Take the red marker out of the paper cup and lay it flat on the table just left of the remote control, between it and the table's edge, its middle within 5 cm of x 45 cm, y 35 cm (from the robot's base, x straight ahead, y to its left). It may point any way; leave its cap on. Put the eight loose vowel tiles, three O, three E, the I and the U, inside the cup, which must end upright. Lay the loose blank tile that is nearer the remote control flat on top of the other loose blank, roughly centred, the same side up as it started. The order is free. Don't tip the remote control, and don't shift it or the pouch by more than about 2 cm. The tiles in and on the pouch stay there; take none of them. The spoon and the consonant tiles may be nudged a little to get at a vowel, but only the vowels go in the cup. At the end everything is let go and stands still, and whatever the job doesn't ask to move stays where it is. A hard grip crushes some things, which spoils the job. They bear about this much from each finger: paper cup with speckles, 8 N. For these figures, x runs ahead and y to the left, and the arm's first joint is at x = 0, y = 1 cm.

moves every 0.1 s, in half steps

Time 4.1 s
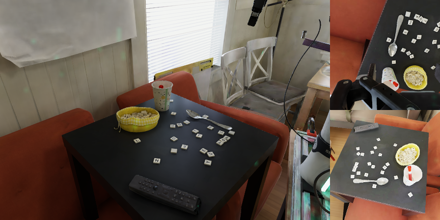C528 R567529438480598502462494408088e662476349

R474514511500484502500
R451530520499468504500
R408554538499442506460
R376574552497422508460
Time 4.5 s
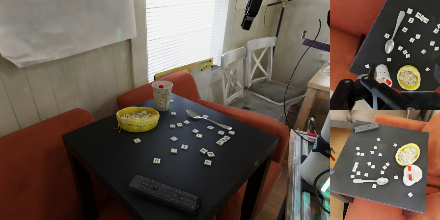C528 R561534440478598499479495402081e659473356

R354588564497410510460
R343590572497404508460
R340588580499400508461
R339584586501400506471
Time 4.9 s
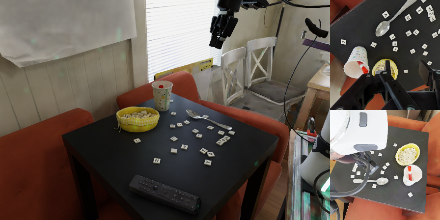C528 R539548446475596485528492404042e642465376

R339584592503400506480
R338586596505400507489
R338594594507398507500
R341604590507396505500
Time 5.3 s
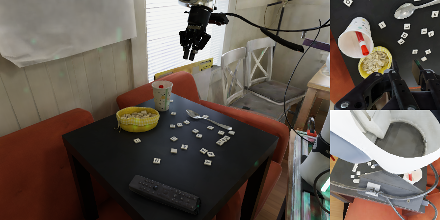C528 R517561455477593472571496429027e607464386

R353616575510396503500
R367628563508400501500
R406616542504420501500
R438592526500438502500
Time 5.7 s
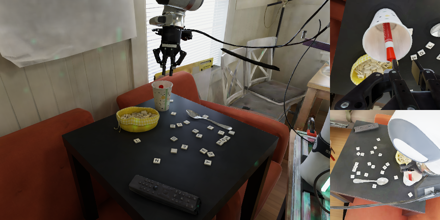C528 R500580461491595469595499468027e574476390

R465548520497462504500
R480510514495478505500
R487486510495490505500
R489480507495494505500
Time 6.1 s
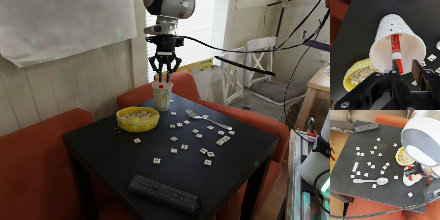C528 R498585463495595468598498479027e568482392

R490484503495496505500
R492488501495496505500
R494492499
R496496499
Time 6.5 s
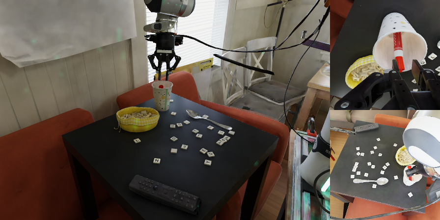C528 R497583463493594467598500481027e568482393

hold
hold
hold
hold
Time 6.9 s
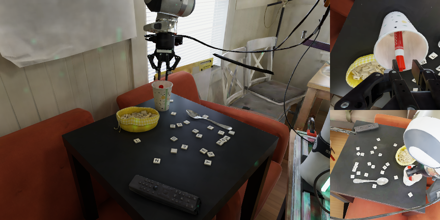C528 R497583463493594466598501481027e568482394

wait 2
R499516504500496498500
R497530508500490498500
R496554499500490498500
R495572491500492498500
R493572489
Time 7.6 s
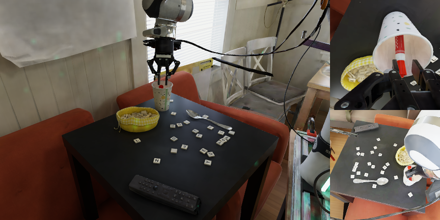C528 R496588462495593465599500485027e567484394

R495566491
R499544496
R502526500
R504512503
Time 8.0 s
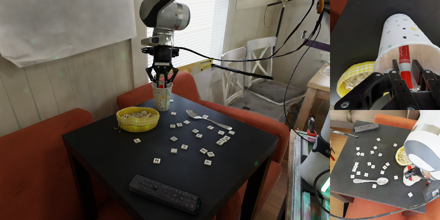C528 R495595460496593465599499487027e564487395

R503506504
R504504501
R502502498
R503500496
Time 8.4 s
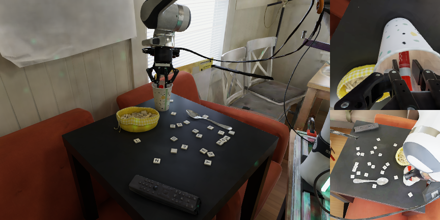C528 R496596461496594466599500486027e564487395

R501496494
R501496494
R499494494
R501496496
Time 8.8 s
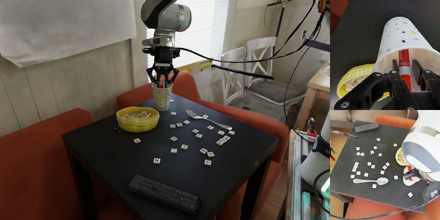C528 R496596461495594466599500486027e564486395

hold
hold
hold
hold
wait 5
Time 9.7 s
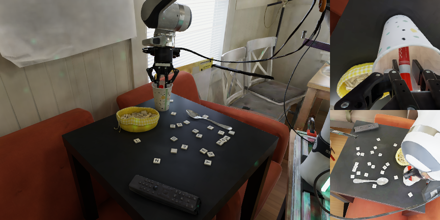C528 R496596460495594466599500486027e565486394

R502500502502500500473
R502500502502500500473
R502500502500500500476
R502500500500500498483
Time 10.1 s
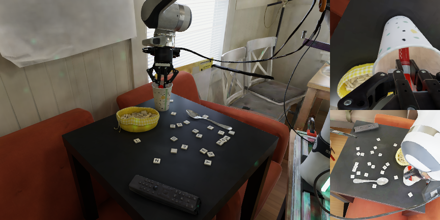C528 R496596461495594466599500486017e565485394

R502500500500500498484
R502500500500500498484
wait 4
R500472498
R500444498
R499396492
R496354487
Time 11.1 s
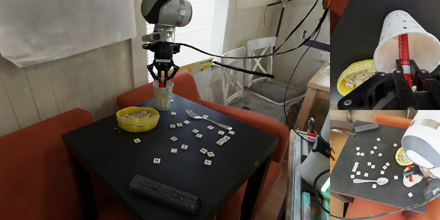C528 R496589460496594467599499487017e567483393

R490336468504504501490
R486334452512506500490
R476388404521508495490
R470442361527508491490
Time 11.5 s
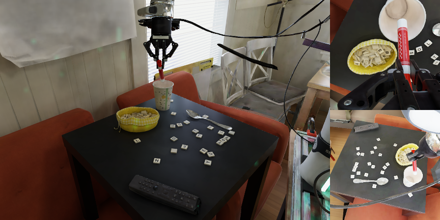C528 R493567454497597475599499485017e576474387

R468500332534510490490
R469536322535510493490
R473554325537510493490
R476556331535512495490
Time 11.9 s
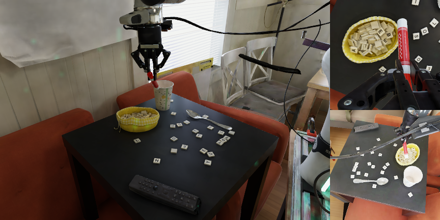C528 R487572428504600495598495481017e584468377

R477554340537512495490
R474550345537512497490
R471548351537512497490
R467550352537514497490
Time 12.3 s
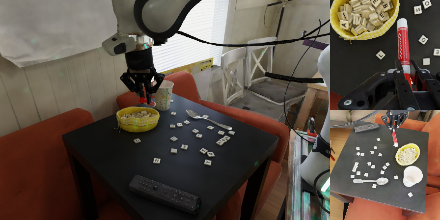C528 R484580403509599515597495476017e585468369

R462552356537514495490
R458556359539514493490
R453562363541514491490
R447560364544514490490
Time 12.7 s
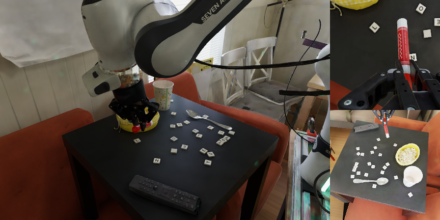C528 R481588378512594532596497471017e580472359

R441562363544514488490
R439566363546514488490
R438570373544514490490
R439574381542514489490
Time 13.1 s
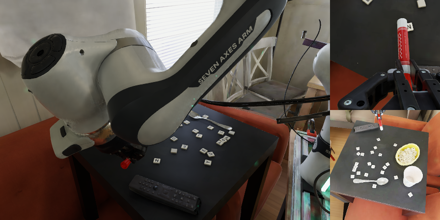C528 R477597356519585549594498466017e569483344

R447570414533512492490
R453564441527510493490
R463544473519508496490
R471524490510508497490
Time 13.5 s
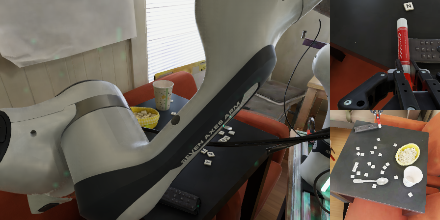C528 R473605347522578559593500464017e561497335

R480510497506508497490
R486502500502506498490
R488502502502506498490
R492506503500506498490
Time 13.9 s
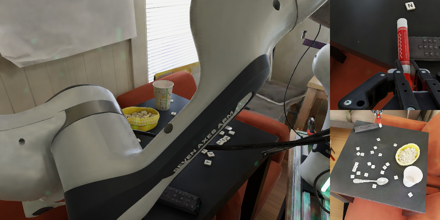C528 R471605346523577560593501464017e560499334

R492508501
R494510497
R499510494
R501506492
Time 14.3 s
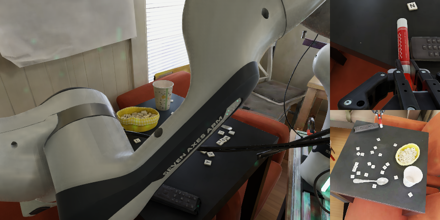C528 R470606347524576560592501462017e558502334

R503502492
R505498495
R504498499
R504498501
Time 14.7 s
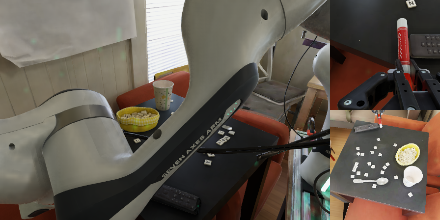C528 R470606346525576560592500461017e557502334

R504498501
R504498501
R504498501
R504498501
R504498501
R504498501
R504498501
R504498501
R504498501
R504498501
R504498503
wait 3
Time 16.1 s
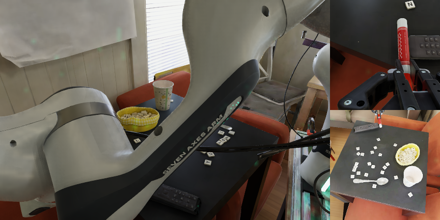C528 R471606347525576559592500461017e558502335

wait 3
R500510502
R504518503
R502524502
R500528502
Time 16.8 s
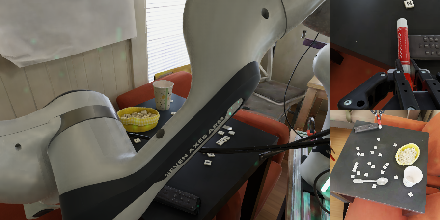C528 R472607347526576559592499461017e558502335

R498532502
R494534501
R492536501
R490538503
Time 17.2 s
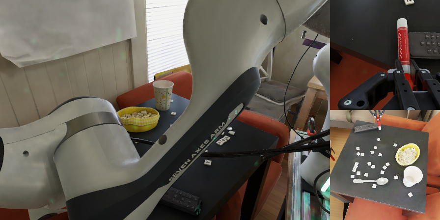C528 R473610347525577559592499462017e558502334

R490536503
R490532503
R488526502
R488522500
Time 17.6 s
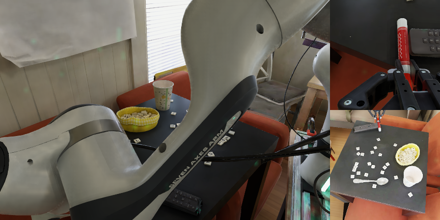C528 R473613347525576559592499462017e557503334

R488518500
R488516500
R488516502
R488514502
R488514502
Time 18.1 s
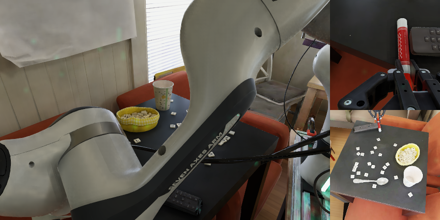C528 R473614347525577559592499461017e557504334

R490510501
R490506499
R490506499
R492506499
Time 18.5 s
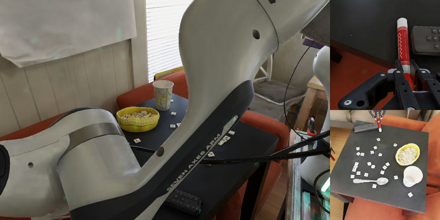C528 R472614347525577559592500461017e556504334

R494506499
R494506499
R496506499
R496506499
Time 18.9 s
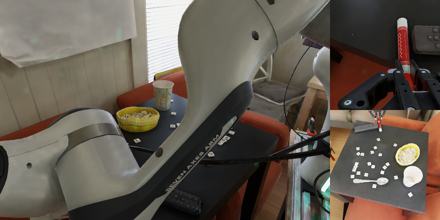C528 R472614347525577559592500461017e556504334

R498506500
R498506500502500500514
R498506500502500500508
R498506500500500500508
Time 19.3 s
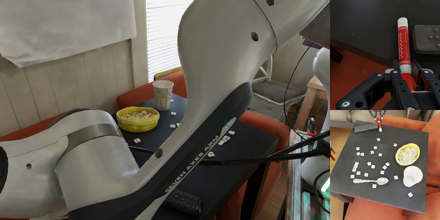C528 R471615347525577559592500461024e556505334

R500504500
R502504500
R502504500
R502504500
R502504500
R502504500
R502504500
R502476500
R502448500500504502500
R527422526494530513500
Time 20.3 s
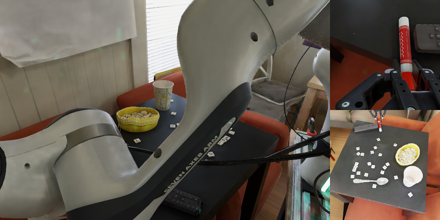C528 R470614347524577559592502460024e557503335

R552398551488556527500
R588404584481576534506
R615422608477586539506
R638452617474588541505
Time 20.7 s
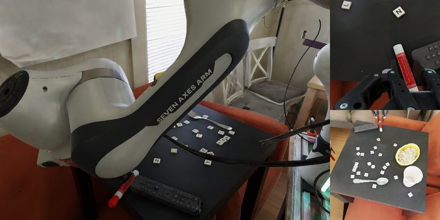C528 R475604359528585545570514430030e562491343

R652476615474590543500
R662492606474590543500
R663498598474588545500
R661502592472588545500
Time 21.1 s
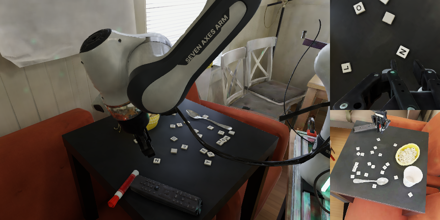C528 R488604377524593527533518407030e572477355

R658506587472588545500
R649514580472586545500
R640520571472582545500
R610528537475560533500
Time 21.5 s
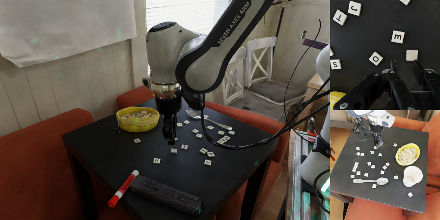C528 R505608395509599510485511402030e587467368

R582534507481540524500
R551522482486520512500
R529510476491508507500
R519500478494500503500
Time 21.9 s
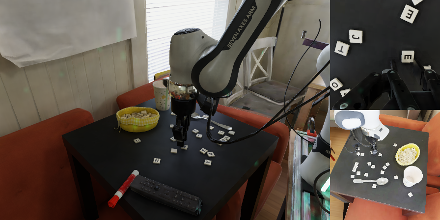C528 R513613398501600503466503406030e590465371

R515496480496498503500
R517496480496496501500
R517496480496496501500
R516496482496496501500
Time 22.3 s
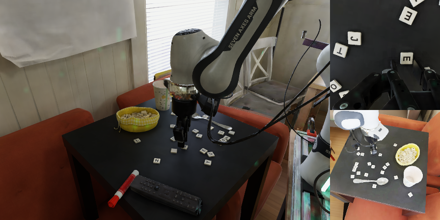C528 R514614397501600503467503406030e591465371

R512494485
R507492491
R504494497
R502496502
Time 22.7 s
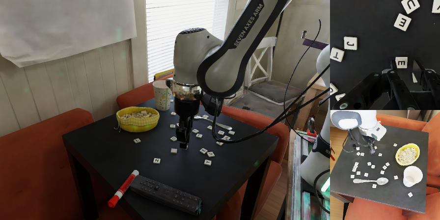C528 R515613395500600501468501405030e593464372

R501498504
R499502506
R499502506
R499502504
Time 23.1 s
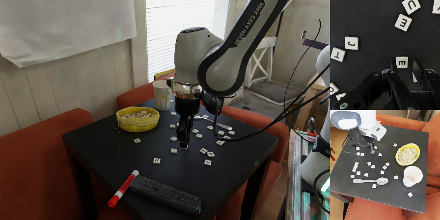C528 R515612396500600500468500405030e594464373

R497502504
hold
hold
hold
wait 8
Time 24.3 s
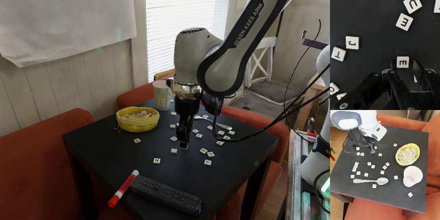C528 R515613396500600501468501405030e593464372

hold
hold
R500506500
R498510500
R496512499
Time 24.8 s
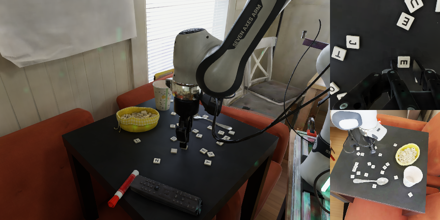C528 R515613396500600501468501405030e593465372

R496514499
R494516497
R495516495
R495514495
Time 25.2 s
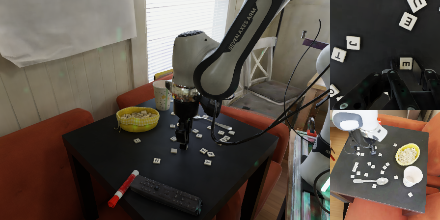C528 R515615397501600501468502405030e590465371

R495514495
R495512495
R495512495
R495512495
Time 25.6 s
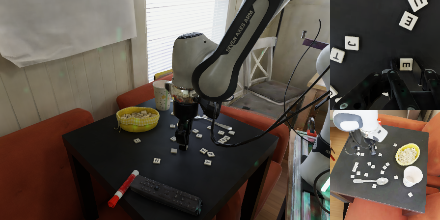C528 R515616397501600501468501405030e589466370

R497514496
R499516496
R500500500
hold
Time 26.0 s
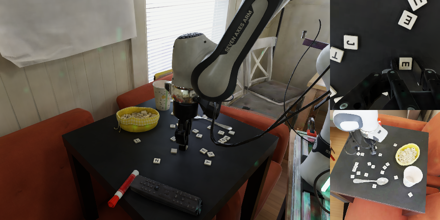C528 R514616397501600501468501405030e589466370

hold
hold
R500500500500500500470
R500500500500500500470
R500500500500500500472
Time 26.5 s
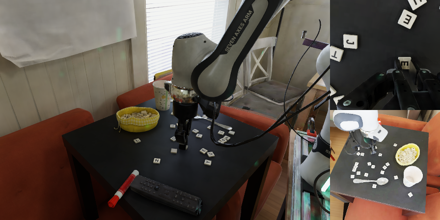C528 R514616397501600501469501405018e589466370

R502502500500500500482
R502502500500502500483
R502502500500502500483
hold
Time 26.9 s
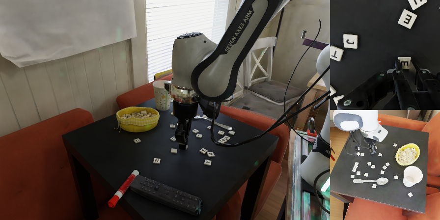C528 R514616397501600501469501405018e589466371

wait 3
R502474502
R501446504
R496404528
R492370549496506501490
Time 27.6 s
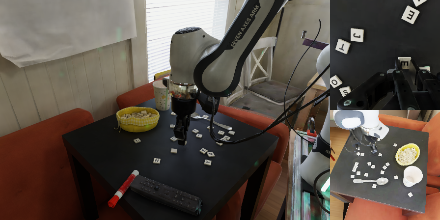C528 R513610399501600504470504405018e593465373

R485362587494508501490
R481368613492508503490
R476394634494508501490
R473418646494504499490
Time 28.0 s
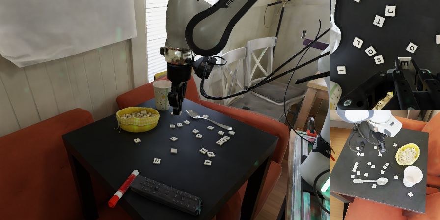C528 R509592417499600502465502406018e602462379

R466442651
R460458652496502497490
R453470657
R449478661499502494490
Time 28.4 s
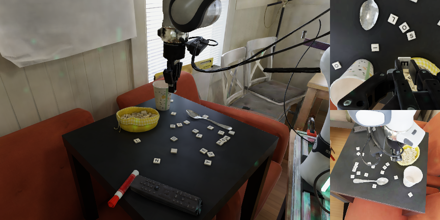C528 R505583441498600501462500407018e595465380

R447488656
R446494650
R452510617501498496490
R459522583
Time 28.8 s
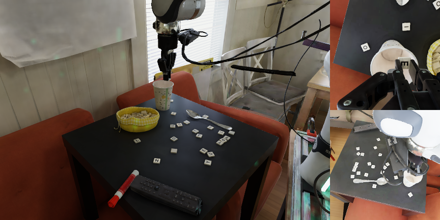C528 R501582463500600502461502408018e580471382

R467538540
R474546513
R478554499
R480556495
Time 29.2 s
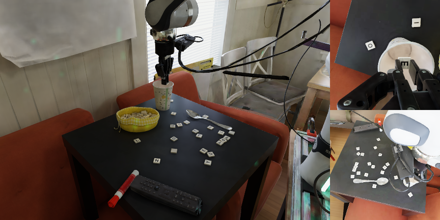C528 R499589466502600502461502408018e572476384

R482552500
R484548500
R484536500
R486528498
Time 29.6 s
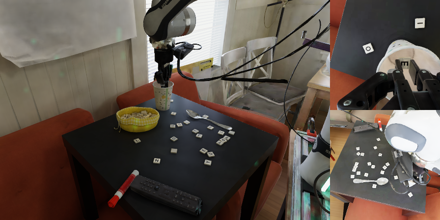C528 R499595467503600502461502408018e569479385

R486516498497498506490
R486510498497498506490
R486504498497498506514
R484502498497498506507
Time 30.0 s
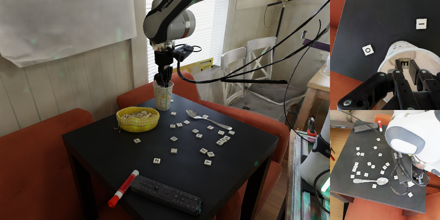C528 R499598467503600501461502408021e568480385

R484500496497498506507
R482500496497498506500
R486500498
R490500501
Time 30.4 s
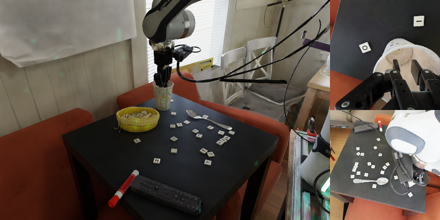C528 R498597466501600500462500408024e568480385

R496500501
hold
hold
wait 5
R500474500
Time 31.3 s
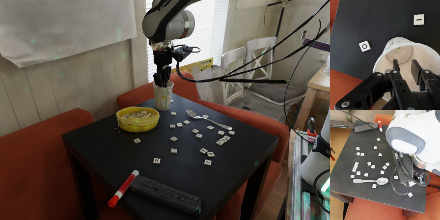C528 R497597466501600500462500408024e568480385

R500450500
R507406493502502502500
R520370484501504504500
R560376445503508508500
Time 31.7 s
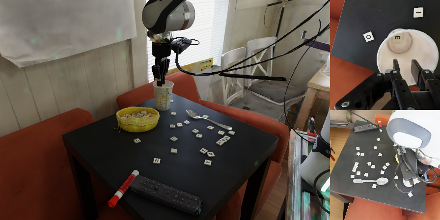C528 R495587468498600503462502407024e573476385

R591400405502510512500
R611478377502510516506
R613546364499510520506
R584612384499508520500
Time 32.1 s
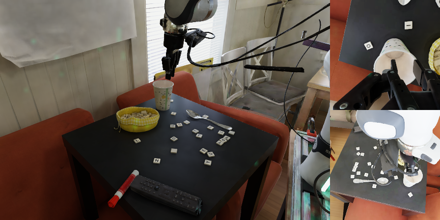C528 R506581459491599508458503409031e590466382

R556650415500508518500
R525654447501506510500
R507650475
R499622496
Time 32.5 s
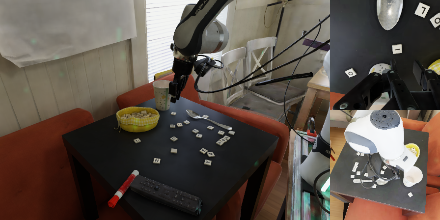C528 R509600450483598507455499411031e588467381

R499596508
R499558510
R497524510
R497504506
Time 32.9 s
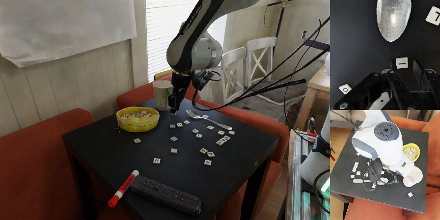C528 R509612451486599509455501411031e577473381

R498496502
R502496500
R503498496
R504498497
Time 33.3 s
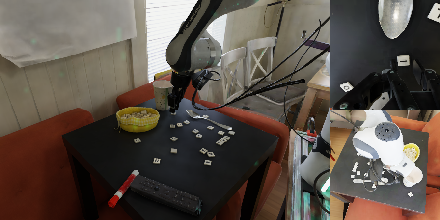C528 R508612452485598509455501411031e577473381

R503498496
R503498494
R503498494
R503498494
R503498496
R503498496
R503498496
R503498496
R503498496
R504498497
R504500497
R504500497
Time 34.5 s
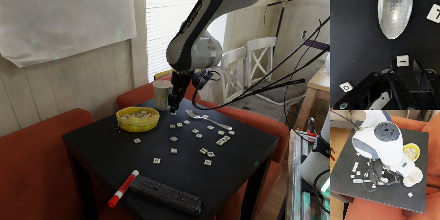C528 R509612451485598509455501411031e577473381

hold
hold
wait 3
R498506502
R496512503
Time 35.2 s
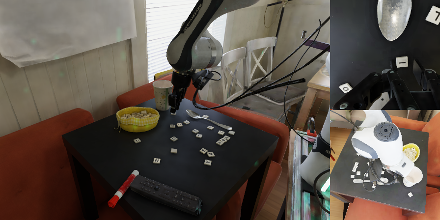C528 R509612451485599508455501411031e577472381

R493516505
R493520507
R492522511
R492524513
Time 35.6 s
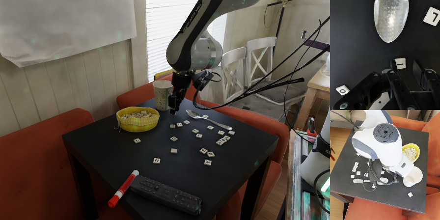C528 R509613450484599507455499411031e577473382

R492524515
R492524515
R490522517
R489522519
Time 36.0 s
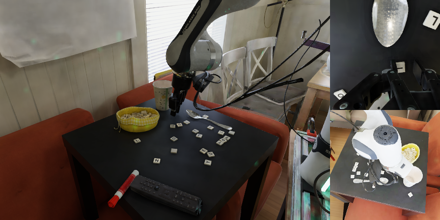C528 R509614449484599506455498410031e577473382

R489522521
R489520523
R487516522506502499500
R487516522506502499500
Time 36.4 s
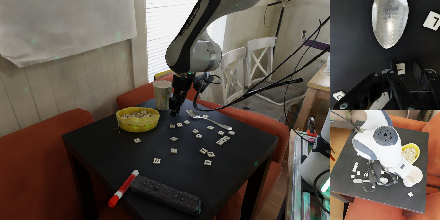C528 R509615449484599506455498410031e576473383

R489516521506502499500
R489516521506502499500
R489516519
R500500500500500500500
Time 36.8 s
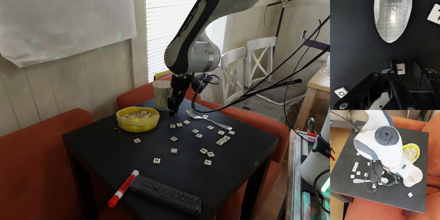C528 R508615451484598507455499411031e575474383

R500500500
hold
hold
R503500496500500500469
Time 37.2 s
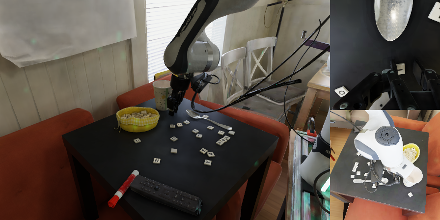C528 R507615451484598508455499411029e575474383

R503500496500500500469
R503500496500500500472
R503502494500500500481
R505502495498500500491
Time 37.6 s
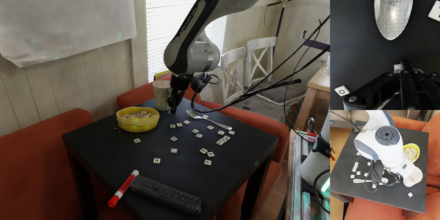C528 R507615451483598508455499411000e575474383

R504502497
R504502497
R504502497
R504502497
R504502497
R504502497
R504500497
R509476495
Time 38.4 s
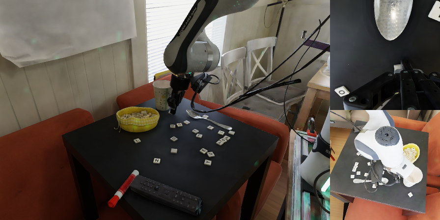C528 R507615451483598507455499411000e575474383

R513452494
R519410490
R524368487
R518334484497502496500
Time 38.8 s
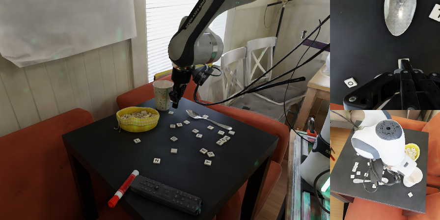C528 R510606453487599508457502410000e581470382

R515318482493504493500
R484336512489504489500
R454360546490506487500
R429412579494506485500
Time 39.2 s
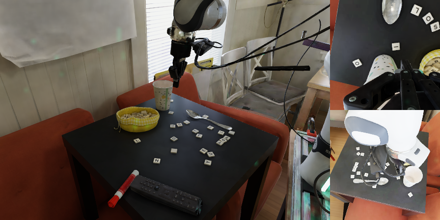C528 R509584453491600501456497410000e593465382

R415458598499504480500
R424506587501502480500
R438536571502500482500
R456552547504500486500
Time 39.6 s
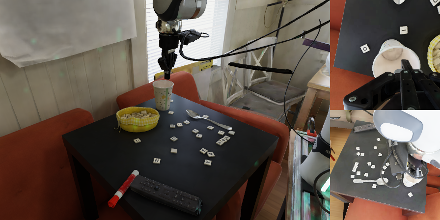C528 R501583463498600498455498411000e580471384

R468552530503500492500
R477546519
R480542517
R480536517
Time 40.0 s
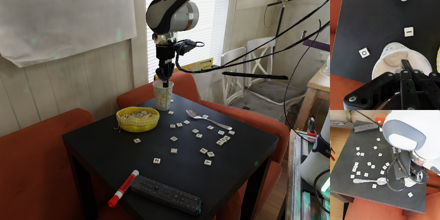C528 R500593464502600497455498411000e572476385

R480532517506500503500
R480522516508500503500
R480514516508500503500
R482504514506500503500
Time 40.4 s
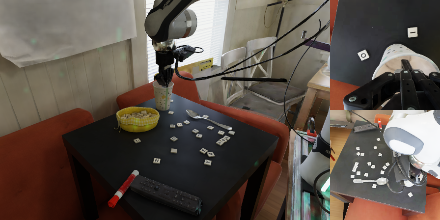C528 R500598464502600498455499411000e570478386

R482498514506500503500
R482492514506502503526
R482490514505502505526
R480488514505502505524
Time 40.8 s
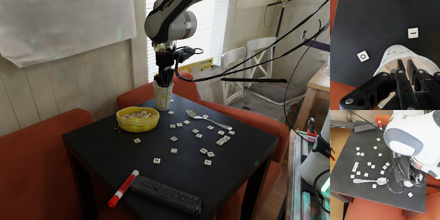C528 R500599464502600498455499411011e569479386

R482488514505500505515
R485490510506500503505
R489492507
R494496503
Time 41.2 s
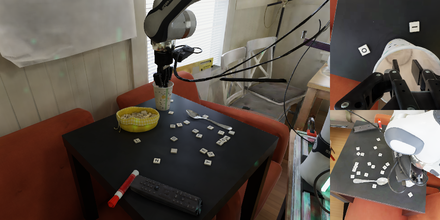C528 R498597466500600500456500410026e569479386

hold
hold
hold
hold
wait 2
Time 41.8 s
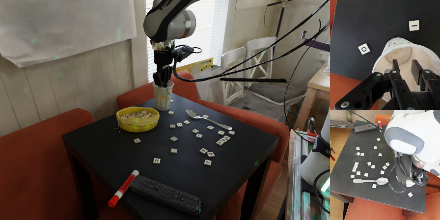C528 R497597466500600500455500411025e569479386

hold
hold
hold
hold
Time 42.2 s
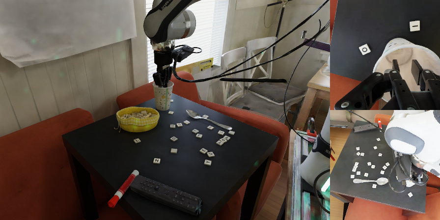C528 R498597466501600500455501411025e569479386

R500470500
R500440500
R509400479498488500500
R522366453496476499500
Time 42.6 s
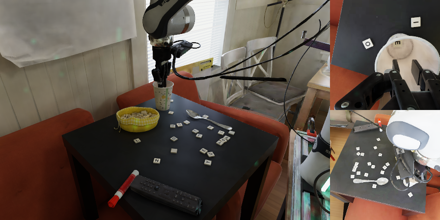C528 R497591467502600503458503409025e572477385

R547386401494462501500
R569420358492452503500
R589486326490444503506
R599534313490440503506
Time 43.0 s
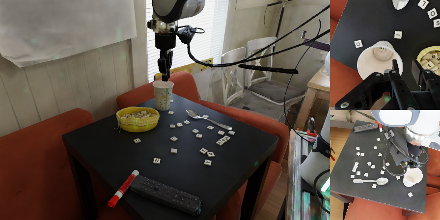C528 R502580452503600504478505402029e586468381

R590588334490438503505
R577622357491438505500
R560642399491440505500
R547650434494444503500
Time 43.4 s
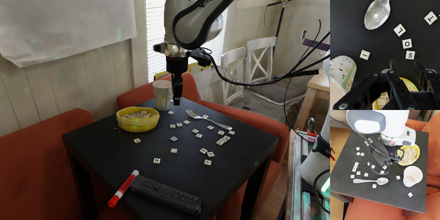C528 R510597433501600502508502400032e593465379

R531624464494458503500
R518602484496472501500
R510562497498484502500
R508532503498490502500
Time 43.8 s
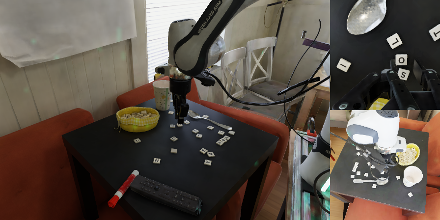C528 R513612429502600502522501402032e584468378

R506510503498494502500
R506498501496496503500
R504496501496498503500
R504496501496498503500
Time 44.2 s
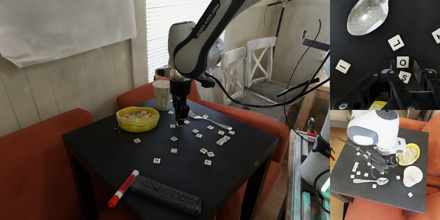C528 R513613430501600502523502403032e583469378

R504496499
R504496497
R503496494
R503496494
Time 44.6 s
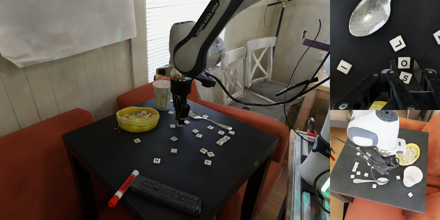C528 R513612430501600501524501403032e583469379

R503496494
R505498495
R504500497
R504502497
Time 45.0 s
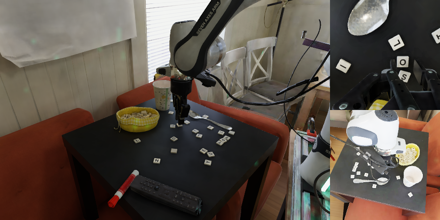C528 R513612430500600500524500403032e584468379

R504502499
hold
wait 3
R498506502
R498512502
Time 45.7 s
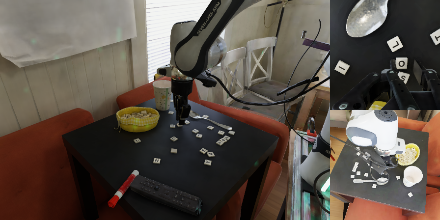C528 R514612429500600500524500403032e584468379

R498516502
R497520504
R497522506
R497524508
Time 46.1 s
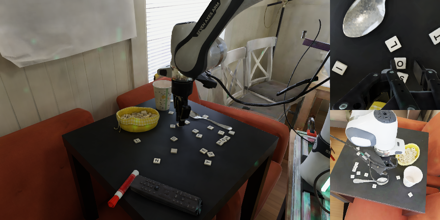C528 R514613429499600499523499403032e584469379

R497524508
R497524510
R497524510
R497524510
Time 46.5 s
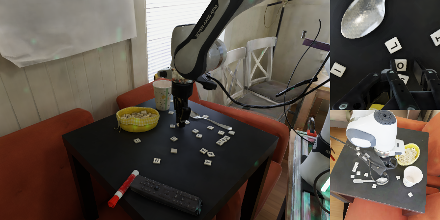C528 R514615429499600499523499403032e583469379

R497522510
R497520510
R497518510
R495516507
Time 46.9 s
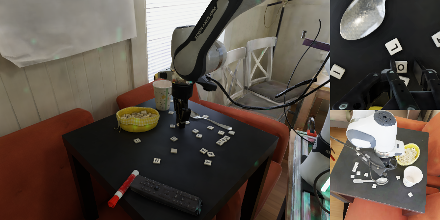C528 R514616429499600499523499403032e582470379

R495514507
R495514507
R495512507
R495510507
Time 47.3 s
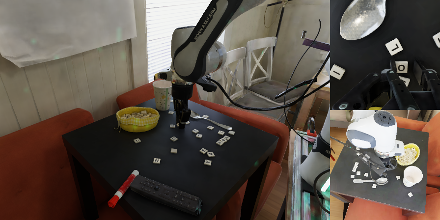C528 R514616429499600500524500403032e581470379

R500500500500500500500
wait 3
R500500500500500500468
R500500500500500500468
R500500500500500500471
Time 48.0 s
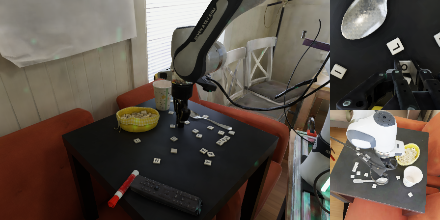C528 R513616429499600500523500403019e581470379

R503502496500500500480
R503502496500500498483
R503502496500500498483
R503502496500500498483
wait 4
R502472498500506498490
R502442498500510498490
R499390510500526498490
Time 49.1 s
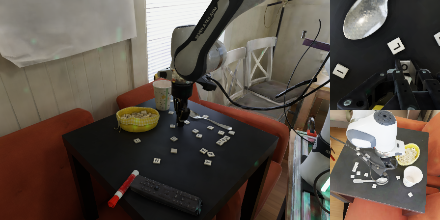C528 R513614430499600501521501402018e584469379

R494344517498538500490
R480322544498548500490
R473322567496554499490
R462360604498558498490
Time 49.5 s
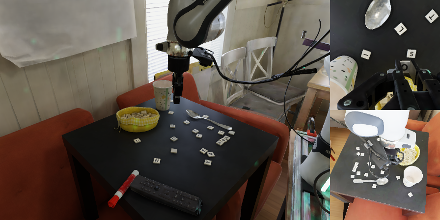C528 R509591437497600500499500400018e594465381

R450400635501558496490
R444446650501556492490
R438482653501554490490
R445514624502544488490
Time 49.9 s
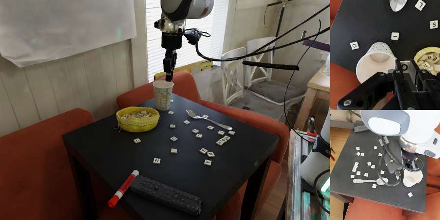C528 R503580455495600499476498403018e589467383

R453534595502534488490
R469548554502522488490
R480550528501514490490
R489550511501508492490
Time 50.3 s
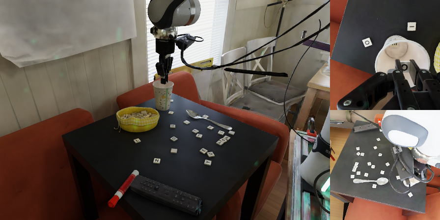C528 R499588466499600500464500407018e575474386

R489550505501506496490
R491544507500506498490
R491540507
R493530507
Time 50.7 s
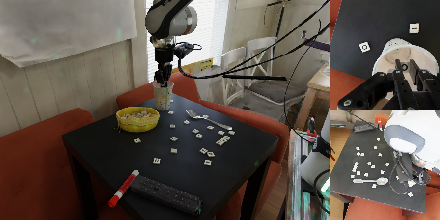C528 R498595465500600499462500407018e571477387

R493520507
R493510505
R493502505
R493498505502500500514
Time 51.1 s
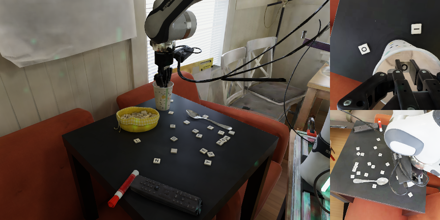C528 R498598466501600500461500408018e570479387

R493496505502500500507
R494496503502500500507
R496496503
R496496503
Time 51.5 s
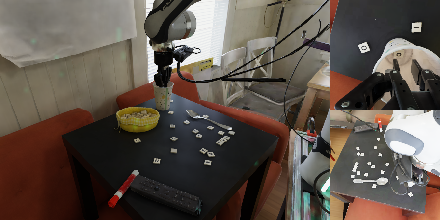C528 R498598466500600500462500408024e570479387

R497498504
hold
hold
hold
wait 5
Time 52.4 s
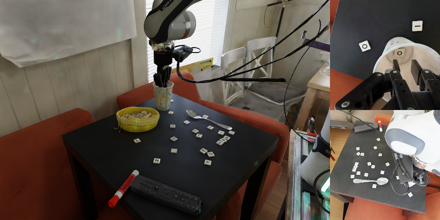C528 R497598466500600500462500408024e570479387

R502472498
R502444498
R503410492504518503500
R508382483507536507500
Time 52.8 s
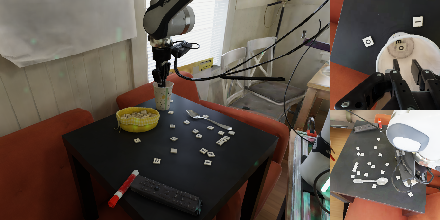C528 R496594468500600503460503408024e571478387

R519394446515560512500
R530418411518572516500
R533458405512556514500
R538500392512558516510
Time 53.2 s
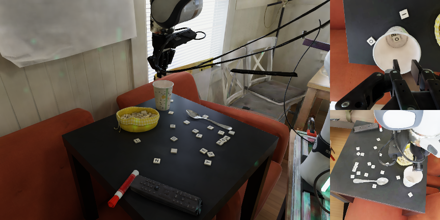C528 R496579462498599516432510428025e582470381

R537518416506544515510
R541530417510552515508
R538528428508542513500
R538544428512552516500
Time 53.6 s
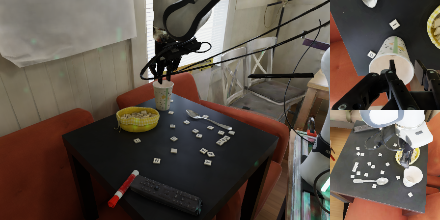C528 R499582454498597525415512448035e589466379

R532540440506542515500
R534558442510552515500
R530548454506540513500
R530568470512554516500
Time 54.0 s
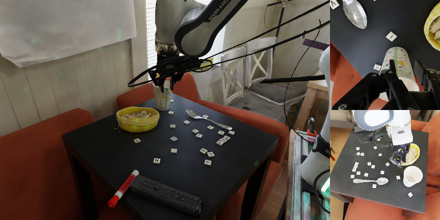C528 R501589448499595533405509471035e589466377

R530590488516568518500
R527608512518570516500
R523620527519562513500
R518606535515540506500
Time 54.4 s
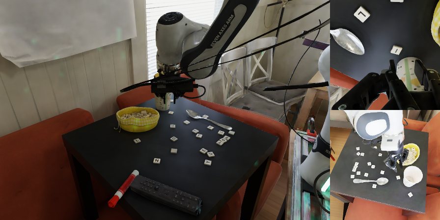C528 R504603448503592540400502503035e580470374

R511586536510522503500
R507550527504512501500
R499522520502506502500
R497504510
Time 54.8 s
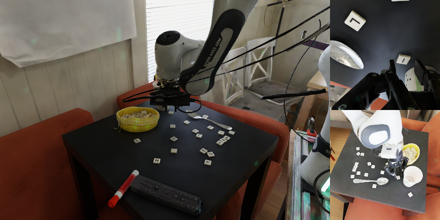C528 R506612452506590543401502510035e570476371

R498498502
hold
R503498496
R503498496
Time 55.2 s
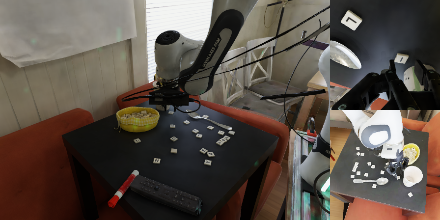C528 R505612453505590543401501511035e570477371

R504498499
R504498499
R504498499
R504498499
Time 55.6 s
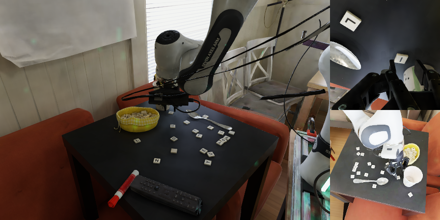C528 R505612453505590543401500512035e570477371

R504498499
R504498499
R504498499
R504498499
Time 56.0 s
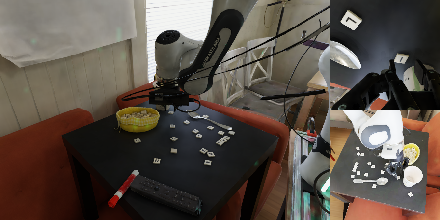C528 R505612453505590542401501511035e570477371

R504498497
R504498497
R503498496
hold
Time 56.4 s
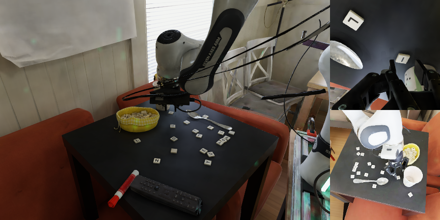C528 R506611453505591542401501511035e570476371

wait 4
R497506504
R497510506500504500500
R497516510
R497516510
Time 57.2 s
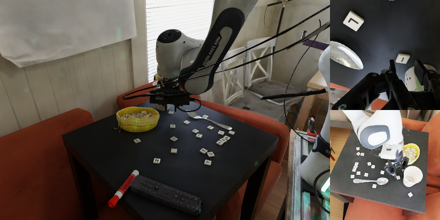C528 R506611452505591542401500512035e570476371

R496520512
R496524512
R494528511
R494528511
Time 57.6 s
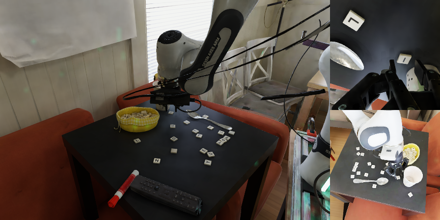C528 R506612453505591541401500512035e570477372

R492528511
R493526509
R491524509
R491524509
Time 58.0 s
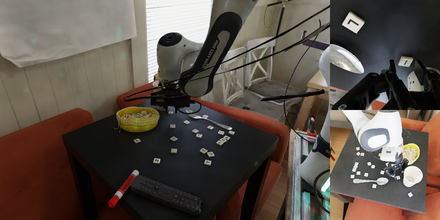C528 R507614453505591541401500512035e569478372

R491522509
R491518509
R491516509
R491516509
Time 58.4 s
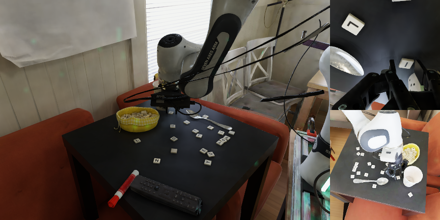C528 R507615453505591541401500512035e568478372

R491514509
R491510509
R493508505
R498508502
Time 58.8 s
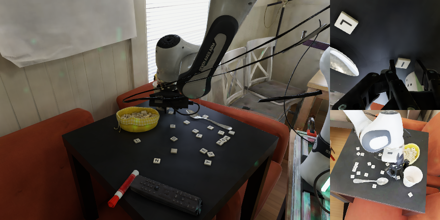C528 R505615454505591542401500512035e567479372

R502508500
R500500500
hold
R500498500
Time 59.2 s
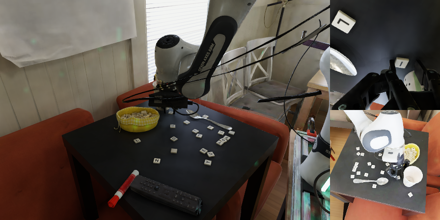C528 R505615455505591542401500512035e566479372

hold
R504498499
R504498497
R504498497
R504498497500500500466
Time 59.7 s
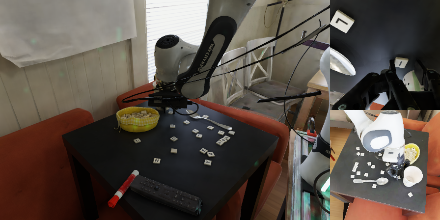C528 R504615455505591542401500512034e566479372

R504498497500500500466
R504498497500500500468
R507494495500500500478
R507494495500500500481
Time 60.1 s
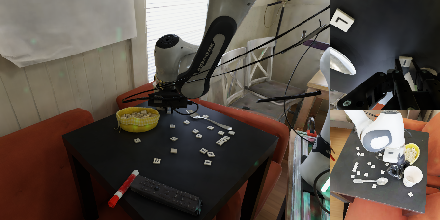C528 R504615455505591542401500512019e566479372

R507494495500500500481
R507494495500500500481
R507494495
R507494495
R507494495
R507494495
R507494495
R505494495
R503494496
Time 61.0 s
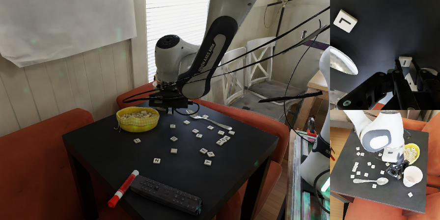C528 R505615455505590542401500512019e567479372

R500494498
R500494500
R498494500
hold
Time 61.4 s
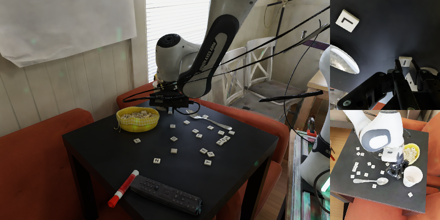C528 R505614454505591542401500512019e567479372

hold
hold
hold
hold
R499476490
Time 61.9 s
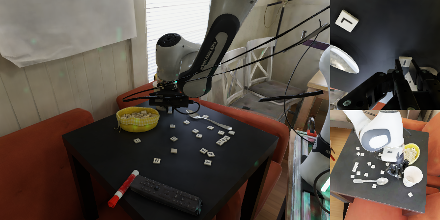C528 R505614454505591542401499512019e568478372

R497452477
R496408457496494499490
R494374439492488499490
R491346444476464497490
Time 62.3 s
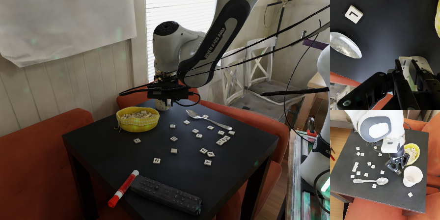C528 R503602450505590543400502508019e577472371

R490332456461444493490
R489354505455434490490
R488386531460442495490
R478410564464442495490
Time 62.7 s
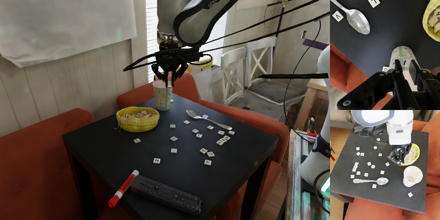C528 R504583449501596526401505484019e593465378

R472442559474450495490
R462474574475446493490
R460498559483458494490
R453520585479450491490
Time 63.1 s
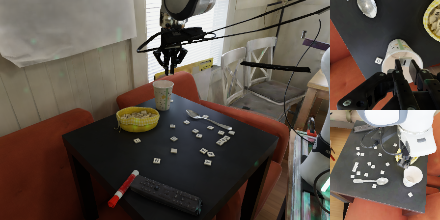C528 R503575458497600509409501458019e591466381

R457544569483454490490
R458562557483456490490
R463574539491470493490
R465576524495482495490
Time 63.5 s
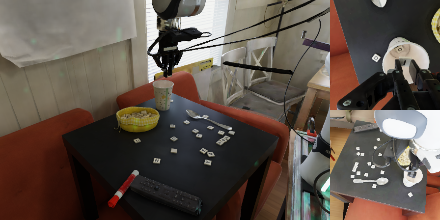C528 R502581464500600500418500442019e580471383

R468576516498490498490
R470574512500494500490
R470568516
R471566518
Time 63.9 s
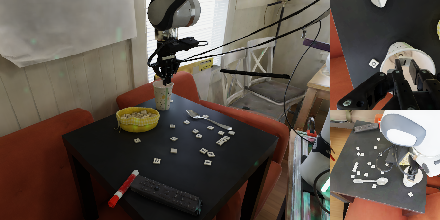C528 R501589464502600499420501441019e575474384

R473556519
R475548519
R478536517
R478530517501496504490
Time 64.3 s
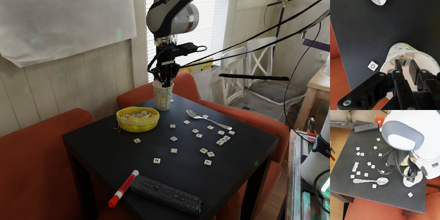C528 R501593464503600499420502440018e572476385

R478524515501496504514
R476522515501498506510
R476522515501498506510
R476522515501498506500
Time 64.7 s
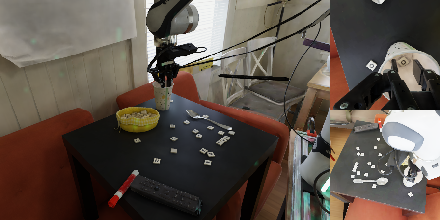C528 R500594464502600499420501440029e572477385

R482520514
R486514512
R491506509
R494500503
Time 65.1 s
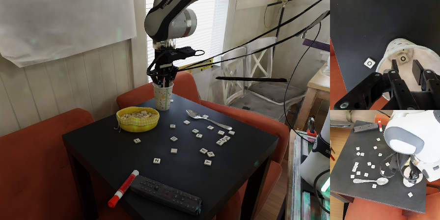C528 R498596466501600500420500440028e570478386

R496496499
R500496498
R502496498
R504498497
R504498497
R503498496
R503498496
R503498496
R503498496
R503498496
R503498496
R503498496
R503498496
R503498496
R503498496
R503498496
R504498497
R504498497
R504500497
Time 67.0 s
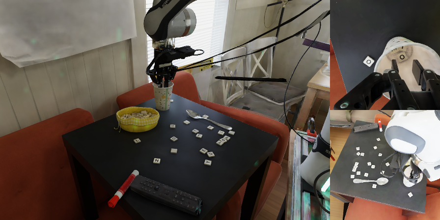C528 R498596466500600500420500440028e570478386

hold
hold
hold
hold
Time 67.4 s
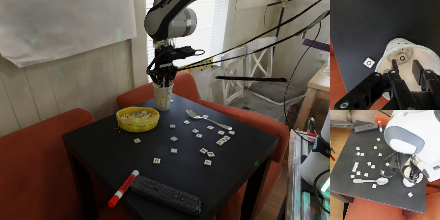C528 R498596466500600499420500440028e570478386

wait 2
R498474502
R498450502
R503408510498514498500
R507376521495530495500
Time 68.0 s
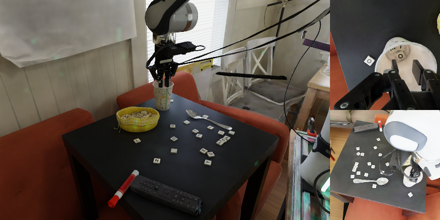C528 R498590466500600498419499442028e573476386

R524388566491548493500
R537418606487562492500
R544494623485570490510
R540562626483574488510
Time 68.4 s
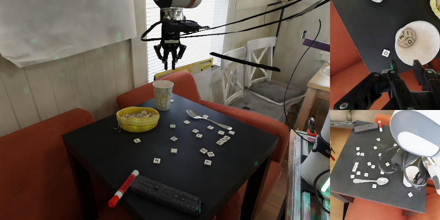C528 R506576477498599489405495469034e575476391

R521628587486570486508
R499668550486566484500
R482674516492544487494
R471664502497524490494
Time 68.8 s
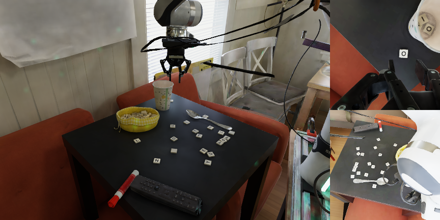C528 R510597482499598481400499498035e567485398

R471626502503512494495
R477594505504508497500
R484554512504506501500
R488528515
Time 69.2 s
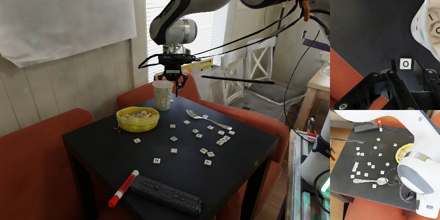C528 R508610481501598481400501501032e561492400

R490514517
R490512515
R490512513
R491512511
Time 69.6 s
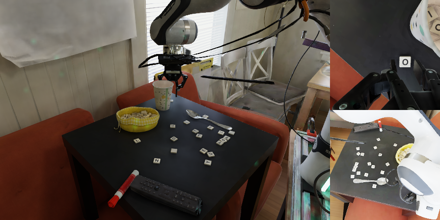C528 R508610482500598482400500502032e561492400

R493510509
R495508507
R495506505
R496504503
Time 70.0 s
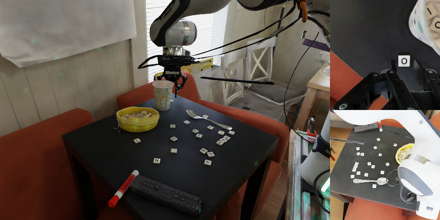C528 R507611482500598482400500503032e561493401

hold
hold
hold
hold
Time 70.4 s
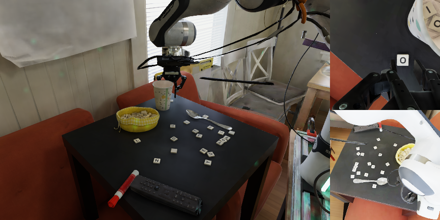C528 R507612483500598483400500503032e560493401

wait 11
R502504498
R501510496
R501514496500502500500
R501518496
R503522496
R502522498
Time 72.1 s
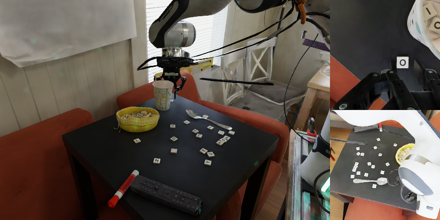C528 R507613482500598482400500503032e560494401

R502520500
R502518502
R501516504
R501516504
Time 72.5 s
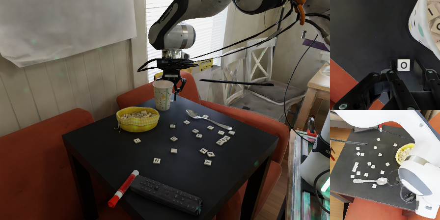C528 R507615481500598481400501503032e560495401

R501516504
R501514504
R501512504
R501510504
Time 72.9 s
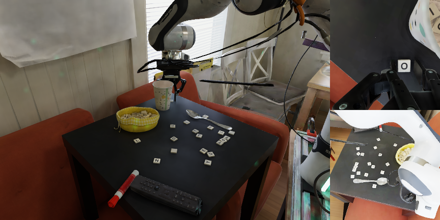C528 R507615481500598481400501503032e559495401

R501510504
R504508503
R504506503
R504506501
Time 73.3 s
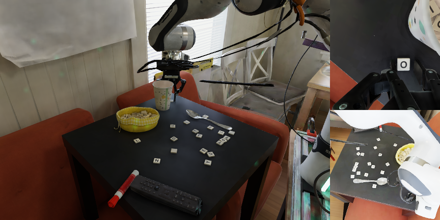C528 R506616482500598482400500504032e559495401

R504506501
R500500500
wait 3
R500500500500500500468
R500500500500500500468
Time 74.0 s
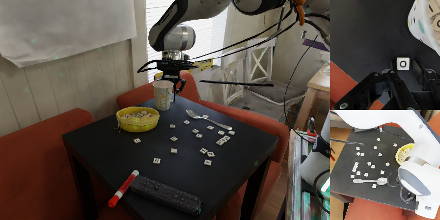C528 R506616482499599483400500504025e559495401

R502500498500500500470
R502502498498500500480
R501502496498500500483
R501502496498500500483
R501502496498500500483
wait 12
R502478500
R501452506
R502410512500498500490
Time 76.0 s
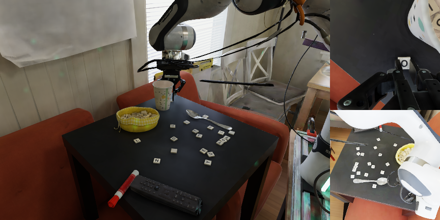C528 R506615483499599483400500504018e559495401

R502368518
R500330514504472501490
R499312506510448501490
R485332464514430502490
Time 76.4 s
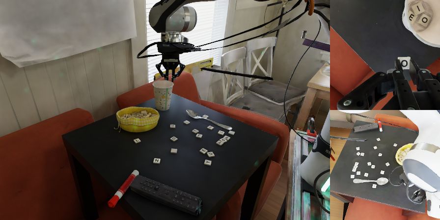C528 R505598486499599486400498494018e565488400

R474358422516420502490
R466412387516422502490
R467458371516424500490
R481498397512440502490
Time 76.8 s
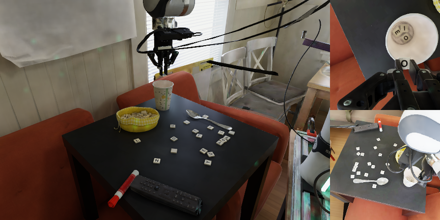C528 R498582475501600496410499457018e572478391

R497520427510452501490
R515532464506470501490
R522536489504482501490
R521540497502490500490
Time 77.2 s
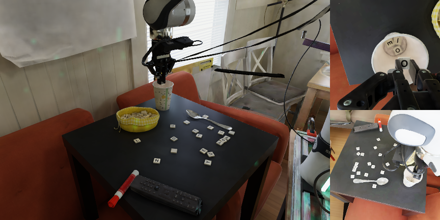C528 R496588466501600500419500441018e573476387

R514542500
R508542501
R503540504
R501532506
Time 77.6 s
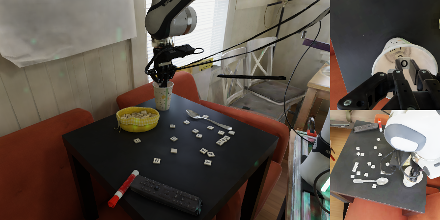C528 R498595465501600500420501440018e572477387

R501522508
R501512508
R499504508
R499498508498498500514
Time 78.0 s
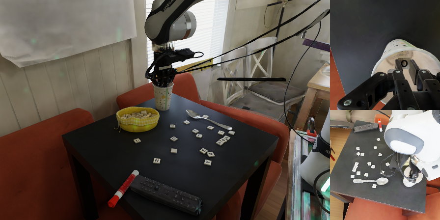C528 R498598465501600501420501440018e571478388

R499496508498498500507
R499494508498498500507
R499494508
R499494508
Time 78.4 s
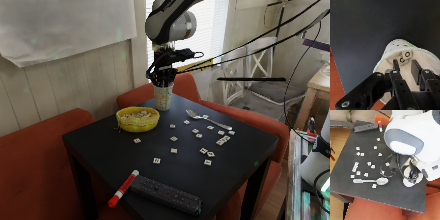C528 R498598466501600500420501440024e571478388

R497494506
R497496504
hold
hold
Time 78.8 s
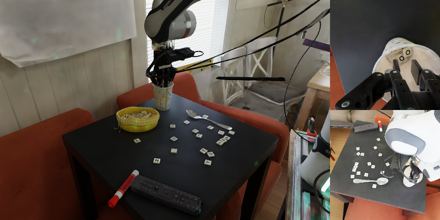C528 R497597466501600500421500439024e571478388

hold
hold
hold
hold
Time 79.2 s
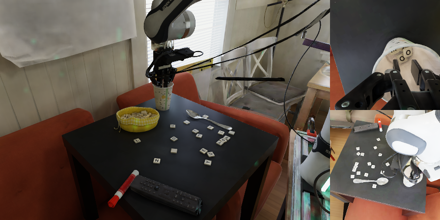C528 R497598466501600500421501439024e570479388

hold
hold
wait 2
R500470498
R500442498
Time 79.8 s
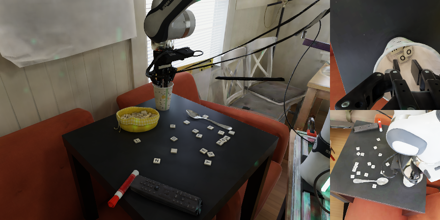C528 R497597467501600499421501439024e571478388

R501396490
R507358479
R516392425502500500500
R527442374502500500500
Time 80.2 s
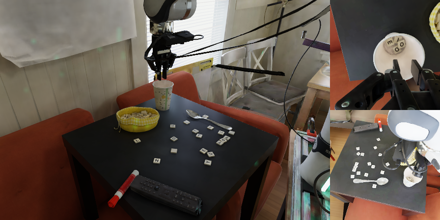C528 R496581464501600499422500438024e577474386

R536508335502498500506
R544556316502498500506
R546580318
R548586323501498504500
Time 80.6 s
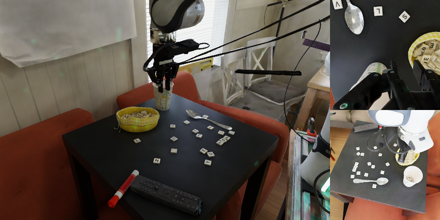C528 R499588440503600499423502437031e585468380

R547586329
R546582335503496506500
R542582348503496506500
R539582360503498506500
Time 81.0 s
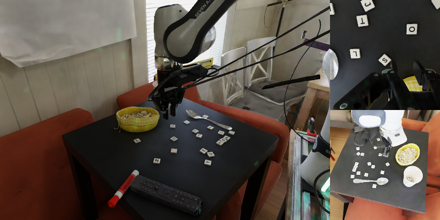C528 R504603417503600499424502435031e587467376

R529572401503500506500
R520562438
R512540469
R508522487
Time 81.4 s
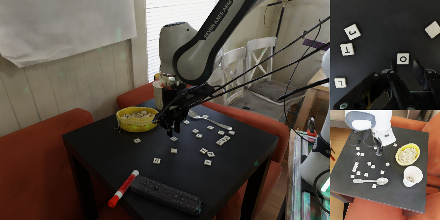C528 R507611408502600500425502434031e586467374

R503510492
R501502490
R501500490
R501502490
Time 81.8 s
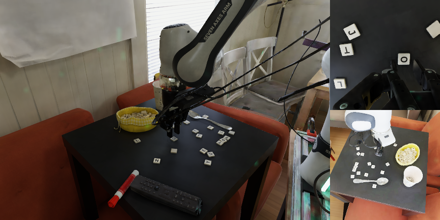C528 R506612408502600500425501434031e585468374

R503502490
R505500491
R505496495
R503494496
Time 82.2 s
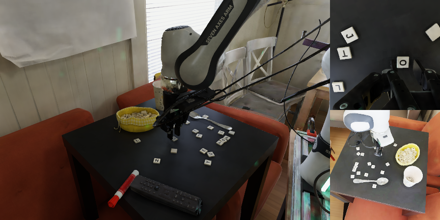C528 R507613407501600501424501435031e585468374

R502492498
R502494500
R502496500
hold
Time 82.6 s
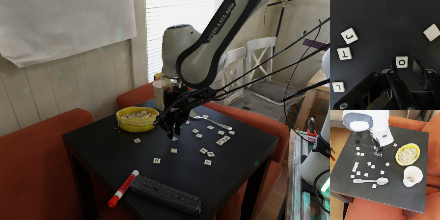C528 R507612407500600500424500435031e586467374

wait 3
R500506502500498498500
R498512502
R498518502500496498500
R497522504
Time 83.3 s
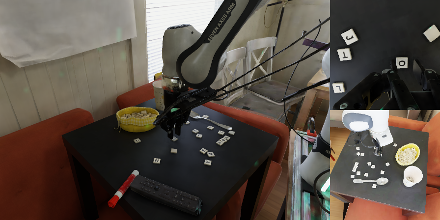C528 R507612406500600500424500435031e586467374

R497526506
R495526505
R495526507
R493524507
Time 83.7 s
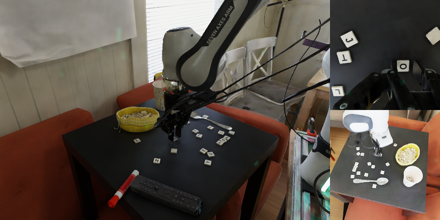C528 R508614406501600500424500435031e585468374

R493522507
R493522507
R493522507
R493520507
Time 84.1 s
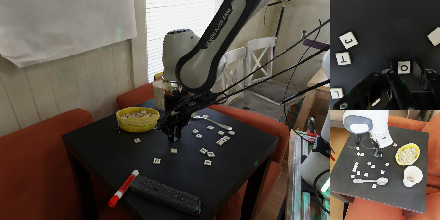C528 R508615406501600500424500435031e584468374

R491516507
R491514507
R491512507
R491512507
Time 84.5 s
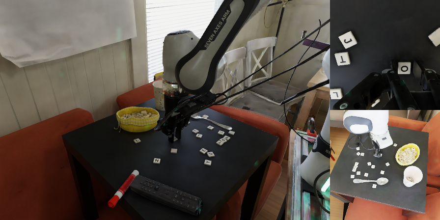C528 R508616406500600500425500434031e583468374

R500500500500500500500
hold
hold
hold
R500500500500500500469
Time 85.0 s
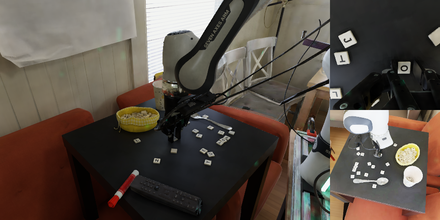C528 R507616406500600500425500434030e583468374

R500500500500500500469
R500500500500500500472
R502502498500500500481
R502502498500500500483
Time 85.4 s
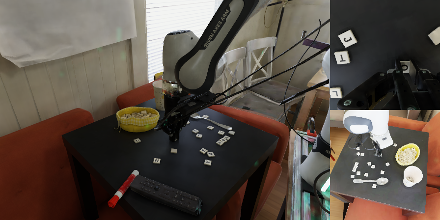C528 R507616407500600500425500434018e584468374

R502502498500500500483
R502502498500500500483
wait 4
R502472500
R502442502
R498398528
R493358552
R488344591
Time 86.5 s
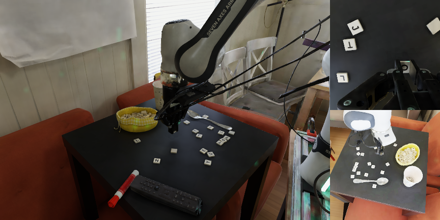C528 R506607411500600500426500433018e588466375

R486350623
R486376651
R484402669
R481426677503498494490
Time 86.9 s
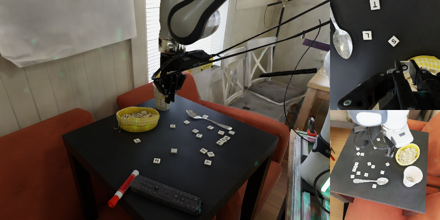C528 R503589432498600500424498435018e593465380

R475442678501498494490
R469460671501498492490
R466472667501498492490
R470490633501498492490
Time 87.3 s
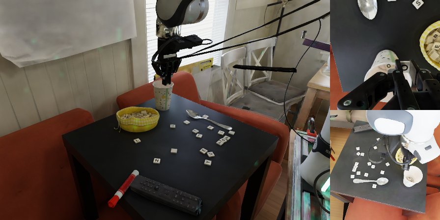C528 R500583456498600500424499434018e585469384

R475504602501498494490
R482522562
R488532533
R494538517
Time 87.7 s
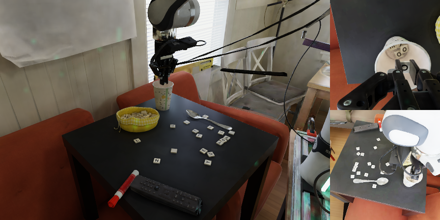C528 R498588465500600501425500434018e577474387

R494542511
R494538513
R494534513
R494522511
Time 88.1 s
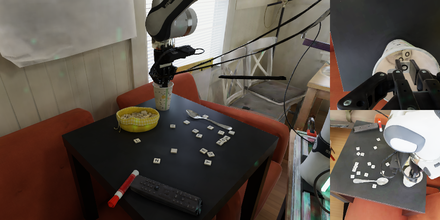C528 R498596465502600500425502434018e572477388

R497512510
R497502510
R497494510
R497490508500500502514
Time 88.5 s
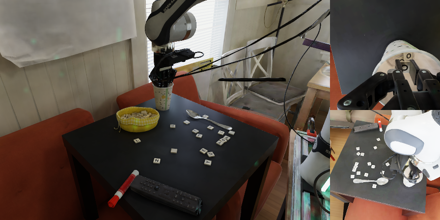C528 R498599465502600501425502434018e571478388

R497490508500500502507
R497490508500500502507
R497488508
R497490508
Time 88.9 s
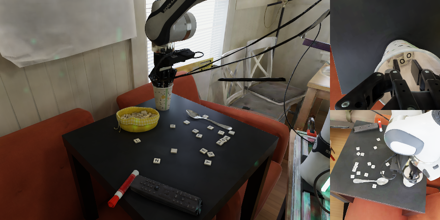C528 R498599465502600501425502434024e571478388

R497488508
R499488506
R500490502
R500492500
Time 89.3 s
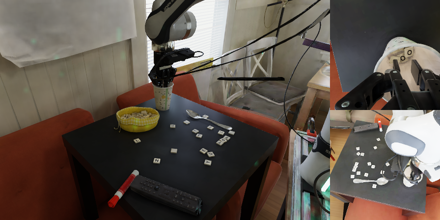C528 R497598467500600501425501434024e571478389

R503494496
R503496496
R504496497
R504496497
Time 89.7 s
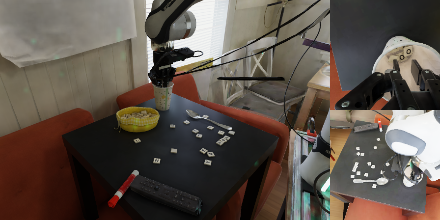C528 R497598467500600501425501434024e571478389

R506498497
R504500497
R504500497
R504500497
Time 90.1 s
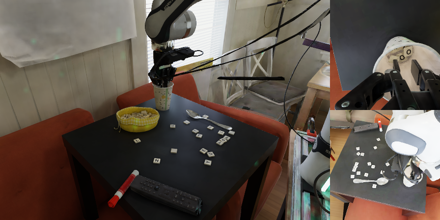C528 R497597466501600501425501434024e571478389

R504500499
hold
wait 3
R500472498
R500444498
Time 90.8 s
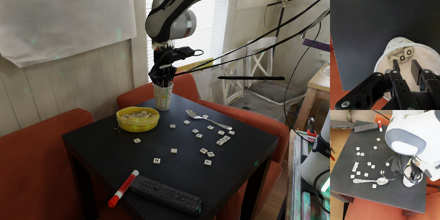C528 R498596466501600500425501433024e573477389

R507398493
R512362487
R546398454500500502500
R581450420
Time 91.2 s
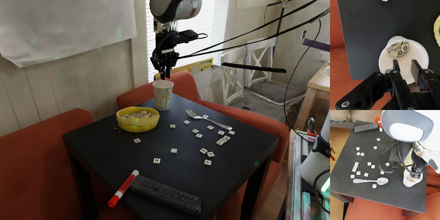C528 R501580464501600501426501433024e582471387

R609518391500498500506
R623562375500496502506
R622582373
R620588372499498506500
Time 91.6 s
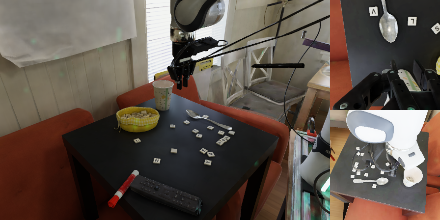C528 R519588449504600500428503431031e597464383

R617588376499498508500
R613586380499498508500
R601586390499498508500
R588584401501498508500
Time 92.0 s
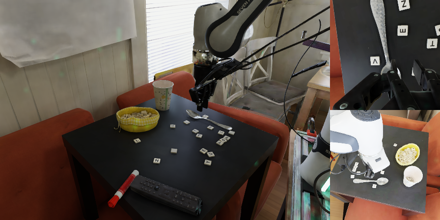C528 R536602432504600500430503429031e609462382

R557574433501500508500
R532564460501502508500
R508540487501504506500
R496522501501504504500
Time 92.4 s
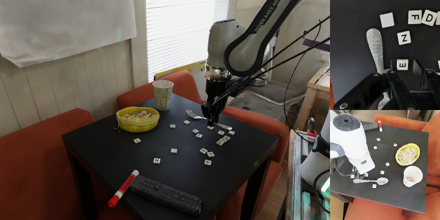C528 R544611424502600500430501428031e610461381

R489512509
R485508510
R485506510
R487506510
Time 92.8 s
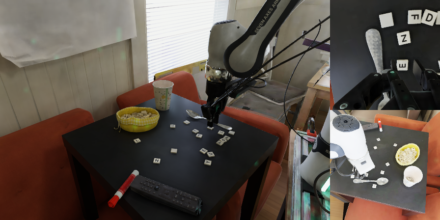C528 R543611424501600500430501429031e610461381

R489506511
R492506511
R494502511
R497500510
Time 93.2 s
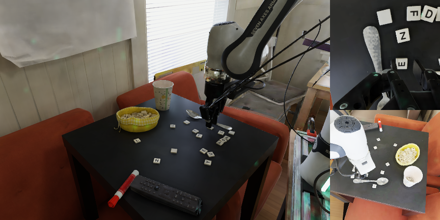C528 R542612424501600500429501429031e608462381

R499498506
hold
hold
hold
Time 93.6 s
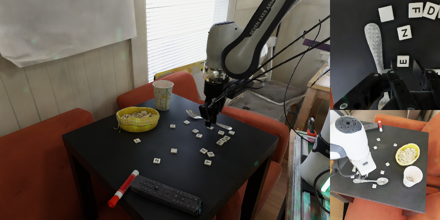C528 R542612425501600501429501429031e607462382

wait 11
R500504498
R500510498
R500514498
R500518500
R500522502
R499524504
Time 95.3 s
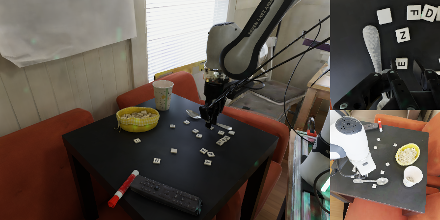C528 R542613424501600499430500429031e606462382

R499526506
R499524508
R497522508
R497522508
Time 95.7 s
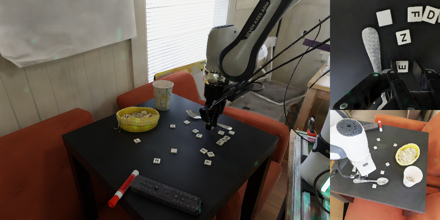C528 R542615424501600499430500429031e604462382

R497522508
R497518510
R497516510
R497514510
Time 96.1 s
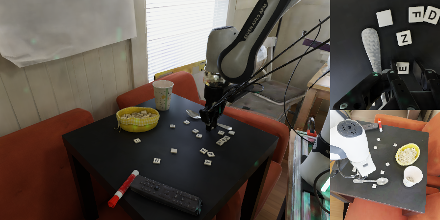C528 R542616424501600499430500429031e603463382

R495512509
R495512507
R497512506
R500500500500500500500
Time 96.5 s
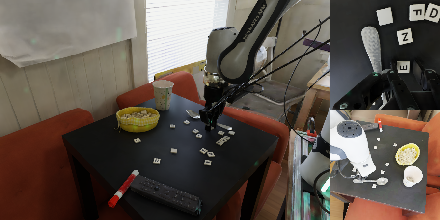C528 R542616424500600499429500429031e602463382

hold
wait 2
R500500500500500500469
R500500500500500500469
R502496500500500500472
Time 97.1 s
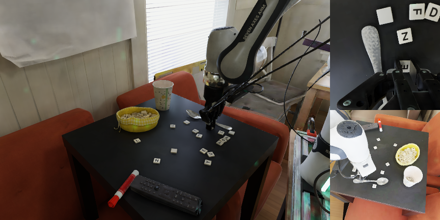C528 R542616425500600499429500429018e602463382

R502498498500500500481
R500500500
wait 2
R500500500500500500514
R498470502500500500483
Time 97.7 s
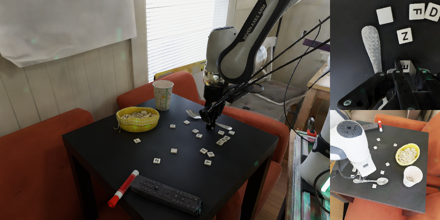C528 R542616425500600499430500429021e603462382

R497442504500500500483
R479398521500500500477
R461362539500502502483
R434354572500504502483
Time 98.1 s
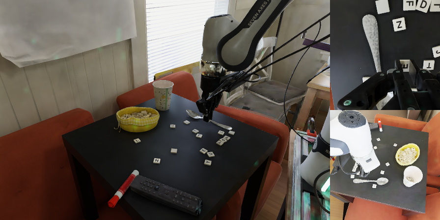C528 R539608426501600499431500427018e610461381

R415362594502506500483
R401392612
R389420623
R380448629501500492490
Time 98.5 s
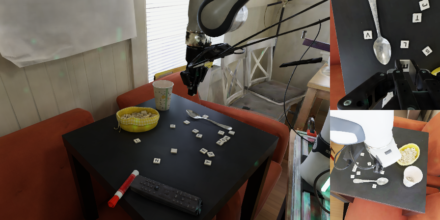C528 R523586441496600499429497429018e609462382

R373468637501498490490
R371484636503498490490
R376496633504498488490
R401514608502500488490
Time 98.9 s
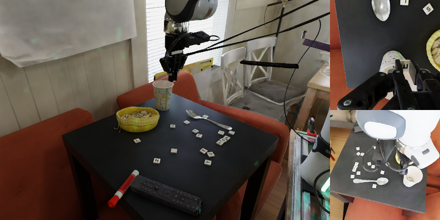C528 R505581458497600500430498429018e590467384

R424528585501500490490
R453544552499500492490
R474554531499500494490
R488560517
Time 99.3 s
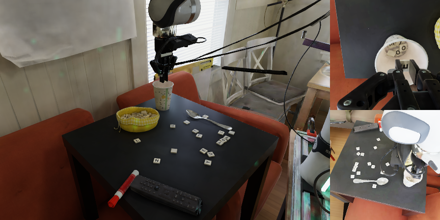C528 R498586465500600501430501429018e578473387

R492564511
R492558511
R494556511
R495544509
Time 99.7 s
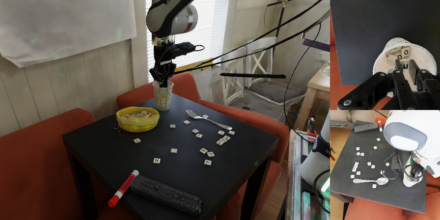C528 R498594465501600501430501429018e574476388

R495536509
R495524507
R497518508
R497512506498500502514
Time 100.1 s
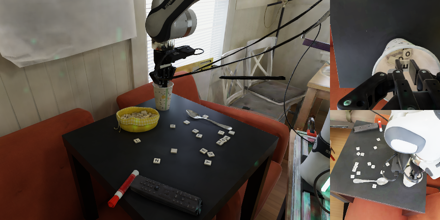C528 R498596466501600501430502429018e572477389

R497510506498500502507
R497510506500500502507
R497510506
R497508506
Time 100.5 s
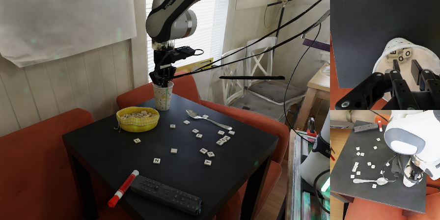C528 R498597466501600500430501429024e572478389

R499506504
R499504504
hold
hold
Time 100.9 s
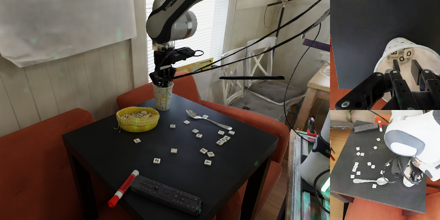C528 R497598466500600500430500429024e572478390

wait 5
R500468500
R500438500
R508394487
R520356470
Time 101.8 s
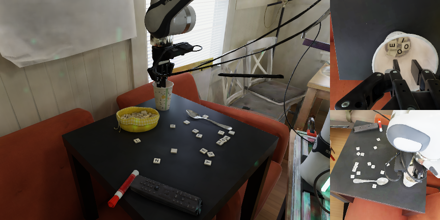C528 R496593467500600502431501427024e573477390

R547386417
R568430366
R587494326496504497506
R598538303494502497506
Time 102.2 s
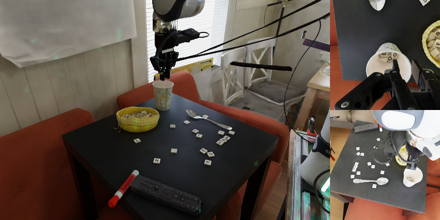C528 R501580454501600502431502427028e587468384

R602560304
R602568308
R601566312
R599564313
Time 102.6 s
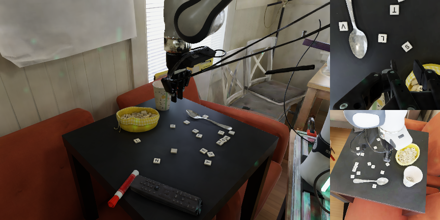C528 R512591428503600501432503427031e599463380

R597564315
R595566317
R591570330
R585574346
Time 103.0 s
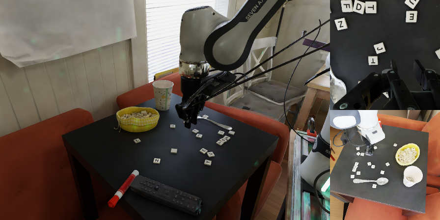C528 R522603403502600501432502427031e606461377

R567570390
R550564430
R533542464
R521524481
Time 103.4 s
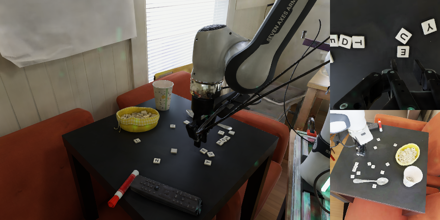C528 R528611394501600501433501426031e605461375

R514512486
R512506485
R512504483
R512504483
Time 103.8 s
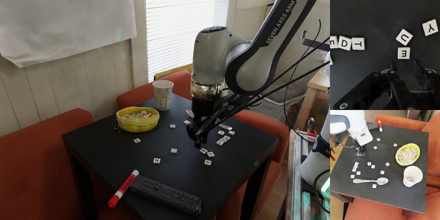C528 R528612393501600501432501427031e605462375

R512504485
R509502489
R507500495
R504496501
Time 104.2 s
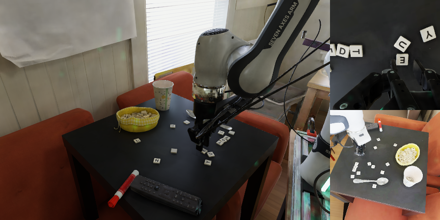C528 R529613392501600500431501428031e605462375

R502494502
R500494502
R500494500
R502496498
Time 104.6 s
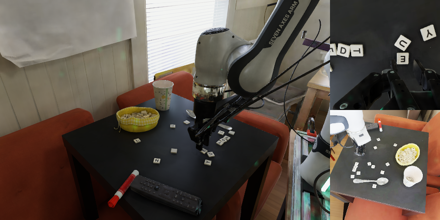C528 R529612392500600500430500428031e605461375

hold
hold
hold
hold
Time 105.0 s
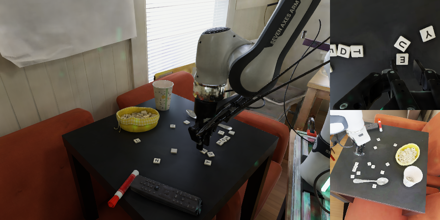C528 R529612392500600500430500428031e606461375

hold
R500506502500496498500
R498512502
R498516502
R498522502
R497526504
R495526505
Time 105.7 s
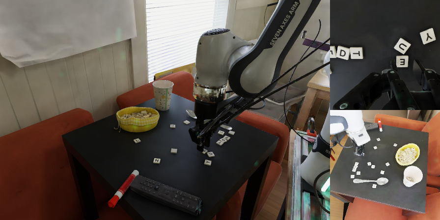C528 R530613391501600500431500428031e605462375

R495526505
R493524507
R493522505
R493522505
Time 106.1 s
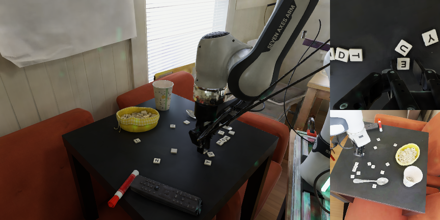C528 R530615391501600500431501428031e603462375

R493522505
R493520507
R493516507
R493514507
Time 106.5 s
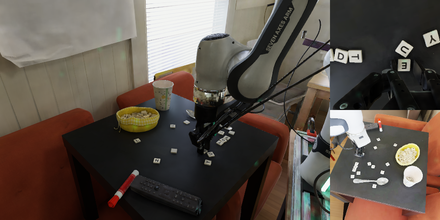C528 R530616391501600500431501428031e602462375

R491512505
R491512505
R493512505
R493510505
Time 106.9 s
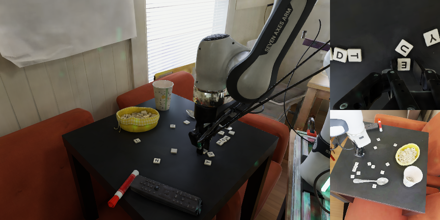C528 R530616391500600500431500427031e601462375

R500500500500500500500
hold
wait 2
R500500500500500500469
R500500500500500500469
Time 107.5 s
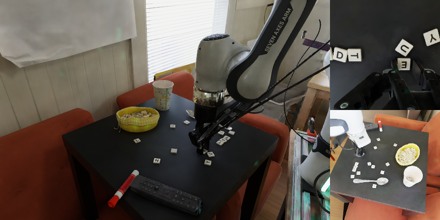C528 R530616391500600500431500427028e601462375

R500500500500500500472
R502496498500500500481
R502496498500500500483
R502496498500500500483
R502496498500500500483
R502496498
R502496498
R502496498
R502496498
R502470500
R502442502
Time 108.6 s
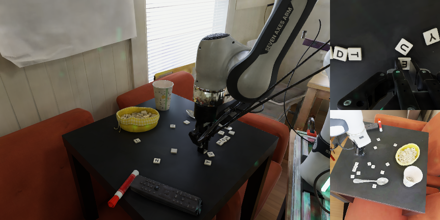C528 R529615391500600500432500427018e603462375

R493404525
R483374550
R468370593
R456378621
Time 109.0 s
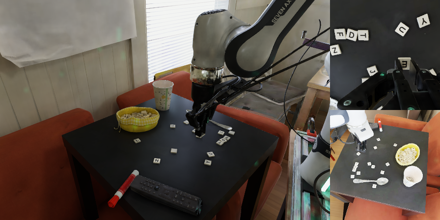C528 R526600397499600499431499427018e615461377

R449404643
R443428654
R439450659503498494490
R432466663503498492490
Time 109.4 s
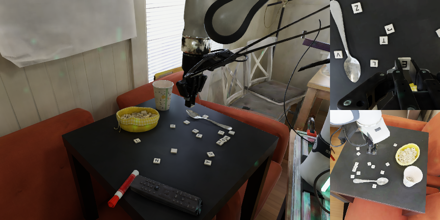C528 R519586419497600500431497428018e615461379

R424478664501498492490
R420484665501498492490
R417490669501498492490
R417492669501498492490
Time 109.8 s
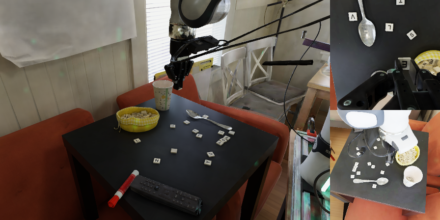C528 R510581441497600500431498428018e601463381

R420500661501498492490
R422508651501498492490
R436524619499498492490
R448536590499498492490
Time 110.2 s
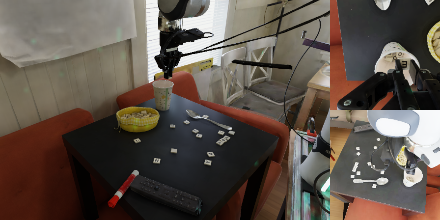C528 R502579461498600501431499428018e586469386

R463550554499498494490
R472560531
R480568516
R482572512
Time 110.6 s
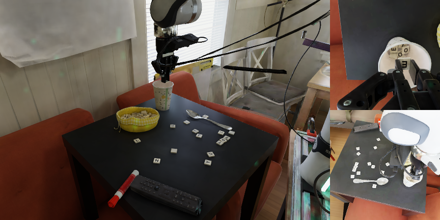C528 R500586465501600501431501428018e579473388

R482568512
R485564510
R485554508
R487544508
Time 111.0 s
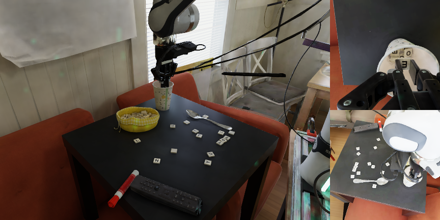C528 R499592466501600501431502428018e575475389

R487534506
R489528507
R489522507498498502514
R489520505498498502507
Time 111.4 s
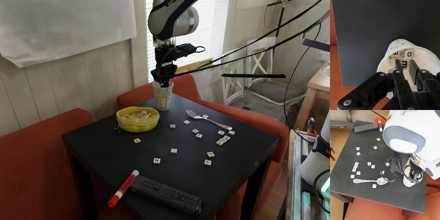C528 R499595466502600501431502428021e574476389

R487520504498498502507
R487520504
R489518507
R491512507
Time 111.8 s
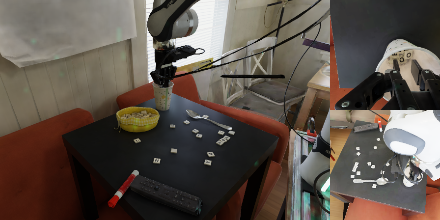C528 R498597466501600500431501427024e573477390

R493506505
R496500503
R498496502
R500496500
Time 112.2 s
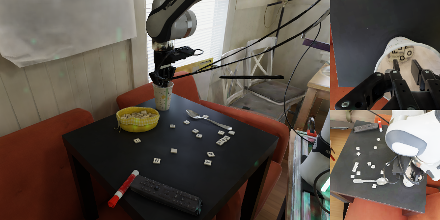C528 R498597467501600500431501427024e572478391

R502496498
R503498496
R503498496
R503498496
R503498496
R503498496
R503498496
R503498496
R503498496
R503498496
R503498496
R503498496
R503498496
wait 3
R502470498
R502442498
R505398493500496500500
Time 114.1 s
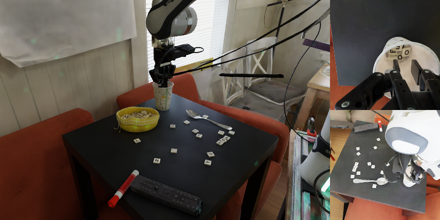C528 R497595466500600499432500427024e574477391

R509364491502492500500
R533392446504478499500
R555432402504466499500
R573492362502456498506
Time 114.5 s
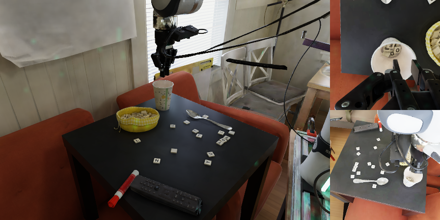C528 R500577459500600499440500420025e585469386

R586534340502450498506
R588556338502448502500
R588564340503446504500
R585562342503446506500
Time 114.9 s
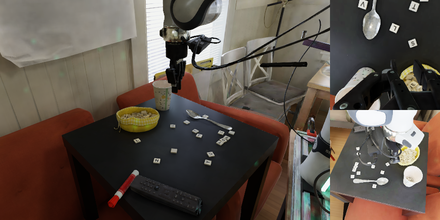C528 R511585435503600499463500407031e599463381

R583560345503446506500
R581558347503446506500
R578558349501446508500
R576560353501446508500
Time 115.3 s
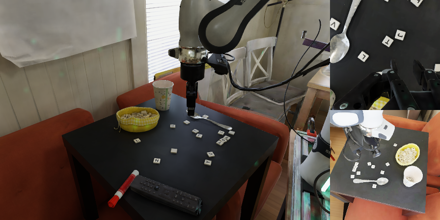C528 R523595411503600499489500401031e611461377

R576562355501446508500
R568566368501448508500
R561568377501452508500
R539564418501464506500
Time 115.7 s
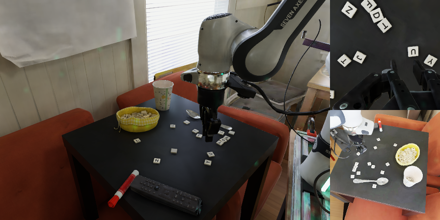C528 R533606391503600500514499401031e616460375

R522560453501476506500
R504538482501486506500
R494524499501492504500
R490514503
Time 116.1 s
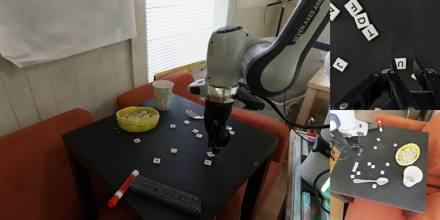C528 R536611386502600500521500402031e614460375

R488508502
R488506502
R488504502
R490506503
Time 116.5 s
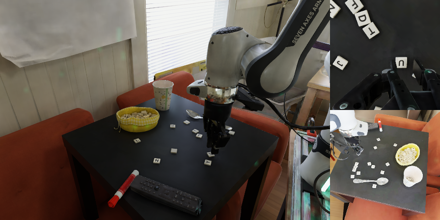C528 R536611387500600500523500403031e613461375

R494504501
R496502501
R497500504
R497498504
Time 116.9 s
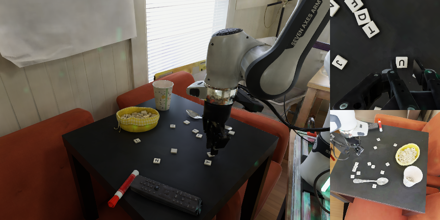C528 R535612387500600500523500403031e612461375

R498498502
hold
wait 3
R500506500
R498512500
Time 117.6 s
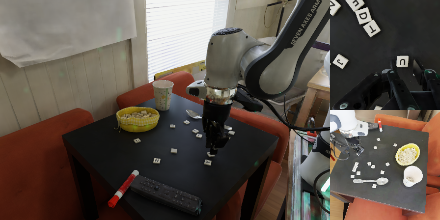C528 R535612387500600500523500403031e612461375

R498516502
R496518501
R498520502
R498518500
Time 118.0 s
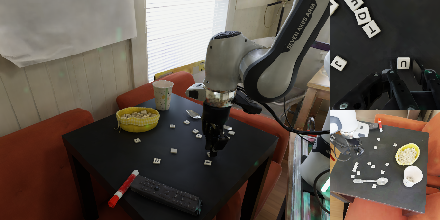C528 R535614387500600500523500403031e609461375

R498516500
R498512500
R498510502
R498510502
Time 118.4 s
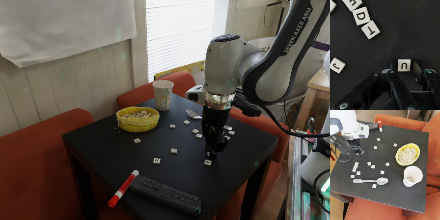C528 R535616387500600500523500403031e606461375

R498510500
R498508500
R498506500
R500506500
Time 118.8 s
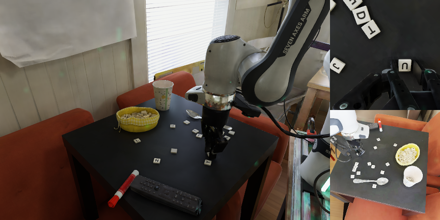C528 R535616387500600500523500403031e606461375

R500506500
R500506500
R500506500
R500500500
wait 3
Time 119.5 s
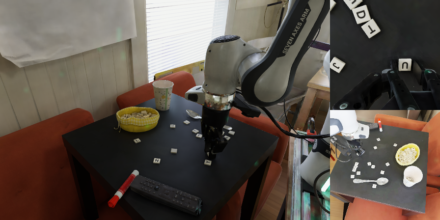C528 R534616387500600500523500403031e606461375

R500500500500500500469
R500500500500500500469
R502500500500500500472
R502502500500500500481
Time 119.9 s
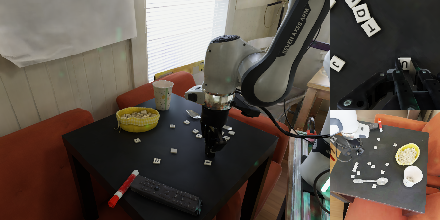C528 R534616387500600500523500403018e605461375

R502502500500500500483
R504502501500500500483
R504502501500500500483
R502502500
R502502500
R502502500
R502502500
R502472502500504500490
R501444504500506500490
R490402531500516500490
R476366557500524500490
R459356597502530502490
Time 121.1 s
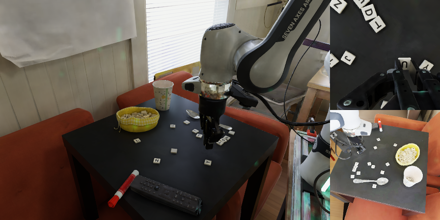C528 R531607391501600499517499401018e613461376

R449362624502534502490
R443390646502536500490
R439414655502536498490
R434438661503534496490
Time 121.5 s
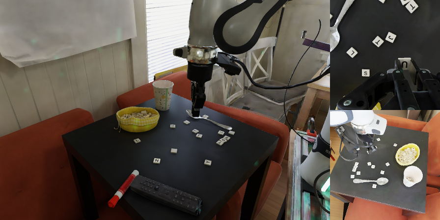C528 R523591411498600499499499400018e617461377

R428454662503534494490
R424466664501532494490
R420470665501532494490
R418474667499532492490
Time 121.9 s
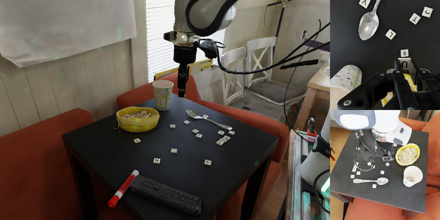C528 R513585435497600500482500402018e604462380

R416474666499532492490
R419480659499528494490
R422486651499526494490
R436500619499522494490
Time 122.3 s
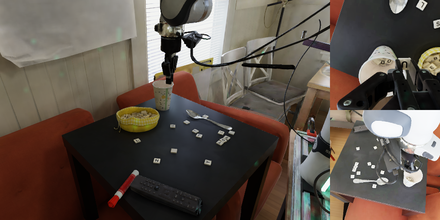C528 R503583458498600501467500406018e587468385

R450512588499518494490
R467526550499510496490
R481534524497506496490
R489540509
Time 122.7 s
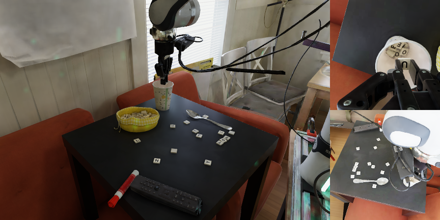C528 R499588466501600501462501408018e577474389

R491544505
R491540505
R491536505
R489526505
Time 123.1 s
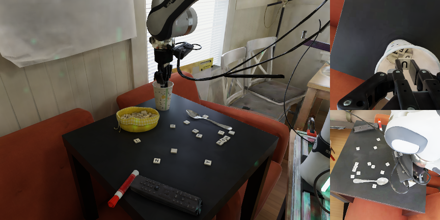C528 R499596466502600501462502408018e573477390

R490516503
R490506501
R490498501
R490492499499500506514
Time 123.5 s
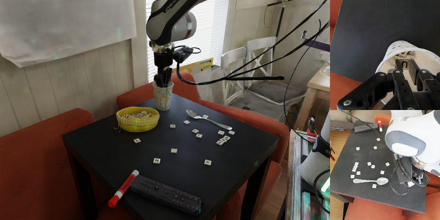C528 R498599466503600501462502408018e572478391

R490490499499500506507
R492490499497500504507
R494490497
R496490497
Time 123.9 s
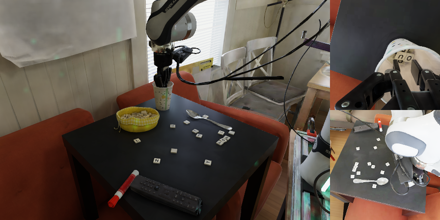C528 R498599467501600501462501408024e572478391

R498490498
R499490496
R501492494
R501492494
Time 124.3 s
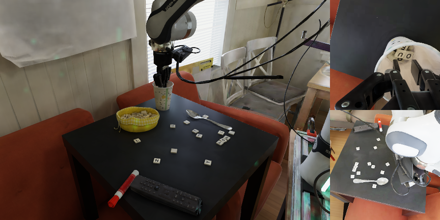C528 R497598467500600501462501408024e572478392

R503496494
R504498497
R504500497
R504502499
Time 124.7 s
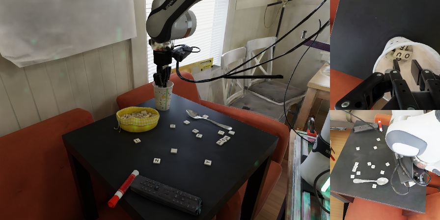C528 R497597466500600500462500408024e573478391

hold
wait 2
R502472500
R502442500
R505406476502498500500
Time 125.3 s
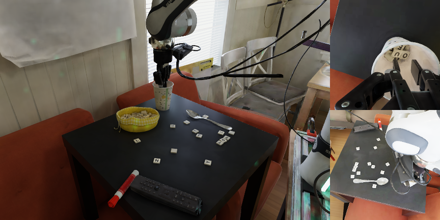C528 R497594466500600499462499407024e575476391

R508380455502494500500
R514404405504492499500
R522440360504492499500
R529488324502490498506
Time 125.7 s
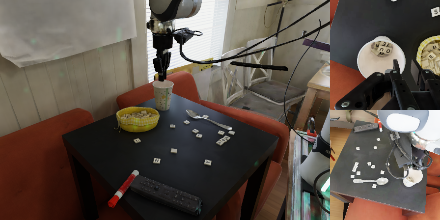C528 R497580454500600499467499406025e584469386

R535518309502490498506
R537534313504488501500
R536540319506488503500
R535546325505490505500
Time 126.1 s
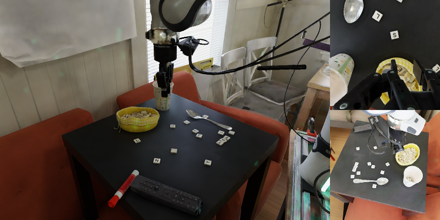C528 R500584425502600498475499403031e594464379

R535550329505490505500
R531568341505490505500
R530582349503490504500
R524604382503490504500
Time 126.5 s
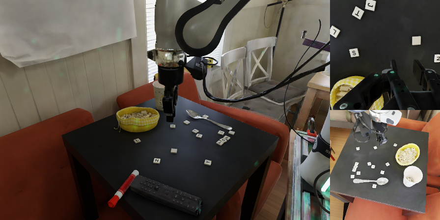C528 R504594400502600499482499402031e598463375

R518620410503492504500
R508610451503496504500
R501600478
R495566495
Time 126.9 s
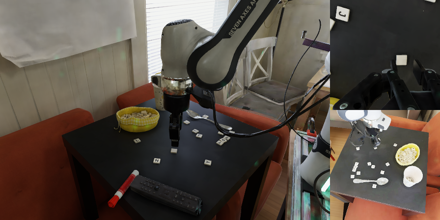C528 R507609391501600500486500401031e592465373

R490538501
R488518500
R488508498
R488506498
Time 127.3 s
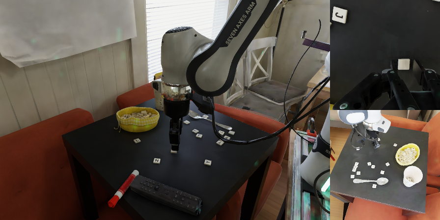C528 R507612391501600500485500401031e589466373

R488506498
R490506497
R494506497
R496506499
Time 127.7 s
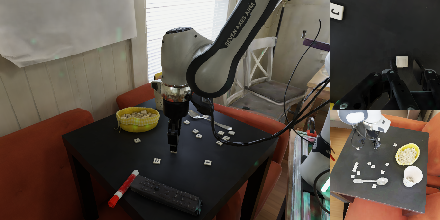C528 R506612391500600500485500401031e589466373

R497504504
R499502506
R499500506
hold
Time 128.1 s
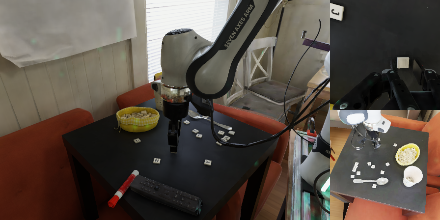C528 R506613391500600501485500401031e588466373

hold
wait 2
R498504500
R498512500
R498514500500498498500
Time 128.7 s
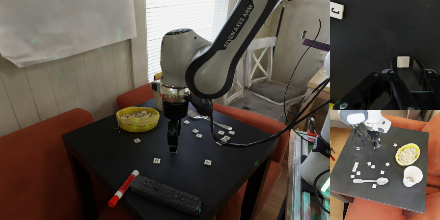C528 R506613391500600501485501401031e588466373

R498518500
R498518498
R498516498
R498514498
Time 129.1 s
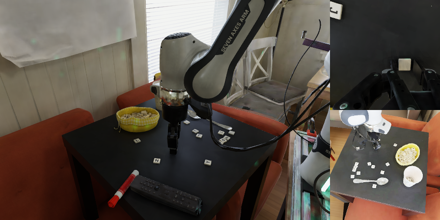C528 R506615391501600501486501401031e586467373

R498512498
R496510497
R496510497
R498512498
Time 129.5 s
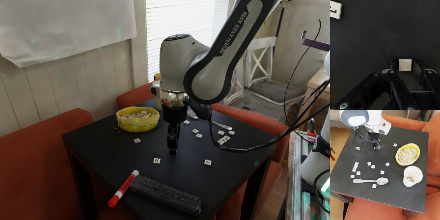C528 R506616391500600501486501401031e585468373

R498512498
R500512498
R500500500
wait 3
R500500500500500500469
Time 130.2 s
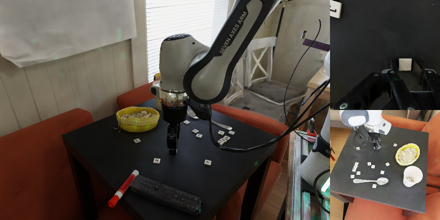C528 R506616391500600501486501401029e585468373

R500500500500500500469
R500500500500500500472
R502502500500500500481
R502502500500500500483
R502502500500500500483
R502502500500500500483
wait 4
R515478506500504500490
R528456514500508500490
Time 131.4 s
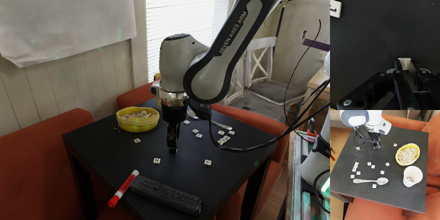C528 R506616392500600501485501401018e586467373

R574440534500520500490
R620428552500528500490
R661428566498534500490
R685430569498538500490
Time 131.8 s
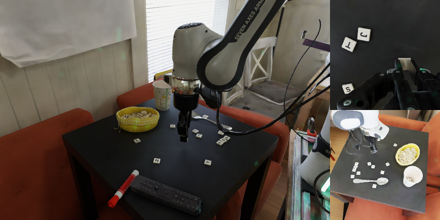C528 R518609401501600502473502404018e598463375

R693438564498540502490
R692444558497540504490
R681456550497538504490
R670466544497536506490
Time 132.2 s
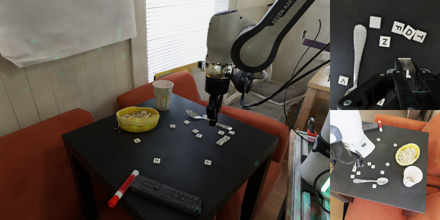C528 R544603414503600501456502410018e621461376

R632484527497528506490
R599500513499522506490
R559504496499514504490
R530502490500508502490
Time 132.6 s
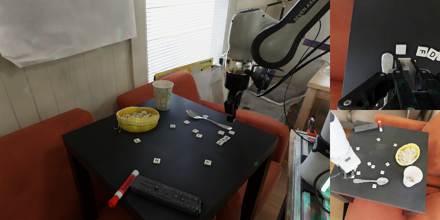C528 R558603419502600500447501415018e633461372

R511498489
R505496491
R505496493
R505496493
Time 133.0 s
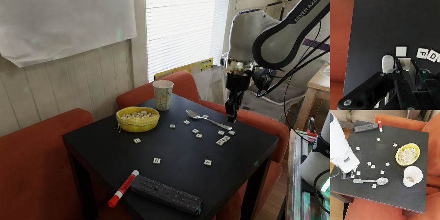C528 R559604418502600500446501416018e634462372

R505496493
R503496492
R503496494
R501498496
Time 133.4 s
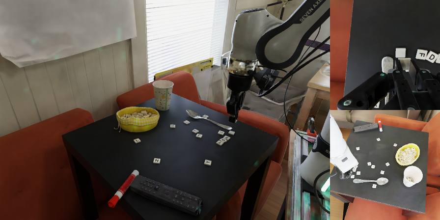C528 R559603417501600501445501416018e636462371

hold
hold
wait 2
R498522500
R498542502
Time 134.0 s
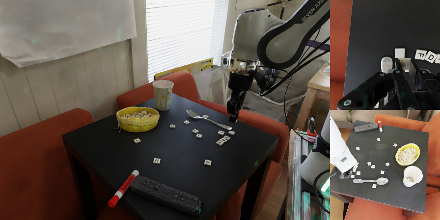C528 R559603417500600500445500417018e636462372

R498558502
R499570504
R499562504
R499554506
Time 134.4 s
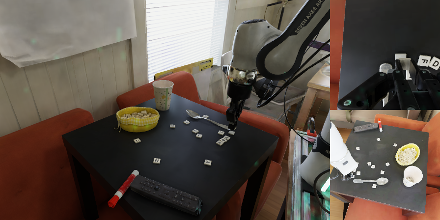C528 R559611416500600501445500416018e628461375

R497536506
R497522508
R495512507
R493508509
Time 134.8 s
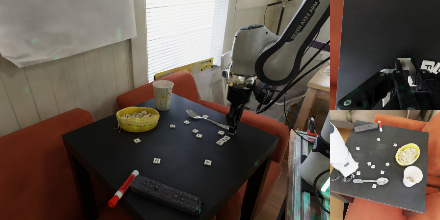C528 R560614416501600501445501416018e623461377

R493506509
R493506507
R495506507
R495504507
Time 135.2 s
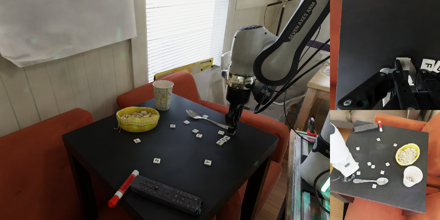C528 R559614417500600500444501417018e622461377

R497504506
R499502504
hold
hold
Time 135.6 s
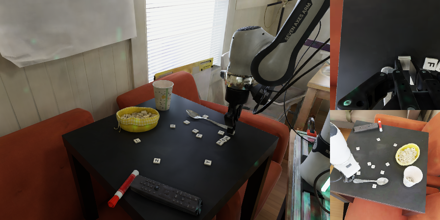C528 R559615418501600500445501416018e620461378

hold
hold
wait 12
R502500498500500500514
R503500496500500500513
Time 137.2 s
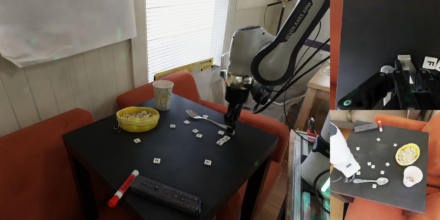C528 R559614418501600501445501416021e621461378

R503500496500500500513
R502500498500500500506
hold
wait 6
R502474500
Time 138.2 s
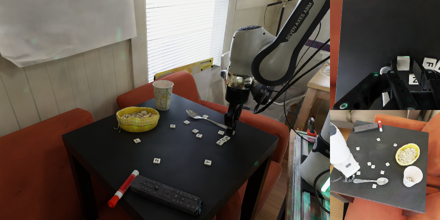C528 R559614417501600500445501416031e622461377

R502448500
R502410500
R500382502
R497384504
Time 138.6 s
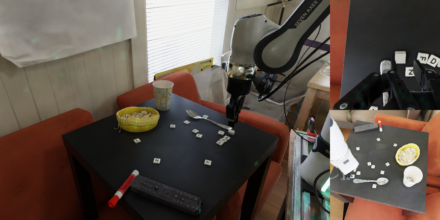C528 R559604417501600499446500416031e634462373

R497398504
R502434502
R502464502
R503484504
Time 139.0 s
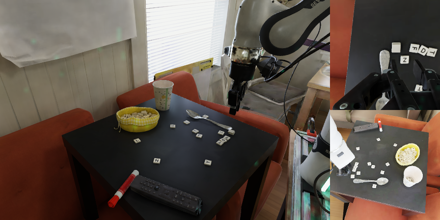C528 R559594417498600499446498416031e646465367

R503494504503502494500
R503498504503502494500
R503498504503502494500
R501498504
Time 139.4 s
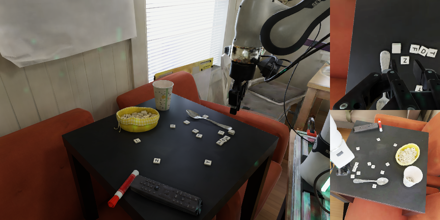C528 R559594417499600500446500416031e647465367

R501498506
R499498506
R497498506
R497500504
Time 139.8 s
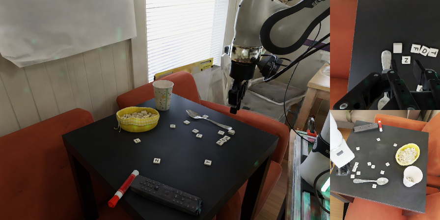C528 R559593417500600501445501416031e647465366

hold
hold
hold
hold
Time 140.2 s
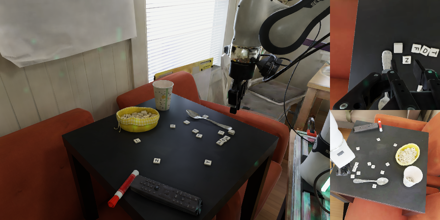C528 R559594417501600501445501416031e646465367

hold
hold
hold
hold
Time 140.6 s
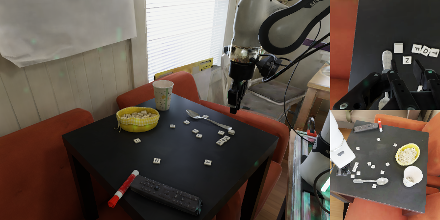C528 R559594418501600501445501416031e646465367

hold
hold
hold
hold
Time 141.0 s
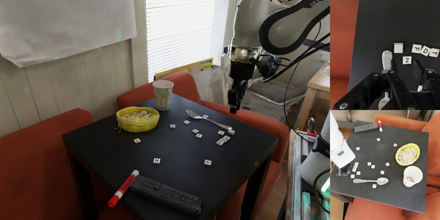C528 R559594418501600501445501416031e646465367

hold
hold
hold
hold
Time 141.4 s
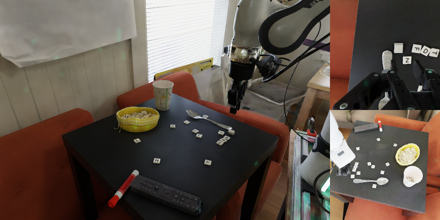C528 R559594418501600501445501416031e646465367

hold
hold
hold
hold
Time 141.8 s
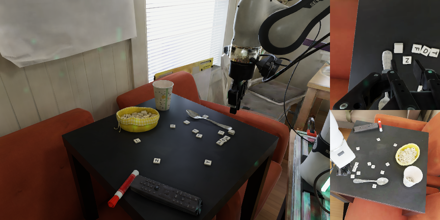C528 R559594418501600501445501416031e646465367

done
